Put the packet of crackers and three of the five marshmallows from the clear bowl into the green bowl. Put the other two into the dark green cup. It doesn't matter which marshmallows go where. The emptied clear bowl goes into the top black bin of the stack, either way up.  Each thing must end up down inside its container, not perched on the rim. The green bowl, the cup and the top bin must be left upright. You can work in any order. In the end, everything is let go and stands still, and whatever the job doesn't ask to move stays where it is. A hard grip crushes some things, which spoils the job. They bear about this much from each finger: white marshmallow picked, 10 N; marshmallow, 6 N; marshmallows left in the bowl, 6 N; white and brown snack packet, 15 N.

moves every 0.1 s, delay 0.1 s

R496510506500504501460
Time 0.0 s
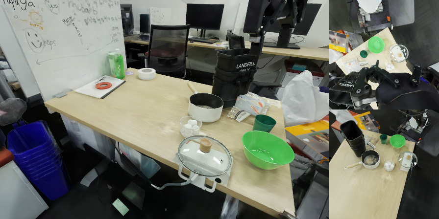C532 R556520339514599497413511451089e641438268

R491519511500509501460
R482539522501517502460
R475555532501524503460
R470568539501529504468
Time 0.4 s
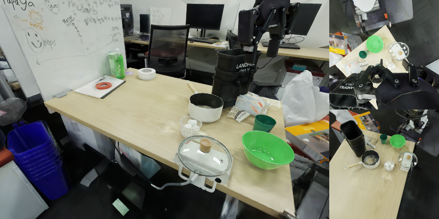C532 R553526342512599497409510460062e638438272

R467574542501532504477
R465576543501534503487
R464575543501534503500
R463573544502534503500
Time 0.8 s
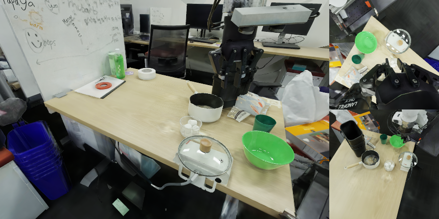C532 R545548354506600495401506491034e627439286

R462571546503534503500
R462568546504532502500
R463566546503531502500
R467557542503527501500
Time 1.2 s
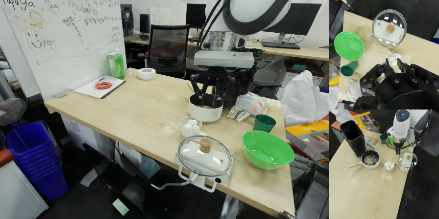C532 R536570366502600497403503525034e615445302

R470550538503524501500
R475537530503519500500
R478528524503515500500
R484515516503509500500
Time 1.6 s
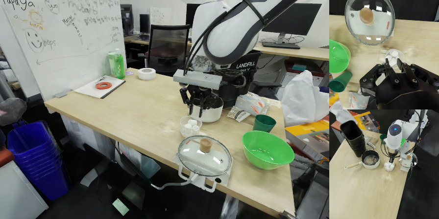C532 R529585375500600498412501547034e606453314

R489506512503505500500
R494500508502502500500
R496497507
R498497506
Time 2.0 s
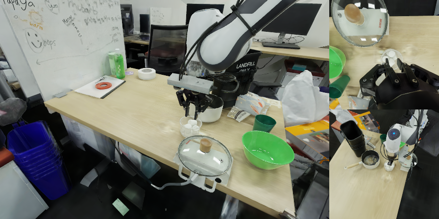C532 R527588377500600498415501552034e603456317

R498498505
R499499504
R499499502
hold
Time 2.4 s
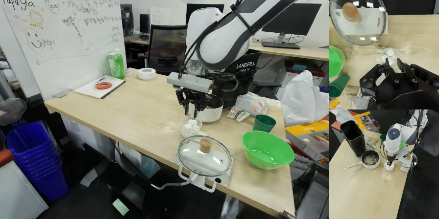C532 R526588379500600499415500552034e603456317

hold
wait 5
R501508500500498500500
R501517500500497500500
R500529500500496500500
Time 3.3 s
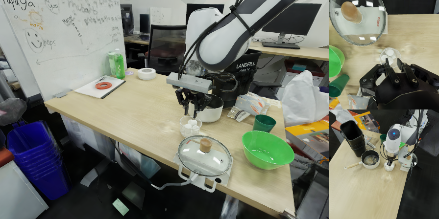C532 R526588379500600500415500552034e602457317

R499537500500495501500
R497535498500496501500
R496530497500496501500
R495522498501497501500
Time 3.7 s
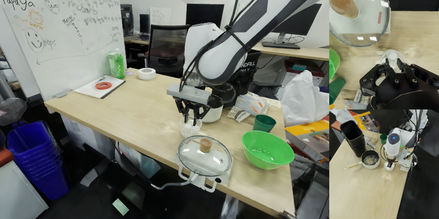C532 R527598378501600499414501550034e599460320

R495516500
R496511501
R497508502
R498504502
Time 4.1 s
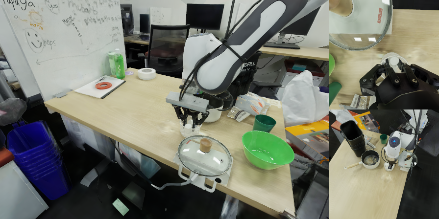C532 R526603377501600499413502549034e597463322

R498502502
R498500502
R498500502
R498500501
hold
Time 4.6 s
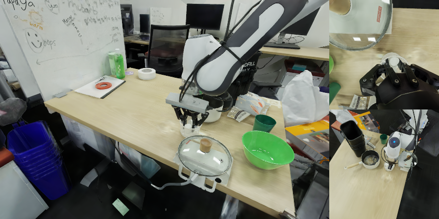C532 R526604377501600500413501549034e597464322

hold
R500501500500499501488
R501500500500500501488
R501500500500500500491
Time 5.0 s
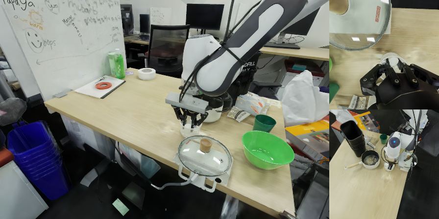C532 R525604378500600500413500549027e597464322

hold
R502500499
R502500499
R502494499
R501487498
R501475498
R502463498
R503457497
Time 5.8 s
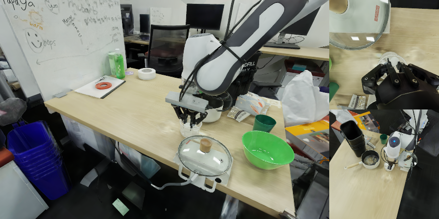C532 R525602379500600501413499548022e597463322

R505457495
R505464492
R506472490497500499500
R506482489496500499500
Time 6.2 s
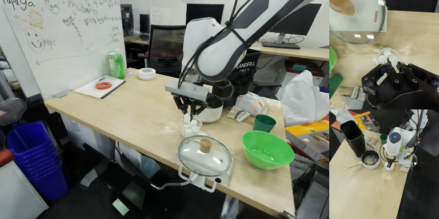C532 R524593381500600503412498548022e600459319

R506488488496500499500
R505492488496501500500
R505493489496501500500
R505492489496501500500
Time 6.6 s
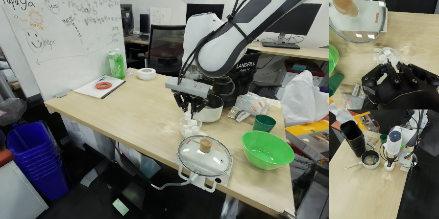C532 R524591380500600503412499547022e601458318

R504492490496501500500
R504492491497501500500
R504494495
R503497497
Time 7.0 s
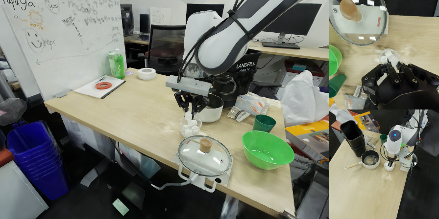C532 R525589378500600500412500548022e601457317

R502499499
hold
R499502501
R499502501
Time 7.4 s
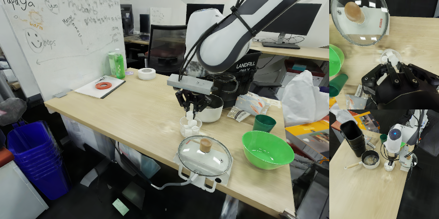C532 R526588377500600500412500548022e603456316

R499501501
R499501501
R499501501
R499501501
R499501501
R498501501
R506494502
R513488502
R536484503
R557481502
R577483501
R587485500
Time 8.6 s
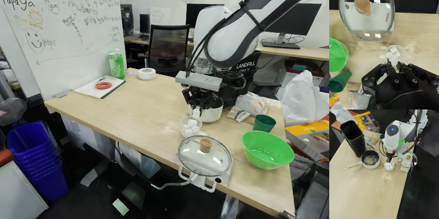C532 R535586379500600499412501548022e607453315

R591489499
R590492499
R589494499503500501500
R588495499503500502500
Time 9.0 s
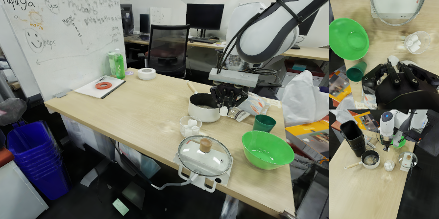C532 R562584380502600497413503549022e618446309

R582495500503499502500
R577495500503499502500
R565494500504500502500
R555494501504500502500
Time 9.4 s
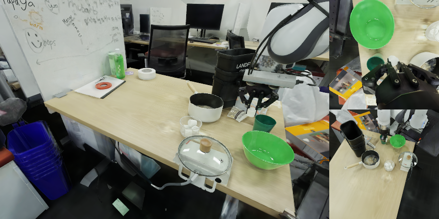C532 R588584379502600497413503548022e626442302

R540494501504500502500
R529495501503499502500
R516495502503499501500
R507496502503500501500
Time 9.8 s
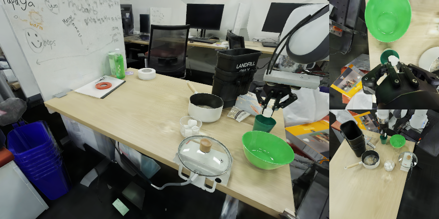C532 R601584378501600497413502548022e631440299

R502496503503500501500
R500497504503500501500
R500497504503500501500
R500497504503500501500
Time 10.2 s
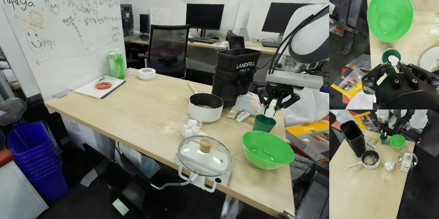C532 R602584378501600497412502548022e631440298

R501497503
R501497502
hold
hold
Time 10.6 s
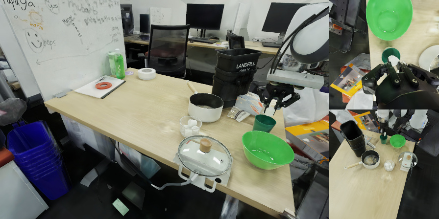C532 R602583379500600499413500549022e632440297

hold
hold
hold
hold
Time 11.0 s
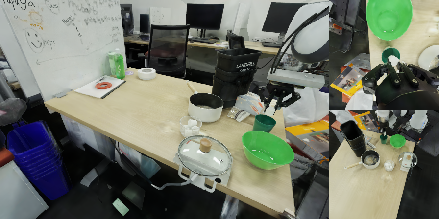C532 R602583379500600500413500548022e632440297

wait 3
R500508500
R500515500
R500525500
R499533501
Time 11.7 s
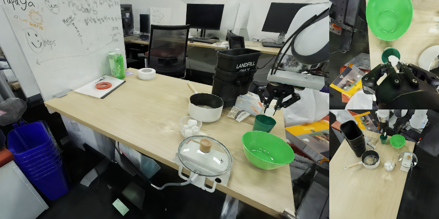C532 R602584379500600500412500548022e631440298

R499537502
R499538503
R499535503
R498531503
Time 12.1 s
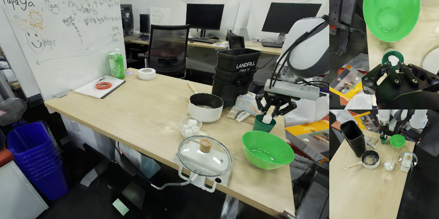C532 R602593378500600500412500548022e629442304

R498524504
R498518505
R497512505500500500508
R497508506500500500508
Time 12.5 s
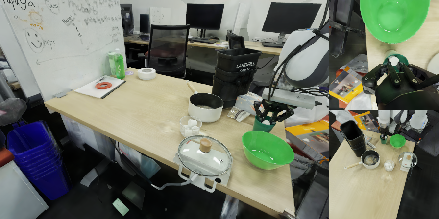C532 R603599378500600500412500548023e627444309

R497506506499500500506
R497506505
R497505505
R497506505
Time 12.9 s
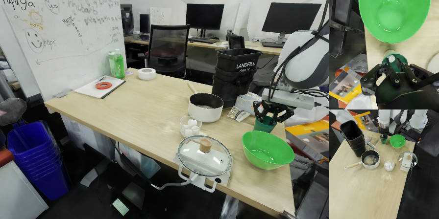C532 R603599378500600501412500548030e626444310

R498505504
R498504503
R499502501
hold
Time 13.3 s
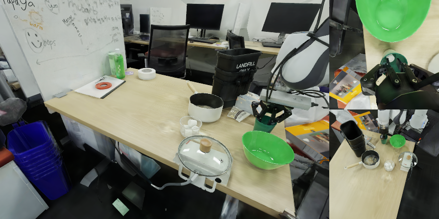C532 R602600379500600500412500548030e626445312

hold
R500498498
R500498498
R500498498
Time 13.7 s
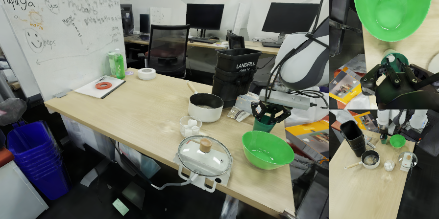C532 R602601380500600500412500548030e626446312

R500498498
R500498498
R500498499
R500498499
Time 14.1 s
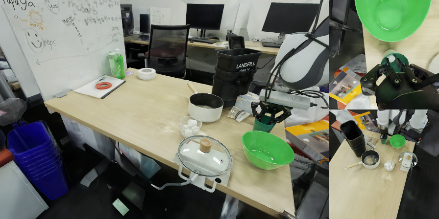C532 R602601379500600499412500548030e626446312

R500498499
R500492499
R500486500
R500472500
R501462500
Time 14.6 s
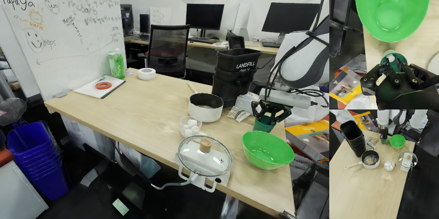C532 R602599379500600499412501548030e626445311

R486455500501502500505
R472453499501504500505
R447466499501506500500
R427481499501509500500
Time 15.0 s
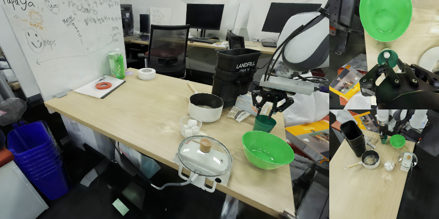C532 R597587380500600499413500549035e628442303

R415497500501510500500
R410507503500511499500
R410515507499511498500
R410518511499511498500
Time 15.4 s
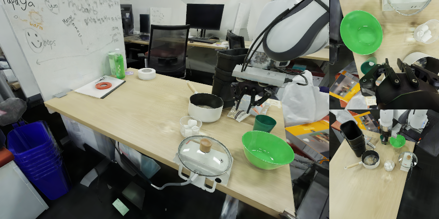C532 R572581379498600500417498556035e623442302

R414520513500511498500
R417520515500510497500
R429519514501509497500
R438518515501508497500
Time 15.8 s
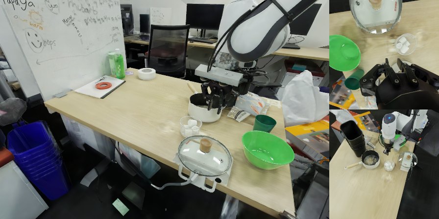C532 R545583379497600499422499563035e613448310

R453517514501507497500
R465515514502506497500
R480513513502504497500
R490512511502503497500
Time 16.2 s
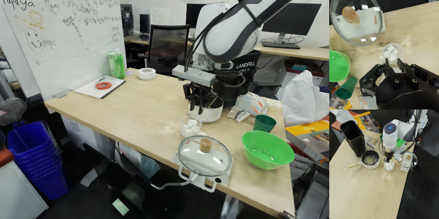C532 R530585381497600498426499567035e605454315

R498510510502502497500
R501510509502502497500
R502509508502502497500
R502509508503502497500
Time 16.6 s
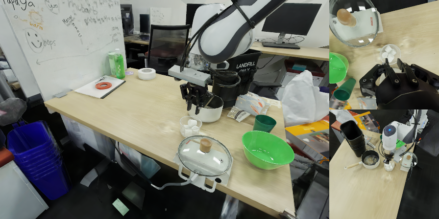C532 R529585382498600498426500568035e604455316

R502509507502501497500
R501506505
R500503503
R499501501
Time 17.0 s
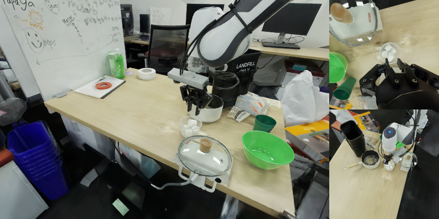C532 R529588384500600499427501568035e603457318

hold
R500498499
R501498499
R501499499
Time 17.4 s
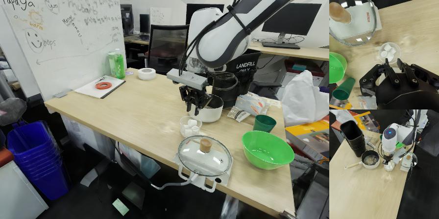C532 R529588384500600500427501568035e602457318

R501499499
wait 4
R501507499500501500500
R501516499500502500500
R501529499500503500500
R501540500500503501500
R500541504501503502500
R500537507502502502500
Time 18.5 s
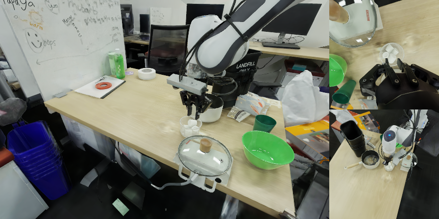C532 R530594383502600498429502570035e600459319

R499528507
R497521506
R495515505
R494513504
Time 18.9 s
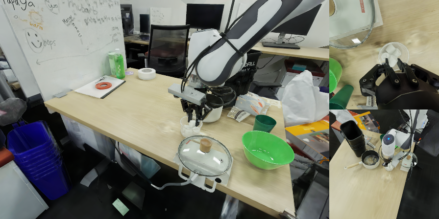C532 R531602384502600498429503571035e598463322

R494510504
R494508504
R494506505
R494505505
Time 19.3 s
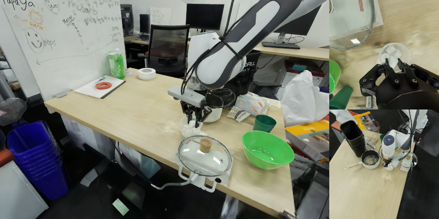C532 R531603384502600499429502571035e597464323

R496505504
R497504502
R499502501
hold
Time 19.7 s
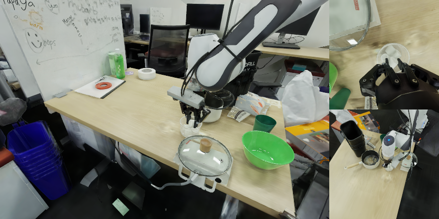C532 R530604385500600500430500571035e597464323

hold
hold
hold
R500500500500500500487
R500500500500500500487
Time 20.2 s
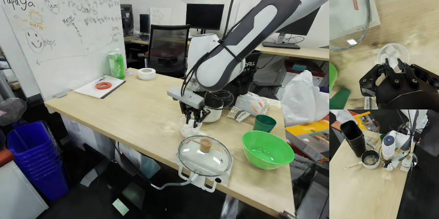C532 R530604385500600500430500571034e597464323

R500500500500500500489
hold
hold
hold
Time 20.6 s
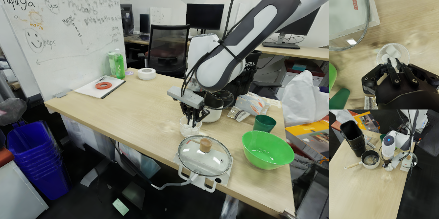C532 R530604385500600500430500571022e597464323

R500494499
R500488500
R500475499
R501464499
R503458497
R506456494
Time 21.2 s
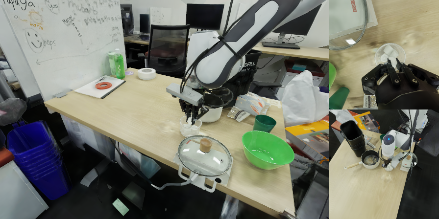C532 R528601386499600502430498571022e598463322

R507462493
R507470491497500498500
R507480490497500499500
R507487490497500499500
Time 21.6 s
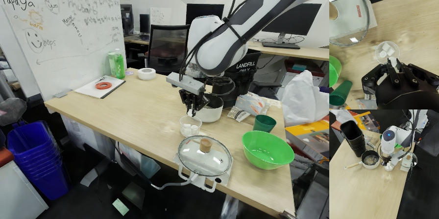C532 R528592387499600503430498571022e600459320

R507491490497500499500
R507492489497500499500
R507492489497500499500
R507492489497500499500
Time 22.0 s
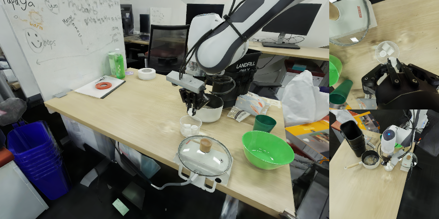C532 R528591387499600502430498571022e600459319

R506492490
R504493492
R502495494
R501498497
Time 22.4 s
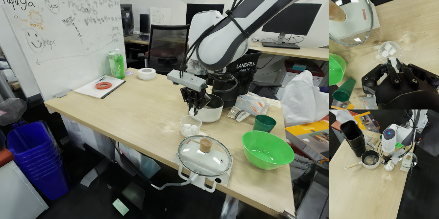C532 R530589385501600501430500572022e601458318

hold
hold
R500502502
R499501502
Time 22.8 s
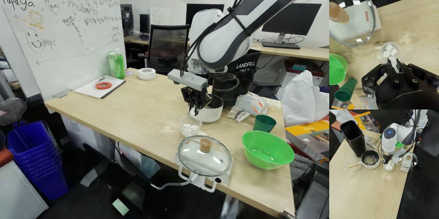C532 R530589384500600500430500571022e602457317

R499501502
R499501502
R498501501
R498501501
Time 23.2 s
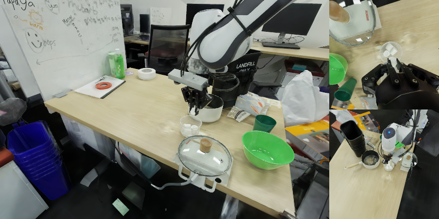C532 R530589384500600500430500571022e602457318

R498501501
R498501501
R499501502
R499501502
R511499501
R524497500
R551492498
R573487496
R590481493
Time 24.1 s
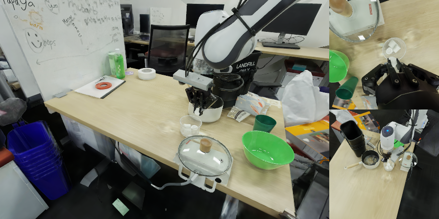C532 R537589385501600499430502571022e605455317

R598477490
R601475487
R601475485
R597479485
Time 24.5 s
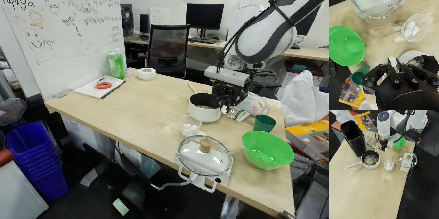C532 R565585385501600498430503571022e617447310

R593482485
R579489486502499502500
R567494488502499502500
R546501490503499502500
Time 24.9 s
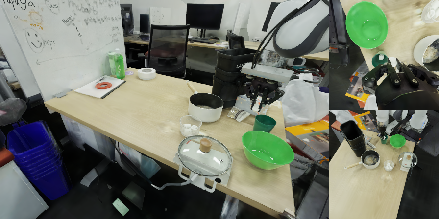C532 R593581381501600498430503571022e628441300

R530507493503500501500
R515506494
R506504497
R503500500
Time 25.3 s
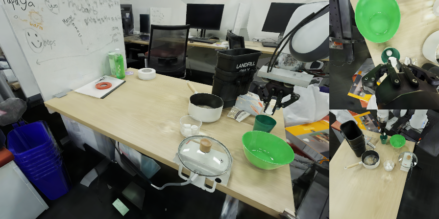C532 R602583379501600498430502571022e631440297

R502498501
R502498501
R502498501
R502498501
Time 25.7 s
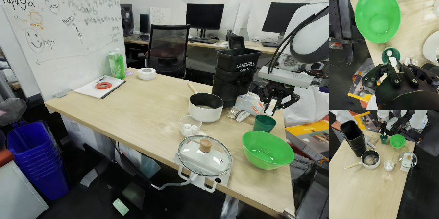C532 R602583379500600499430501572022e632440297

R502498500
R501498499
hold
hold
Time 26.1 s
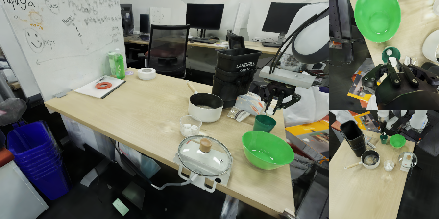C532 R603583379500600500430500572022e632440297

hold
hold
hold
hold
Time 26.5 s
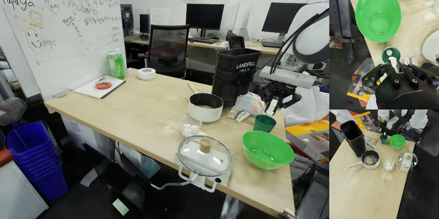C532 R603583379500600500429500571022e632439296

hold
R499506500
R497512500
R497520500
R497528500
R498533501
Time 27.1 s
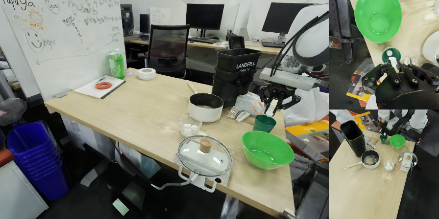C532 R603585378500600501429499571022e631440298

R498536502
R498533503
R497529503
R496523503
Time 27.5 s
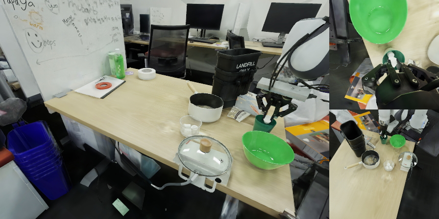C532 R603593378501600501429500570022e629442304

R496518503
R495513504499501501513
R495509504499501501513
R495507504499501501511
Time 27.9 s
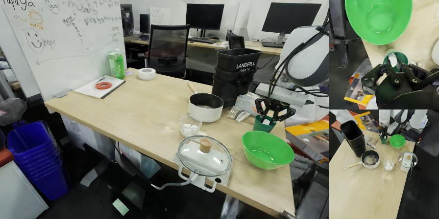C532 R603596378501600501429500570029e627443307

R495506504
R495506504
R495506504
R495506503
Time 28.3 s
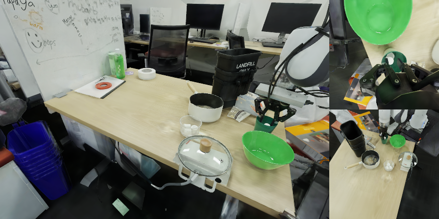C532 R603597378501600501429500571035e627443308

R496505503
R497503502
R499501501
hold
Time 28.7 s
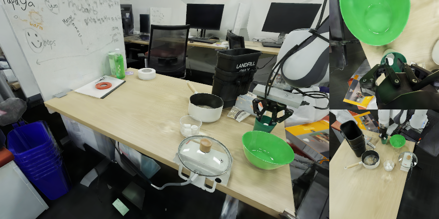C532 R602598379500600500430500571035e626444309

hold
hold
hold
hold
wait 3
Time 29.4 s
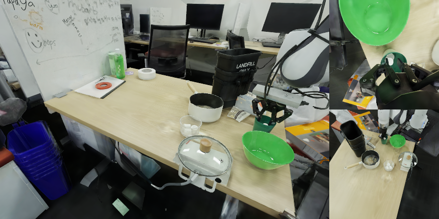C532 R602598379500600500429500571035e626444310

hold
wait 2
R500493499
R500487499
R500474499
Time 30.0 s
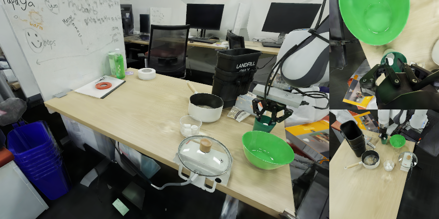C532 R602598379500600500430500571035e626444309

R501464497
R492455497501500497489
R482450498504500494489
R457463500509500489491
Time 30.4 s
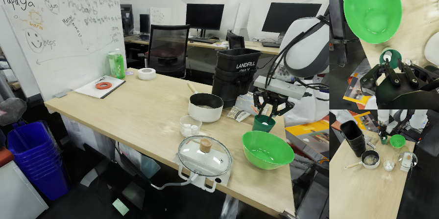C532 R600590381500600502429498571028e628442304

R436478502513501485500
R421494503515501482500
R416505507516502482500
R415512514516502481500
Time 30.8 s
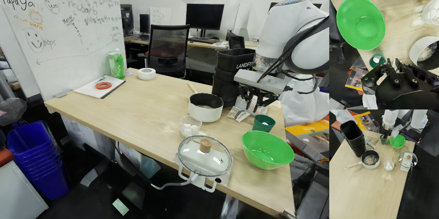C532 R582581381512598516427498569024e625441299

R416515520517503481500
R415517524518503481500
R413517526519503481500
R415517526520502482500
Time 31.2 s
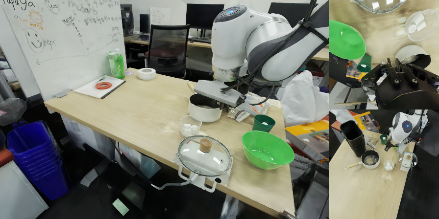C532 R557582382528591530427500568024e611448306

R417516526520502482500
R428515525518502484500
R437513525517502486500
R451510524515502489500
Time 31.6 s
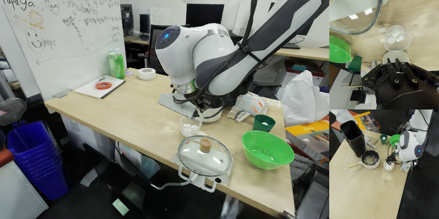C532 R534585385541581542427502568024e592461312

R462507523513502491500
R476503520511502494500
R487500517509501495500
R494498514508501496500
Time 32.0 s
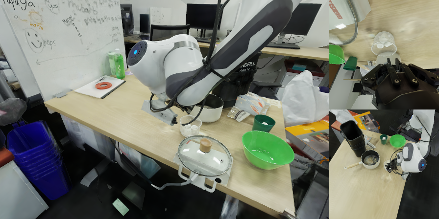C532 R523588388547575546428502569024e582471314

R498497512507501497500
R499496510507500497500
R499497509507500497500
R499498506506500498500
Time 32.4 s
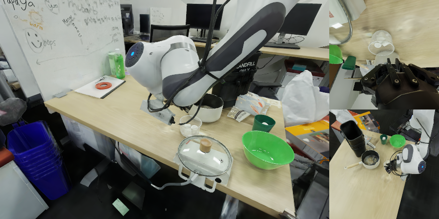C532 R523588391548574548428502569024e581473314

R499500503504500498500
hold
hold
hold
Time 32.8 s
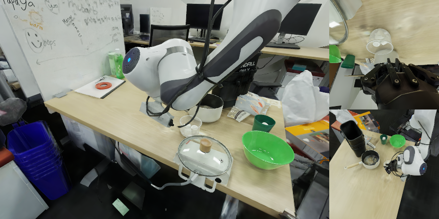C532 R522587391549570551428500569024e579474313

hold
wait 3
R501507499
R501514499
R501523499
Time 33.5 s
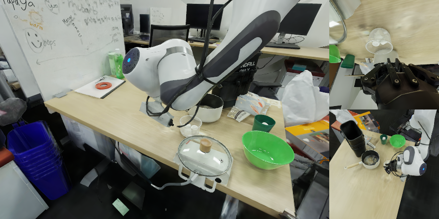C532 R522588392550570551428500569024e579475313

R500530500
R498531501
R495530502
R494525503
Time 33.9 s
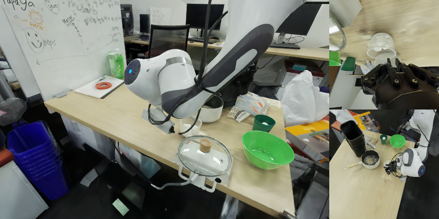C532 R524595391551569551429502570024e577478314

R494521503500499503500
R493516503500499503500
R493513502500499503500
R493509502
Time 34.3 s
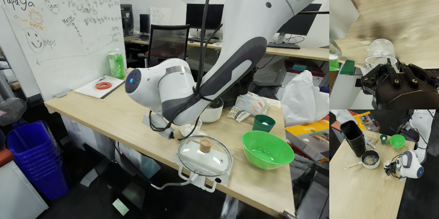C532 R524600391551569551429502570024e576481315

R494506502
R494505502
R494504502
R495504502
R495505501
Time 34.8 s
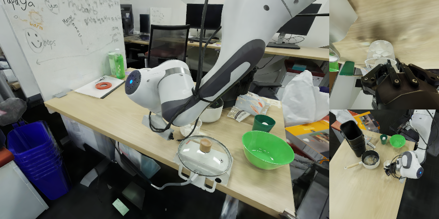C532 R524601391551570551429501570024e575482315

R496504501
R498503500
hold
hold
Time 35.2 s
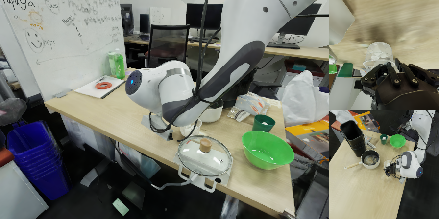C532 R523602392549571551428500569024e575482315

hold
R501499500500500500477
R501499500500500500477
R501499500500500500480
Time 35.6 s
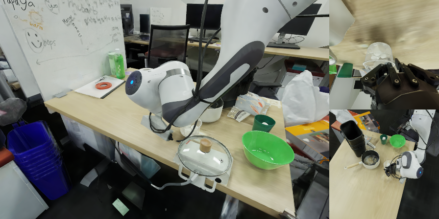C532 R522602392549571551428500569016e575482315

R501499500499500500490
R501500499499500500492
R501500499499500500493
R501494500499500500493
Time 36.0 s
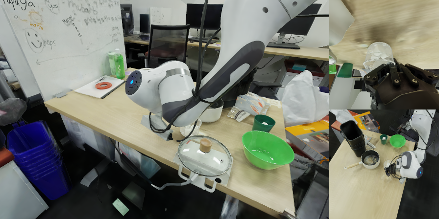C532 R522602392549570551428500569008e575482315

R501488499
R501476499
R502464499
R503459498
R506458496
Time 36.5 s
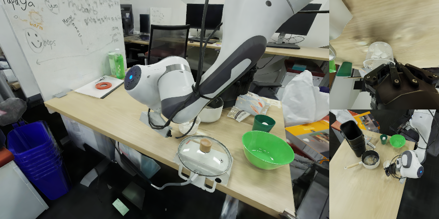C532 R521597393548571552428498569008e576480315

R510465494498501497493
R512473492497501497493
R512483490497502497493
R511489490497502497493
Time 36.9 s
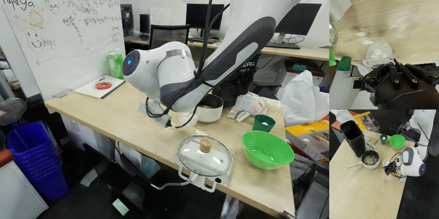C532 R520588394547570554427496568004e578476314

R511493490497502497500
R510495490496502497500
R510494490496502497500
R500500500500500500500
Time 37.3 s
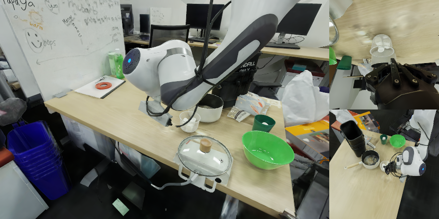C532 R521588394548570553427497569001e578476313

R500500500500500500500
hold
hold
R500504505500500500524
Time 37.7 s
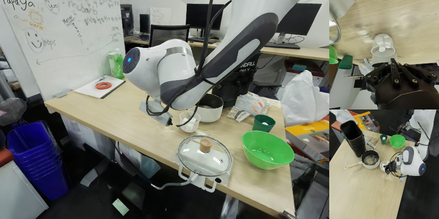C532 R521588394548570553428498569001e579475313

R501508509499500500524
R503516516499500499520
R504524523498500499511
R501531521
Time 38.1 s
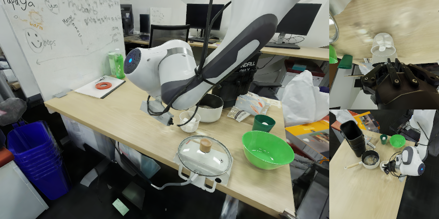C532 R523588395549570552428499569023e578476314

R497536518
R493534513
R491531510
R490524508
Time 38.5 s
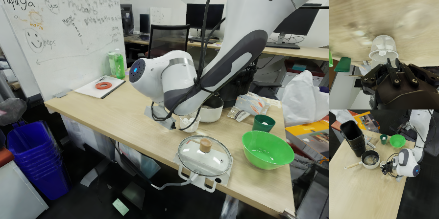C532 R525595398550570551428500570024e577480316

R492525506
R492520505
R491514507
R491509508
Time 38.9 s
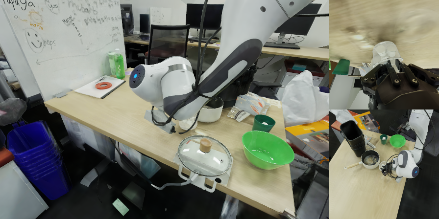C532 R525600398551570551428502569024e576483317

R491507508
R492507507
R492507507
R493507506
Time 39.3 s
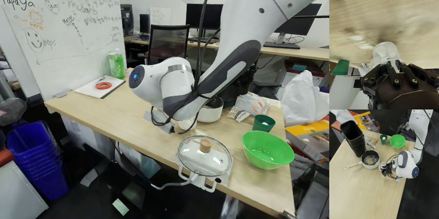C532 R524600399550570551428501569024e576484317

R496506505
R498504503
R499501502
hold
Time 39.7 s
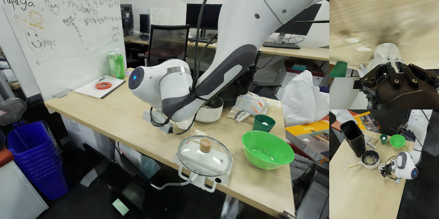C532 R523602400549571551428500569024e575485318

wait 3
R501495499
R502490498
R502479497
R503469497
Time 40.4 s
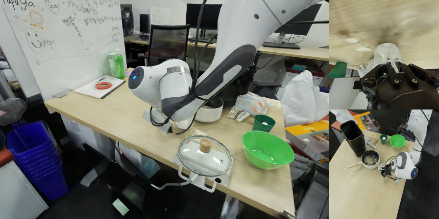C532 R523602401549571551428499569024e575485318

R499463501499500499508
R496461504499500499508
R494468506498500498506
R492477508498501497500
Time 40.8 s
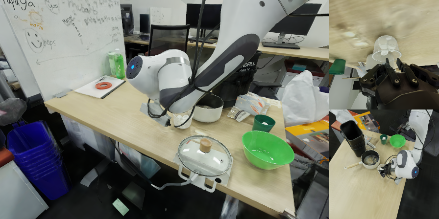C532 R520594403547571553428496569032e576483317

R493486505497501497500
R494492503497501497500
R497498500497501497500
R500500497496502497500
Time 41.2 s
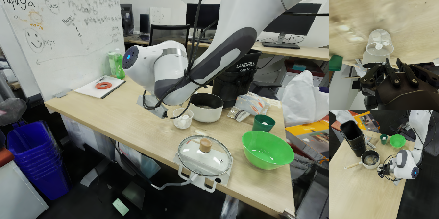C532 R517589406546570554427496568032e576483318

R502501496496502497500
R503500495496502497500
R504499495497502497500
R504499494497501497500
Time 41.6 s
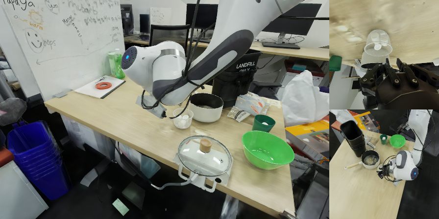C532 R516589407547570553427496569032e575485318

R503499495497501497500
R501499496
R500499497
hold
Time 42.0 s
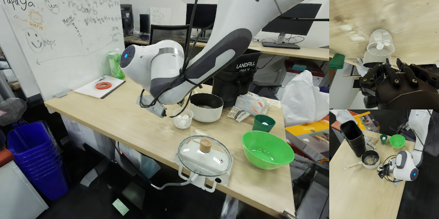C532 R517589406549571551428500569032e575485318

hold
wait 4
R499502502
R497504503
R496510505
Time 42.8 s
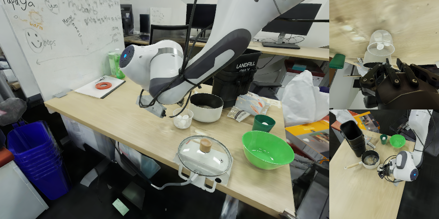C532 R517589406549571551428500570032e575486318

R494515506
R496520505
R497522504
R498522503
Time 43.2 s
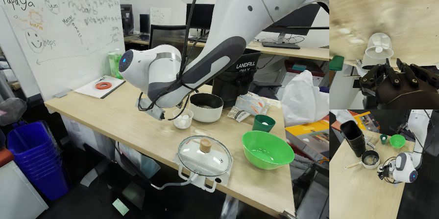C532 R516593406550571550428501570032e574489319

R499521503
R499518503
R498515502
R498512503502500503500
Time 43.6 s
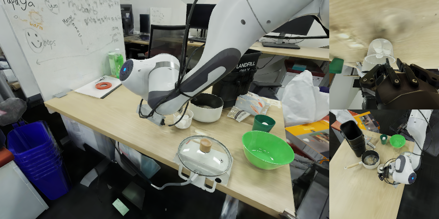C532 R517599406551570550428503569032e573493320

R497509503502500503500
R496506503502500503500
R496504504502499503500
R496503504502499503500
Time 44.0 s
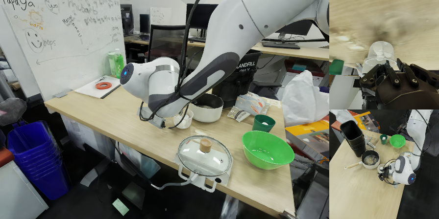C532 R517601405551570549428503570032e572494320

R496503504502499503500
R496502504502500503500
R497502503502500503500
R499501502
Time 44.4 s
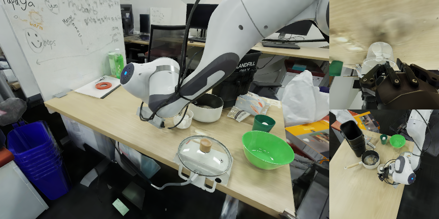C532 R516602406550571550428502570032e572494320

hold
hold
hold
R502499499
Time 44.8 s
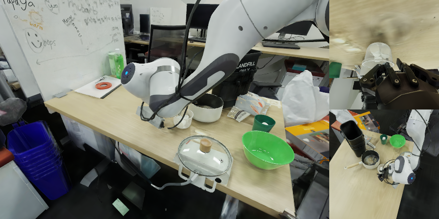C532 R516602407549571550428500570032e572494320

R502499499
hold
R501498500
R501498500
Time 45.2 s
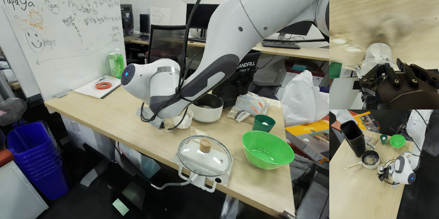C532 R516602406549571551428500570032e572494320

R500498500
R500497500500500500468
R500496500500500500468
R500496500500500500471
R501497500500500499481
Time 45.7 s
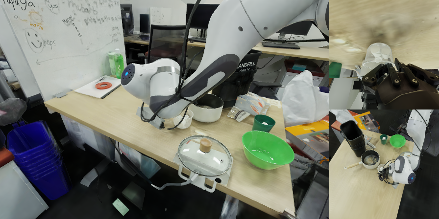C532 R516602406549571551428500570014e572494320

R501498499500500499491
R502500499500500499493
R502500499500500499493
R502500499500500499493
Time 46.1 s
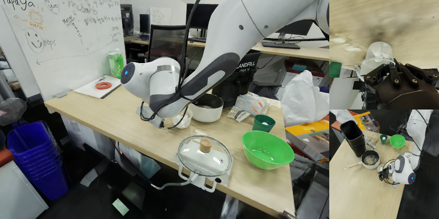C532 R515601407549571551428499570008e572494320

R502494499
R502488499
R502476499
R501465500
R502460500
R502460499
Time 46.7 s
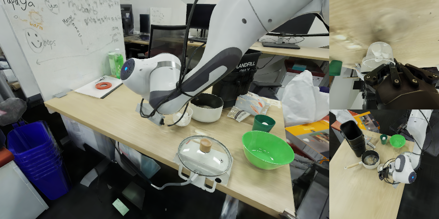C532 R515597407549571551428499570007e573491319

R503468498
R503476497
R503485496
R503491496
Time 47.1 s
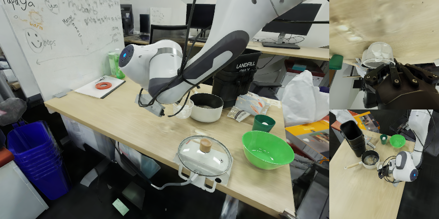C532 R515588407548570552428498570007e575486318

R502495497
R502496497
R501495498
R500495498
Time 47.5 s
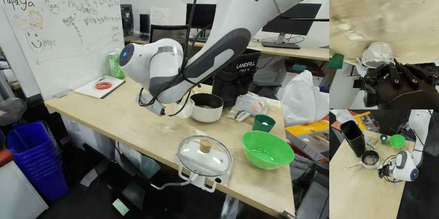C532 R516588407549570552428498569007e575485318

R500495498
R499497498
R499499498
hold
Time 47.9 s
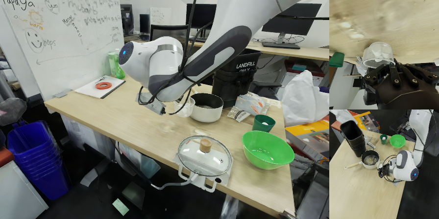C532 R516586407549570552428500569007e575485318

hold
hold
hold
hold
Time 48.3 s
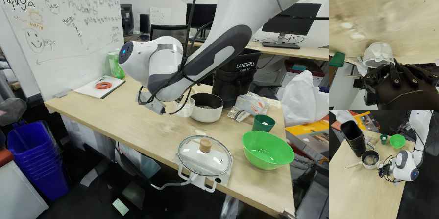C532 R516586406549570551428500570007e575484317

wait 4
R500491500499498501493
R501480499498496502493
R511465490494488505493
R522453480490481508493
R540457465485472510493
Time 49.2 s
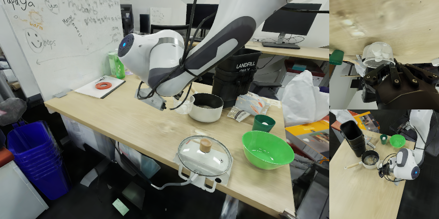C532 R515581406545573552424501565007e579479316

R556463452482467511493
R571480439479464509493
R587501425477463505493
R596524414475463502493
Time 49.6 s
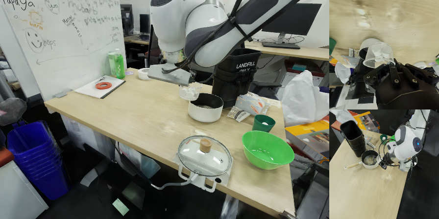C532 R520565401519584550408497539007e597457311

R595533411475463500493
R587527416476464500493
R573513428480467501493
R552502449487475502493
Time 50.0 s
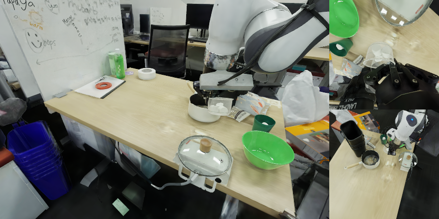C532 R543574378505596528400504503007e616444301

R549500453488475501493
R551502451486472500493
R557504446484468498493
R564505445483467495493
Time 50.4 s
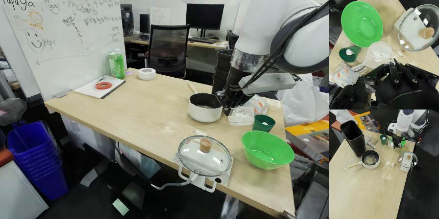C532 R557576362499599511403502475007e625440292

R565503446484467493493
R562502448486468492493
R553502453488473492493
R545502458490477493493
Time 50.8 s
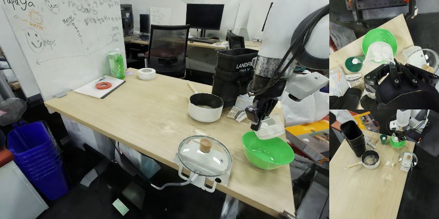C532 R574579347507599493418502443007e631438284

R534501468493482495493
R527500477496486496493
R518499487499492498493
R513498494501496499493
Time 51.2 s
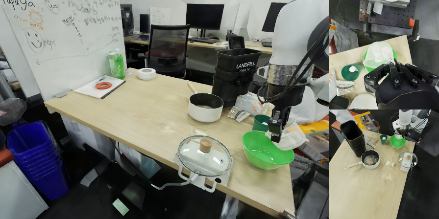C532 R583580336515598485430500429007e635438280

R509498498
R507498500
R507498501
R506498501
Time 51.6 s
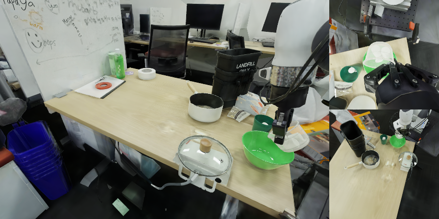C532 R584580335516598485432500427007e636437279

R506498502
R504498501
R502499501
hold
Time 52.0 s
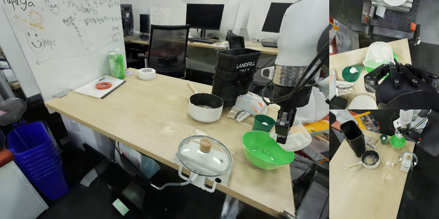C532 R586580335516598486432501426007e637437278

hold
hold
R499501501
R499501501
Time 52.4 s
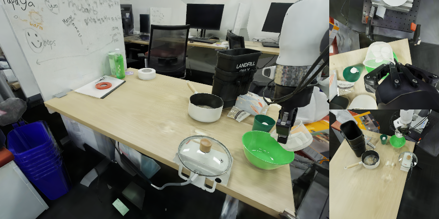C532 R586579335516598487432501427007e638437278

R499501501
R499501501
R499501501
R499501501
R498505502497500497493
R497508503494500493493
R496515505488500487493
R494520507482500481493
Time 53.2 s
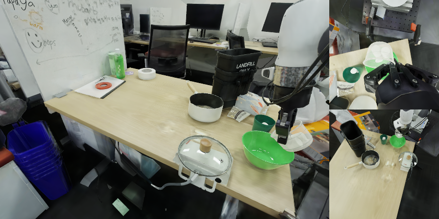C532 R587580335519597485432502427007e636438280

R491523509478500477493
R489526511476500475493
R488525511475500474493
R489522509475500473493
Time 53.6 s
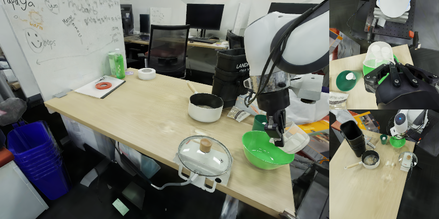C532 R586584336536588468432501426007e622441295

R490516507476500475493
R491512506478500476493
R492508504480500479493
R493505502481500481493
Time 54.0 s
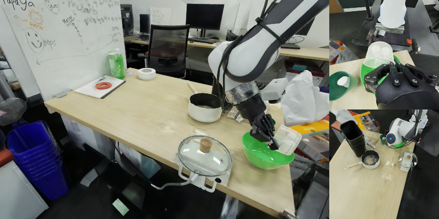C532 R586588337554568451433501426007e607452313

R493503502482501482493
R494501502483501482493
R493500503483500482493
R492500503483500483493
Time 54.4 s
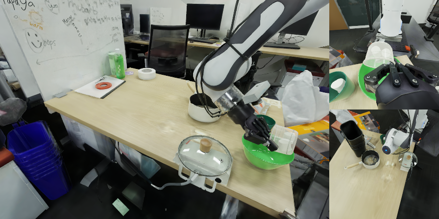C532 R586589337564549441432500426007e598464323

R491499504483500483493
R490498505482501483493
R489496506483501483493
R488494507483501484493
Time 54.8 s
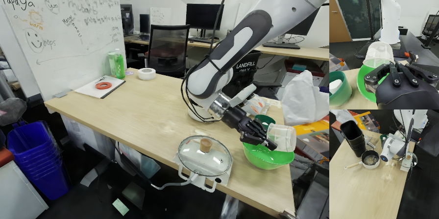C532 R586587337571529435432500426007e591476330

R488494507485501486493
R488494506486501488493
R489495505489501491493
R491495504490501493493
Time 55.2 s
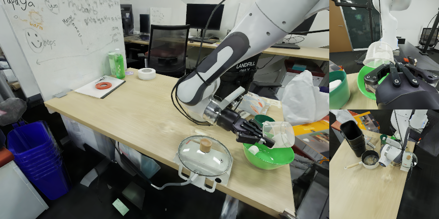C532 R584586339573512433432500426007e587488334

R492496503492501495493
R494497502494501497493
R495497501495501498493
R496497500496501499493
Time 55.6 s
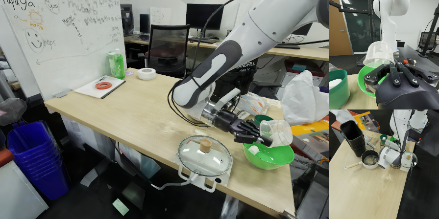C532 R583585340573506432432500426007e585493335

R496497500496501499493
R496498499496501500493
R497500499497501500493
R498501498
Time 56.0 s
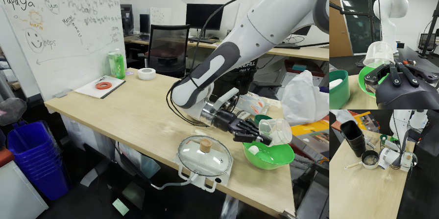C532 R583584340574503432432500426007e585495336

R498501498
R499500498
R499499498
R499498498
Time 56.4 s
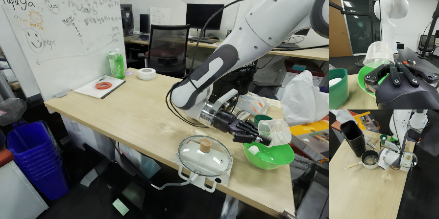C532 R582585340574502432432499426007e584496336

R499498498
hold
hold
hold
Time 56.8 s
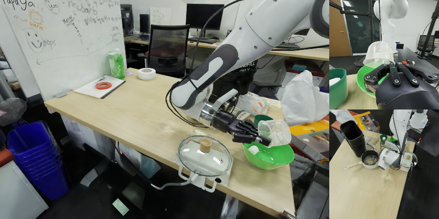C532 R582585340573502432432498427007e584496336

hold
R500498500499500499493
R500497501
R499495502497500496493
R498494502495500495493
R497496503494500493493
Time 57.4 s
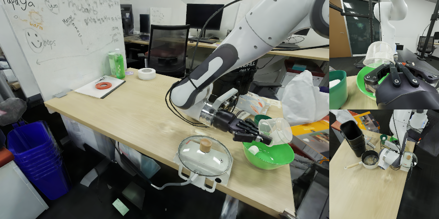C532 R582583340573500432432498427007e584497336

R497499503493500493493
R497502503494500493493
R496504503494500494493
R496504504495500495493
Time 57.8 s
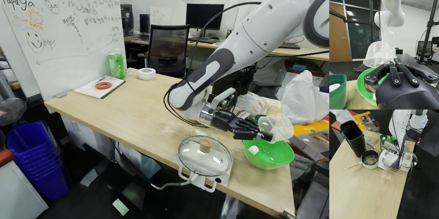C532 R582580340572491432431498427007e584501337

R496504504496500496493
R497505503498500498493
R498506502
R498505502
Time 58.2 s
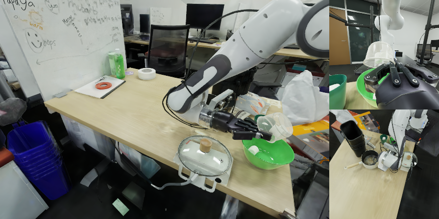C532 R581580340572486432431498428007e583505337

R498505501
R499505501
R499505501
R500504500
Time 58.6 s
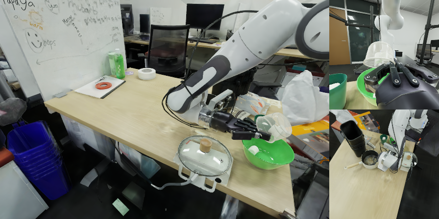C532 R581580341572486432431498428007e583506338

R500502500
hold
hold
hold
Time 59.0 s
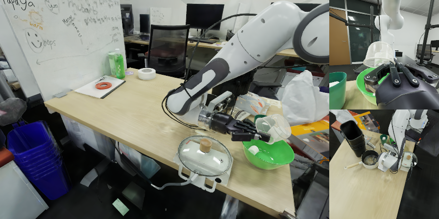C532 R581581341572485432431498428007e583507338

hold
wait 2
R501498500497500503493
R501497499494500505493
R502496499488499510493
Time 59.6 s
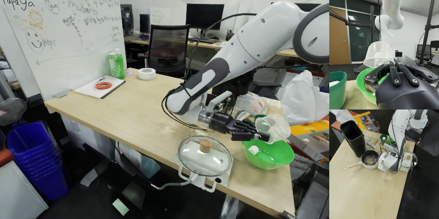C532 R581581341572485432431496428007e583507338

R503494498484499515493
R505493498481499518493
R507491500481498519493
R510490501483499517493
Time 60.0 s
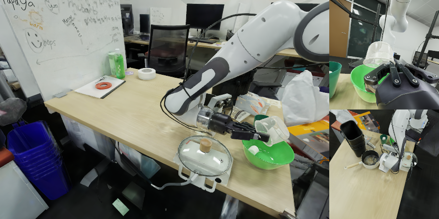C532 R580581340574485434433475431007e583507338

R511490501485499515493
R511492500488498512493
R510493500491498510493
R509495499495498507493
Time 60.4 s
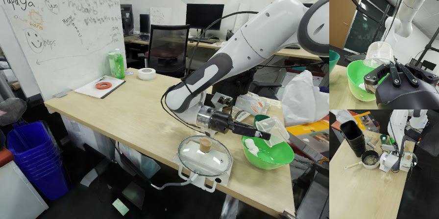C532 R580579340575486435437455437007e585505339

R508496500498498505493
R508497500500497503493
R508498501501497503493
R508498501501497502493
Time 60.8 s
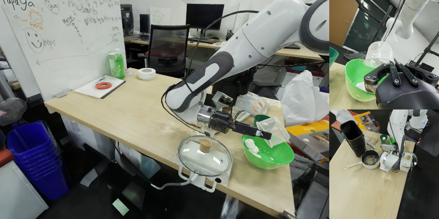C532 R580578340575486436438451438007e586504340

R507499500501498502493
R506500500
R504501499
R502501499
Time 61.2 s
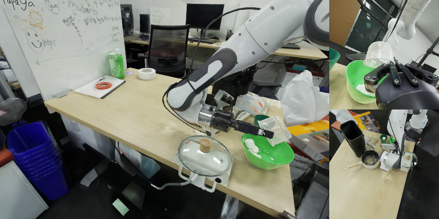C532 R582577340577487437440450437007e587502340

hold
hold
R499501500
R498501501
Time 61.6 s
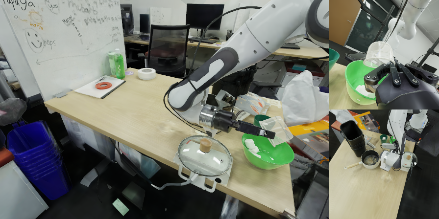C532 R583577340577488437441450437007e588500340

R498501501
R498501501
R498501501
R498501501
R498501501
R498494501
R498488501
R499469500501502501493
R499450500501503502493
R500426498502507504493
R501409495503511507493
R502400499505517511493
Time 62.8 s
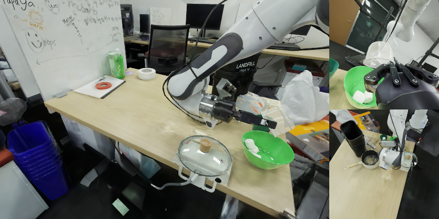C532 R581566342576492436441450436007e590492339

R504398504507521514493
R503409521512528518493
R502422536515534521493
R500442551519539522493
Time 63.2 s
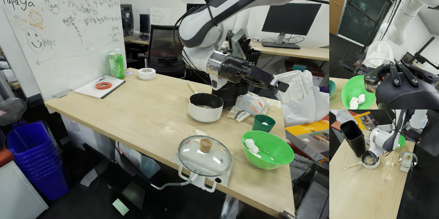C532 R581538347563510423438447442007e602472335

R495459564521541522493
R491475572524541520493
R487484577525540519493
R484488579527539516493
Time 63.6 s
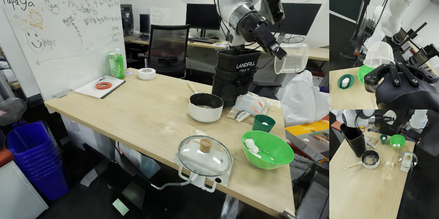C532 R582525367523541412429445456007e616462333

R483488580528539514493
R483486581529539511493
R485483581530539509493
R486482580530539506493
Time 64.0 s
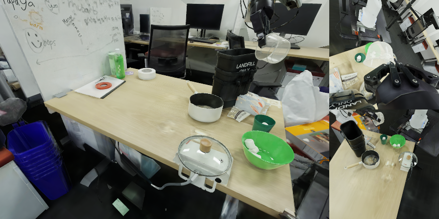C532 R580523393483569429421448468007e625458332

R488483577530540505493
R489485574530540502493
R491487572529540501493
R492490567528538498493
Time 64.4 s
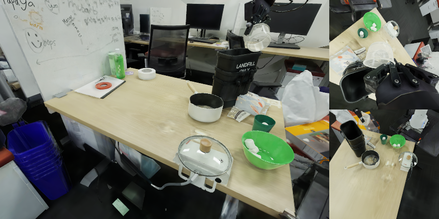C532 R579518421461587469412455483007e628452325

R493494563526537496493
R495501552522532494493
R498507543519528493493
R501513528513521494493
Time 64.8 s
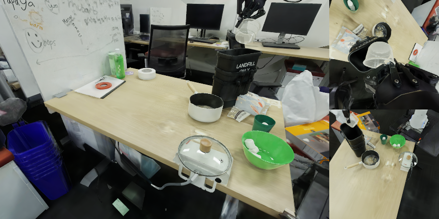C532 R577515443462592510408462504007e628448319

R503517518509516495493
R505514508505510497493
R506509502502506499493
R505505498501504500493
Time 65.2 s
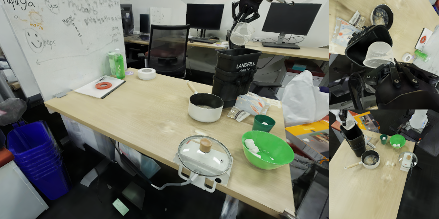C532 R576518450469592525407465513007e626448317

R505503497
R504502496
R503503495
R502502496
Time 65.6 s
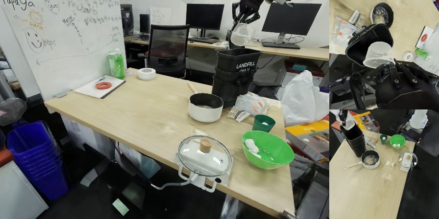C532 R577519450470592526407465515007e626448317

R501502497
R501501498
hold
hold
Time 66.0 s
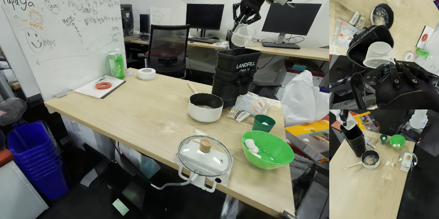C532 R577519449470592526408465516007e626447316

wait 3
R500507501
R501514501501501500493
R501524501
R500531500
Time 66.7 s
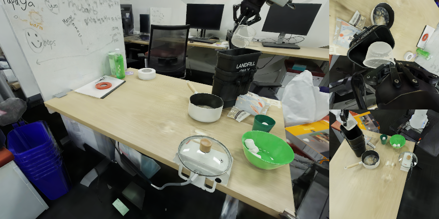C532 R578521449470592527408465516007e626447316

R499535500
R498537502
R497538503
R496538504
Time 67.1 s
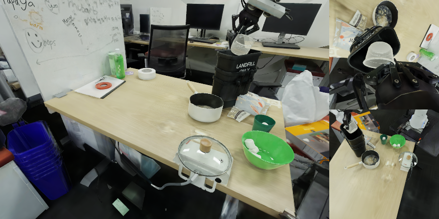C532 R579530448472592528408467518007e625448316

R494538504
R493538504
R493537504
R493536505
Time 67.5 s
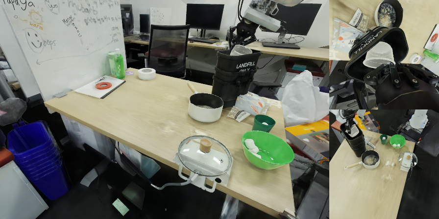C532 R579541448473592528407467518007e624449319

R494532505
R494528505
R495521505
R495517505
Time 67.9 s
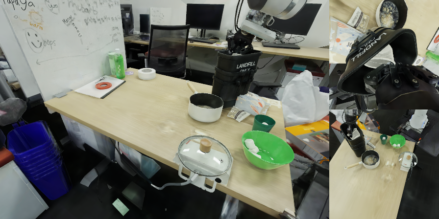C532 R579550448473592528407467518007e623451321

R495512504500499503514
R495508504500499503509
R495505504500499503509
R495504504
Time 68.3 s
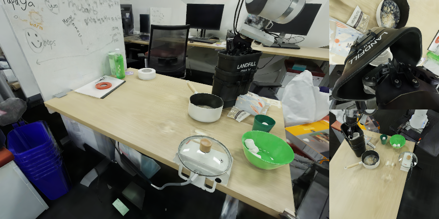C532 R579553448473592528407468518016e622452323

R495504504
R497504504
R499503505
R499501505
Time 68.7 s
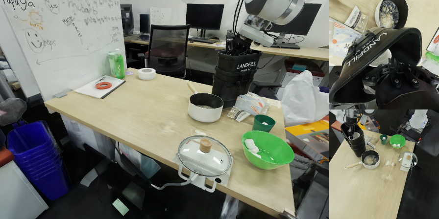C532 R578554448471592528408466517016e622452323

R499499504
R498498503
R498498502
hold
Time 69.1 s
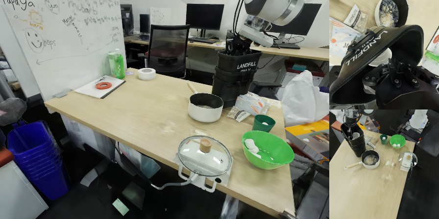C532 R578554449470591528408465517016e623453324

hold
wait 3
R500493499
R500486499
R501471498
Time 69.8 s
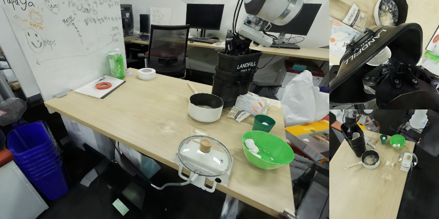C532 R577553450470591529408465517016e623453324

R502459496
R504444491497502497500
R506433487497504496500
R512438466496508492540
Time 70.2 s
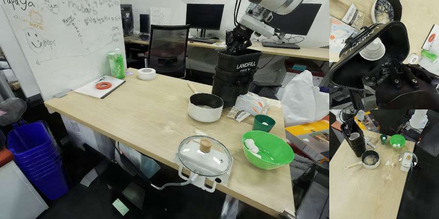C532 R576542451469591528408464516016e624451321

R517448445495511490540
R523468423494514488540
R528485407493516488540
R533500397493516488540
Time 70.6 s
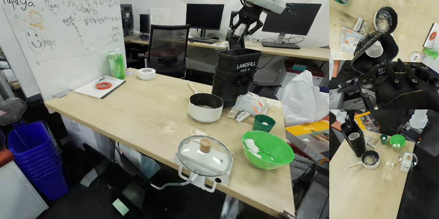C532 R578527440479594526408472526042e627445310

R536509393493517488540
R537527400494516488534
R535543409495516488524
R530564431496514489515
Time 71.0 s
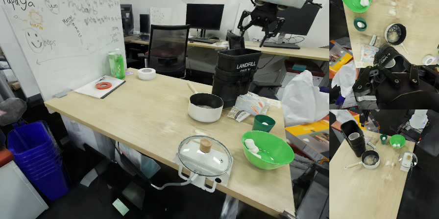C532 R584530414493598521410485542078e633439294

R526578452497512491506
R520587475499509493500
R516591490500507495500
R513592501500506495500
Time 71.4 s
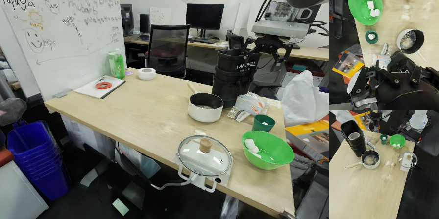C532 R590552400503599515415495552089e633439292

R511593506500506495500
R509584511501505496500
R506575514501504497500
R504562517501502498500
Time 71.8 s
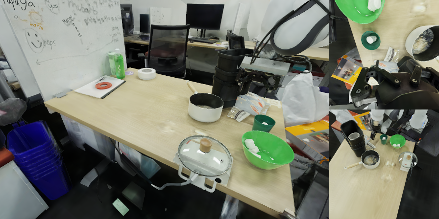C532 R592578400508599513417499556089e626443306

R502551520
R501543523
R500540523503501498500
R500535521503501498500
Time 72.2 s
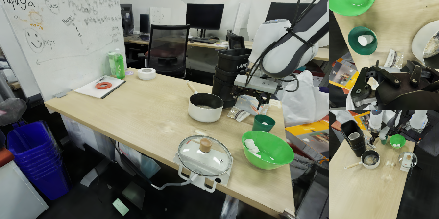C532 R593594404508599512418500557089e621450319

R500531519
R499524515
R500518513
R500510509
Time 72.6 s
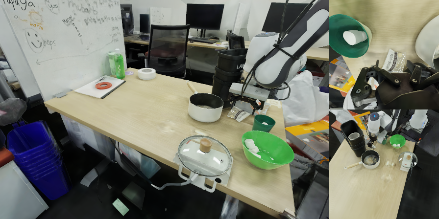C532 R593604409509599512419500558089e617456327

R501504506
R501501504
R501499502
R502499502
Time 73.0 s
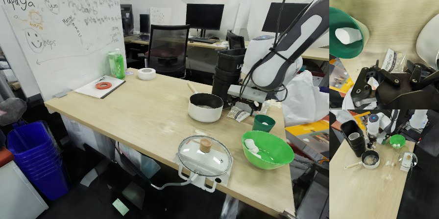C532 R593606410509599512419500558089e616458329

R502499501
hold
hold
R500500498
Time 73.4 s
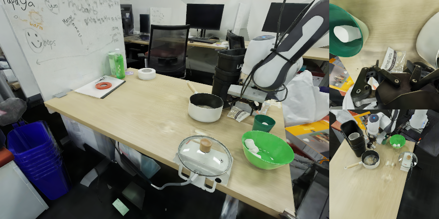C532 R593605411510599514419500558089e616458329

R499500497
R500500497
R500500497
R501500498
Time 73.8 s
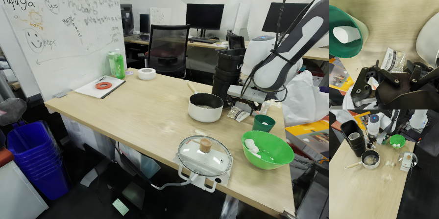C532 R593606411510598514419500558089e616458329

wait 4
R499501501
R498503502
R496507504
R493512506
R493516507
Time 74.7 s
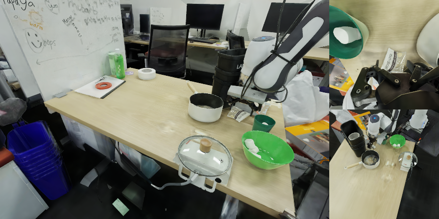C532 R593606411510598514418500558089e616459329

R493519509
R494519510
R495518510
R496516509
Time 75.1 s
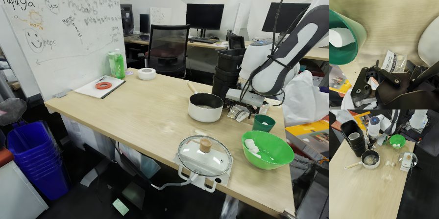C532 R592610411510599514418500558089e614461331

R497514508
R497511508
R497509508
R497507507
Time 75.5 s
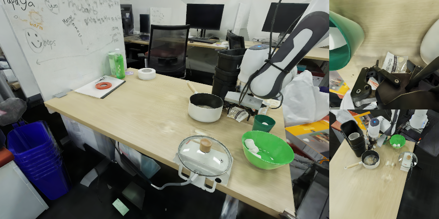C532 R592613411510599514418500558089e613463333

R497506507
R497505507
R498504507
R498504507
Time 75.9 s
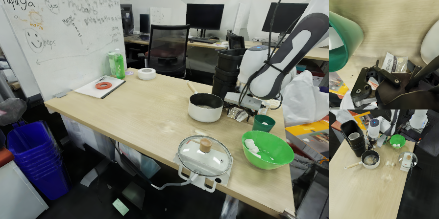C532 R592614411510599514418500558089e613463333

R498504506
R498504505
R498503503
R499502502
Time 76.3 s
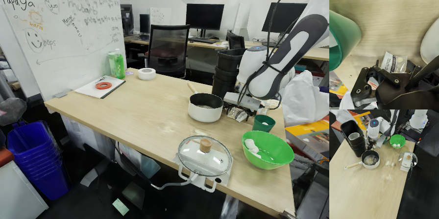C532 R591614413510598514418500558089e613464334

hold
hold
R501498499
R501499498
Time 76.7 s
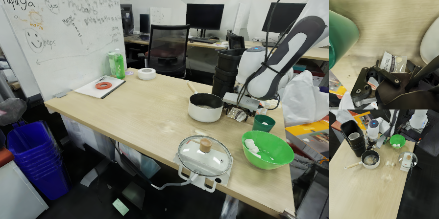C532 R591615413510598514418500558089e612465334

R500499498
R500499498
R500499498
R501499498
R501499498
R502499496
R504499494499500501500
R507499489498500501500
R511498485497500502500
R515499479495500503500
R517499474493499505500
R518499471492498506500
R518499470491497506500
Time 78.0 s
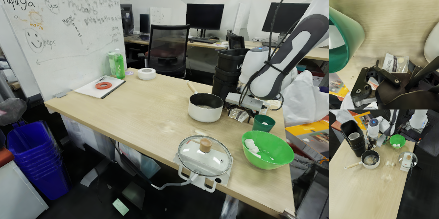C532 R594615411508599512419500559089e615464334

R515499473492497505500
R511499476493498504500
R507498483494498504500
R504497490494497504500
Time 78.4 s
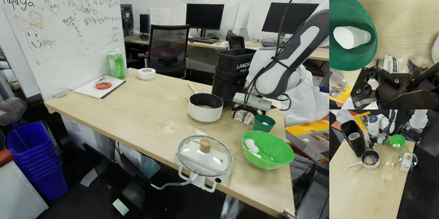C532 R598615406504600506418500558089e621462335

R503497494494497504500
R503496497494498504500
R502496499496498503500
R500496499497498502500
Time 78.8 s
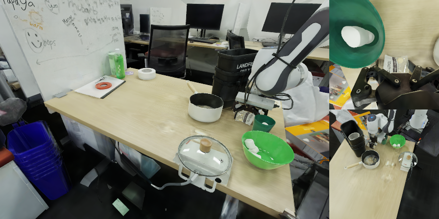C532 R599615405502600502418500557089e624462335

R498497499498498502500
R497497499498499502500
R498496500
R499496501
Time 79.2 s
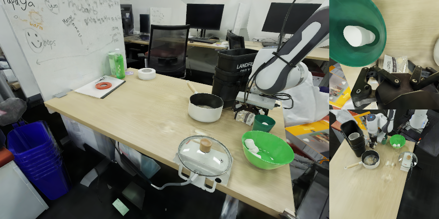C532 R599615404501600501417500556089e625462335

R501497501
R501498500
hold
hold
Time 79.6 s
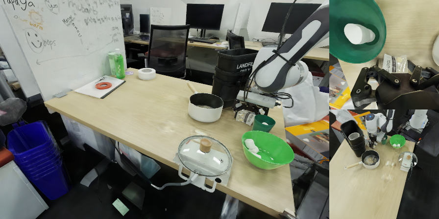C532 R599615405500600500417500556089e626462336

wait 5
R499500503
R499500506
R499500508
R500500510
R501501509
R501502508
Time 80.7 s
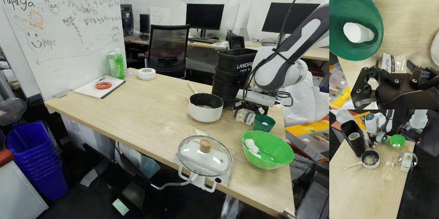C532 R598614406500600500417500556089e626461335

R501503506
R501503505
R501504505
R501504505
R501504504
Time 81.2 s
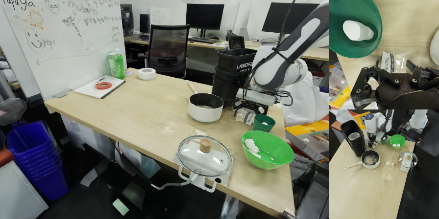C532 R599613407500600500417500556089e626461336

R500504503
R500504502
R500504502
R500503501
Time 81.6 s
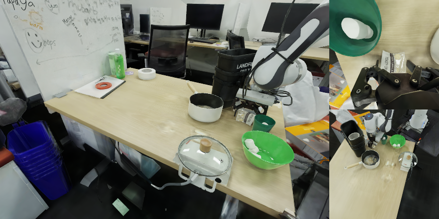C532 R599614407500600500417500556089e626462336

hold
hold
hold
hold
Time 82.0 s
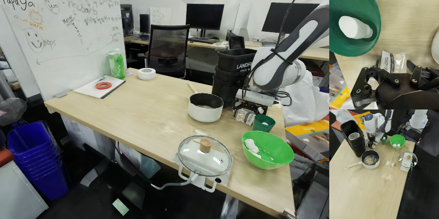C532 R599615407500600500417500556089e626462337

hold
R500499500500500500487
R500498500500500500487
R500498500500500500489
hold
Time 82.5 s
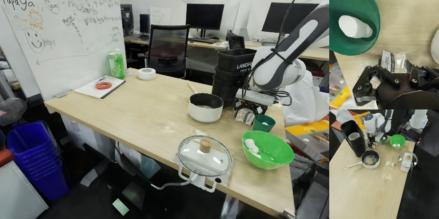C532 R599614408500600500417500556076e626462336

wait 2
R500494496
R500488494
R499476491
R499463487
R498456486
R499453486
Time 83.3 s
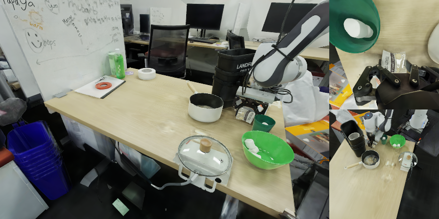C532 R599610408500600500417500556076e626460334

R500460487
R501469487
R502480488
R502488490
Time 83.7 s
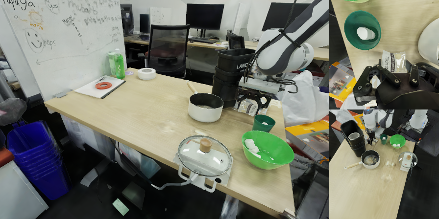C532 R598600406500600500417500556076e627454328

R501493491
R501494493
R501494493
R501494494
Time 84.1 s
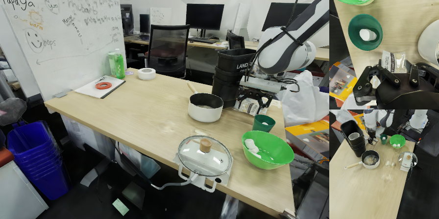C532 R598599405500600500417500556076e627453326

R501494495
R501495496
R501497498
hold
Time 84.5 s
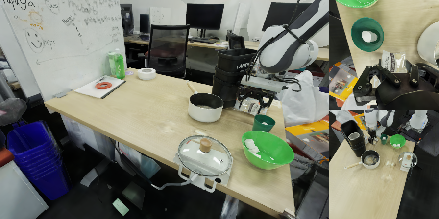C532 R598598404500600500417500556076e628452325

hold
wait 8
R499490501500498500500
R499478500500496500500
R498456492500489500500
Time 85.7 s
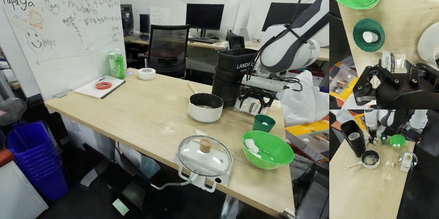C532 R598597403500600499417500555076e628451323

R498437485501483500500
R497436464501473500500
R497443443502465500500
R497467423502461500500
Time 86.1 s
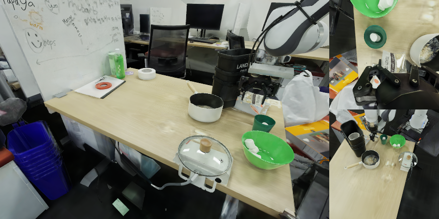C532 R596583400499600499407499537076e629446313

R498488413502459499500
R500506411502460499500
R498516415503460500500
R496521422504462501500
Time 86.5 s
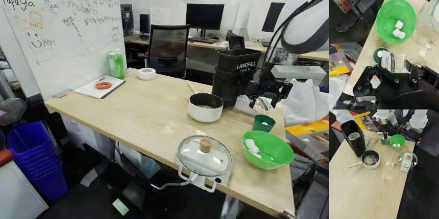C532 R592580375500600496400500496076e630440295

R495521426504463502500
R495518437505468502500
R495514447505472502500
R496508462505478502500
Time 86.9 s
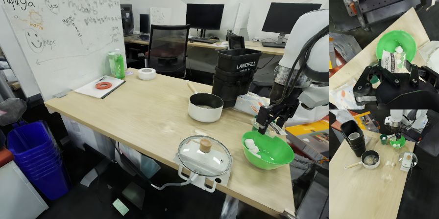C532 R590588352501600495408499461076e630438286

R496505473505483502500
R496500487505489502500
R496498496505494502500
R496496501504497503500
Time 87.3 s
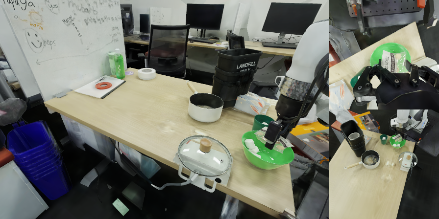C532 R589591343502600496416499446076e630438282

R496496503504498503500
R495496503504499503500
R495496503504499502500
R497497502503499502500
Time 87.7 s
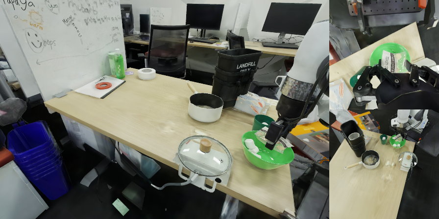C532 R589590343501600498417499445076e630438281

R499497502
R500499501
hold
hold
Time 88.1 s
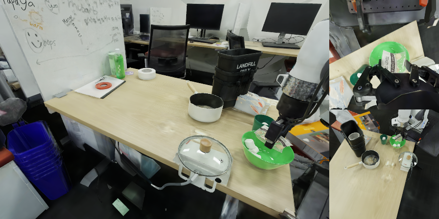C532 R588590343499600500417500444076e631438279

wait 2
R500506501
R500512502
R500519502
R500526501
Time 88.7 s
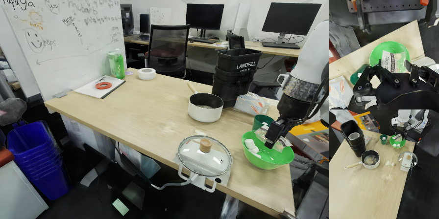C532 R589590343499600501417500444076e631438280

R500529501
R500530502
R500527502
R499524503
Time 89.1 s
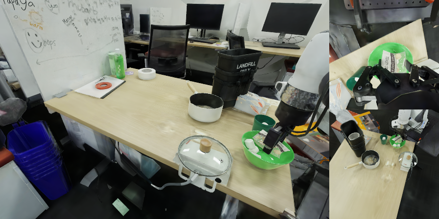C532 R589596343499600501418500443076e628439288

R498519503
R497516504
R496512505499502499508
R496509505499502499508
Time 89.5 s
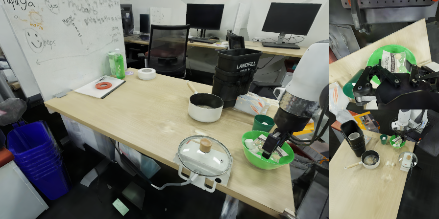C532 R589600342499600501418500443077e626440294

R496507505499502499506
R496506504
R497505504
R497505504
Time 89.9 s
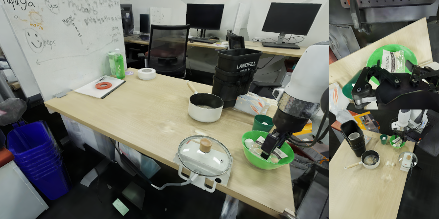C532 R589601343500600501417500444084e625440296

R498505504
R499504503
R499503501
hold
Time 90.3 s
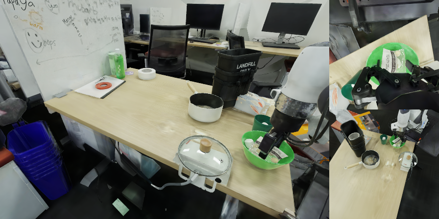C532 R589602344500600500417500445084e625441298

hold
R500498499
R500498499
R500498499
R500498499
R500498499
R501498499
R501498499
R501498500
R501498500
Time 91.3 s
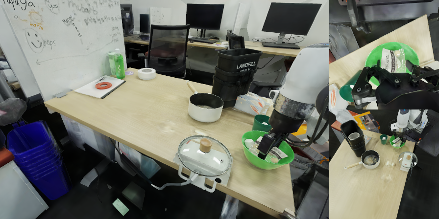C532 R588603344500600500417500444084e625441299

R502491500
R502485499
R502471499
R503459498
R501446503
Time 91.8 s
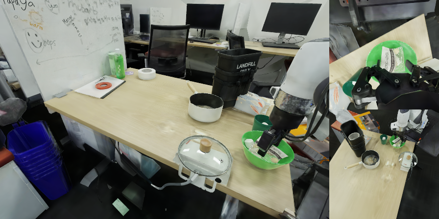C532 R588599345500600500416500446084e626440293

R497437506
R491434513
R486433518
R485442518498498502500
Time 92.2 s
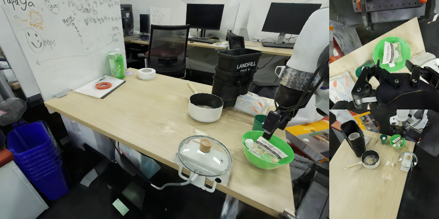C532 R588582349502600502416503446084e632438276

R485451516497498503500
R487465512497498502500
R489474508496498502500
R492486503496497502500
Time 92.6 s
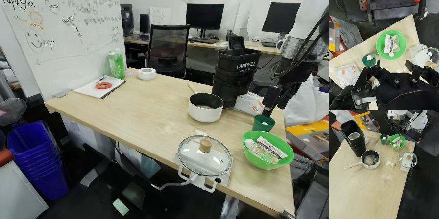C532 R585567355501600503416503446084e636438267

R494493501497497501500
R496497499497497501500
R496499498497498501500
R496499497497498501500
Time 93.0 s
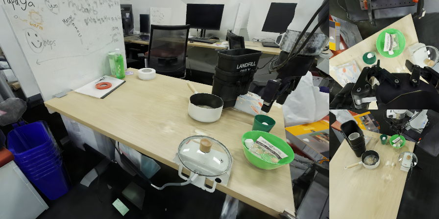C532 R584565356501600503416502446084e637438266

R496499498497498501500
R496499498497498501500
R496500498498499501500
R496501499
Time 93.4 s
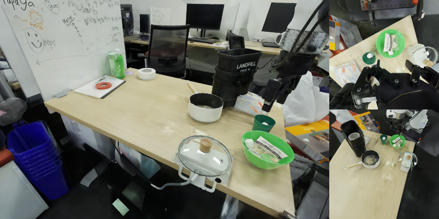C532 R584564355501600501417501445084e637438266

R497502499
R497502499
R498502500
hold
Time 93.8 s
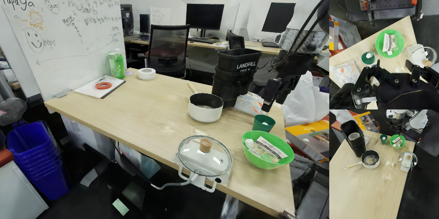C532 R584564355500600500417500445084e637438267

hold
hold
hold
hold
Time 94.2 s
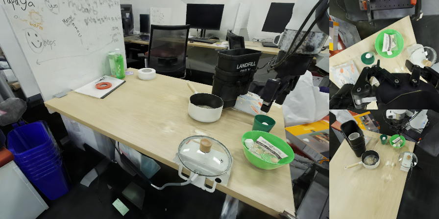C532 R583565355500600500417500445084e637438268

hold
hold
hold
hold
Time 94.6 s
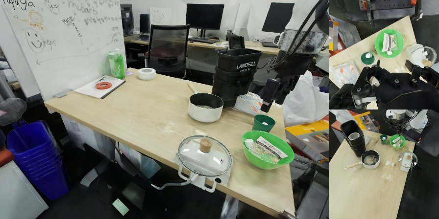C532 R583565355500600500417500445084e637438268

hold
hold
hold
hold
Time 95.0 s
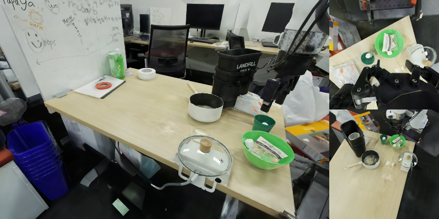C532 R583565355500600500417500445084e637438268

hold
hold
hold
hold
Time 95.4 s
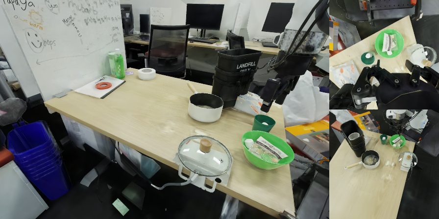C532 R583565355500600500417500445084e637438268

done
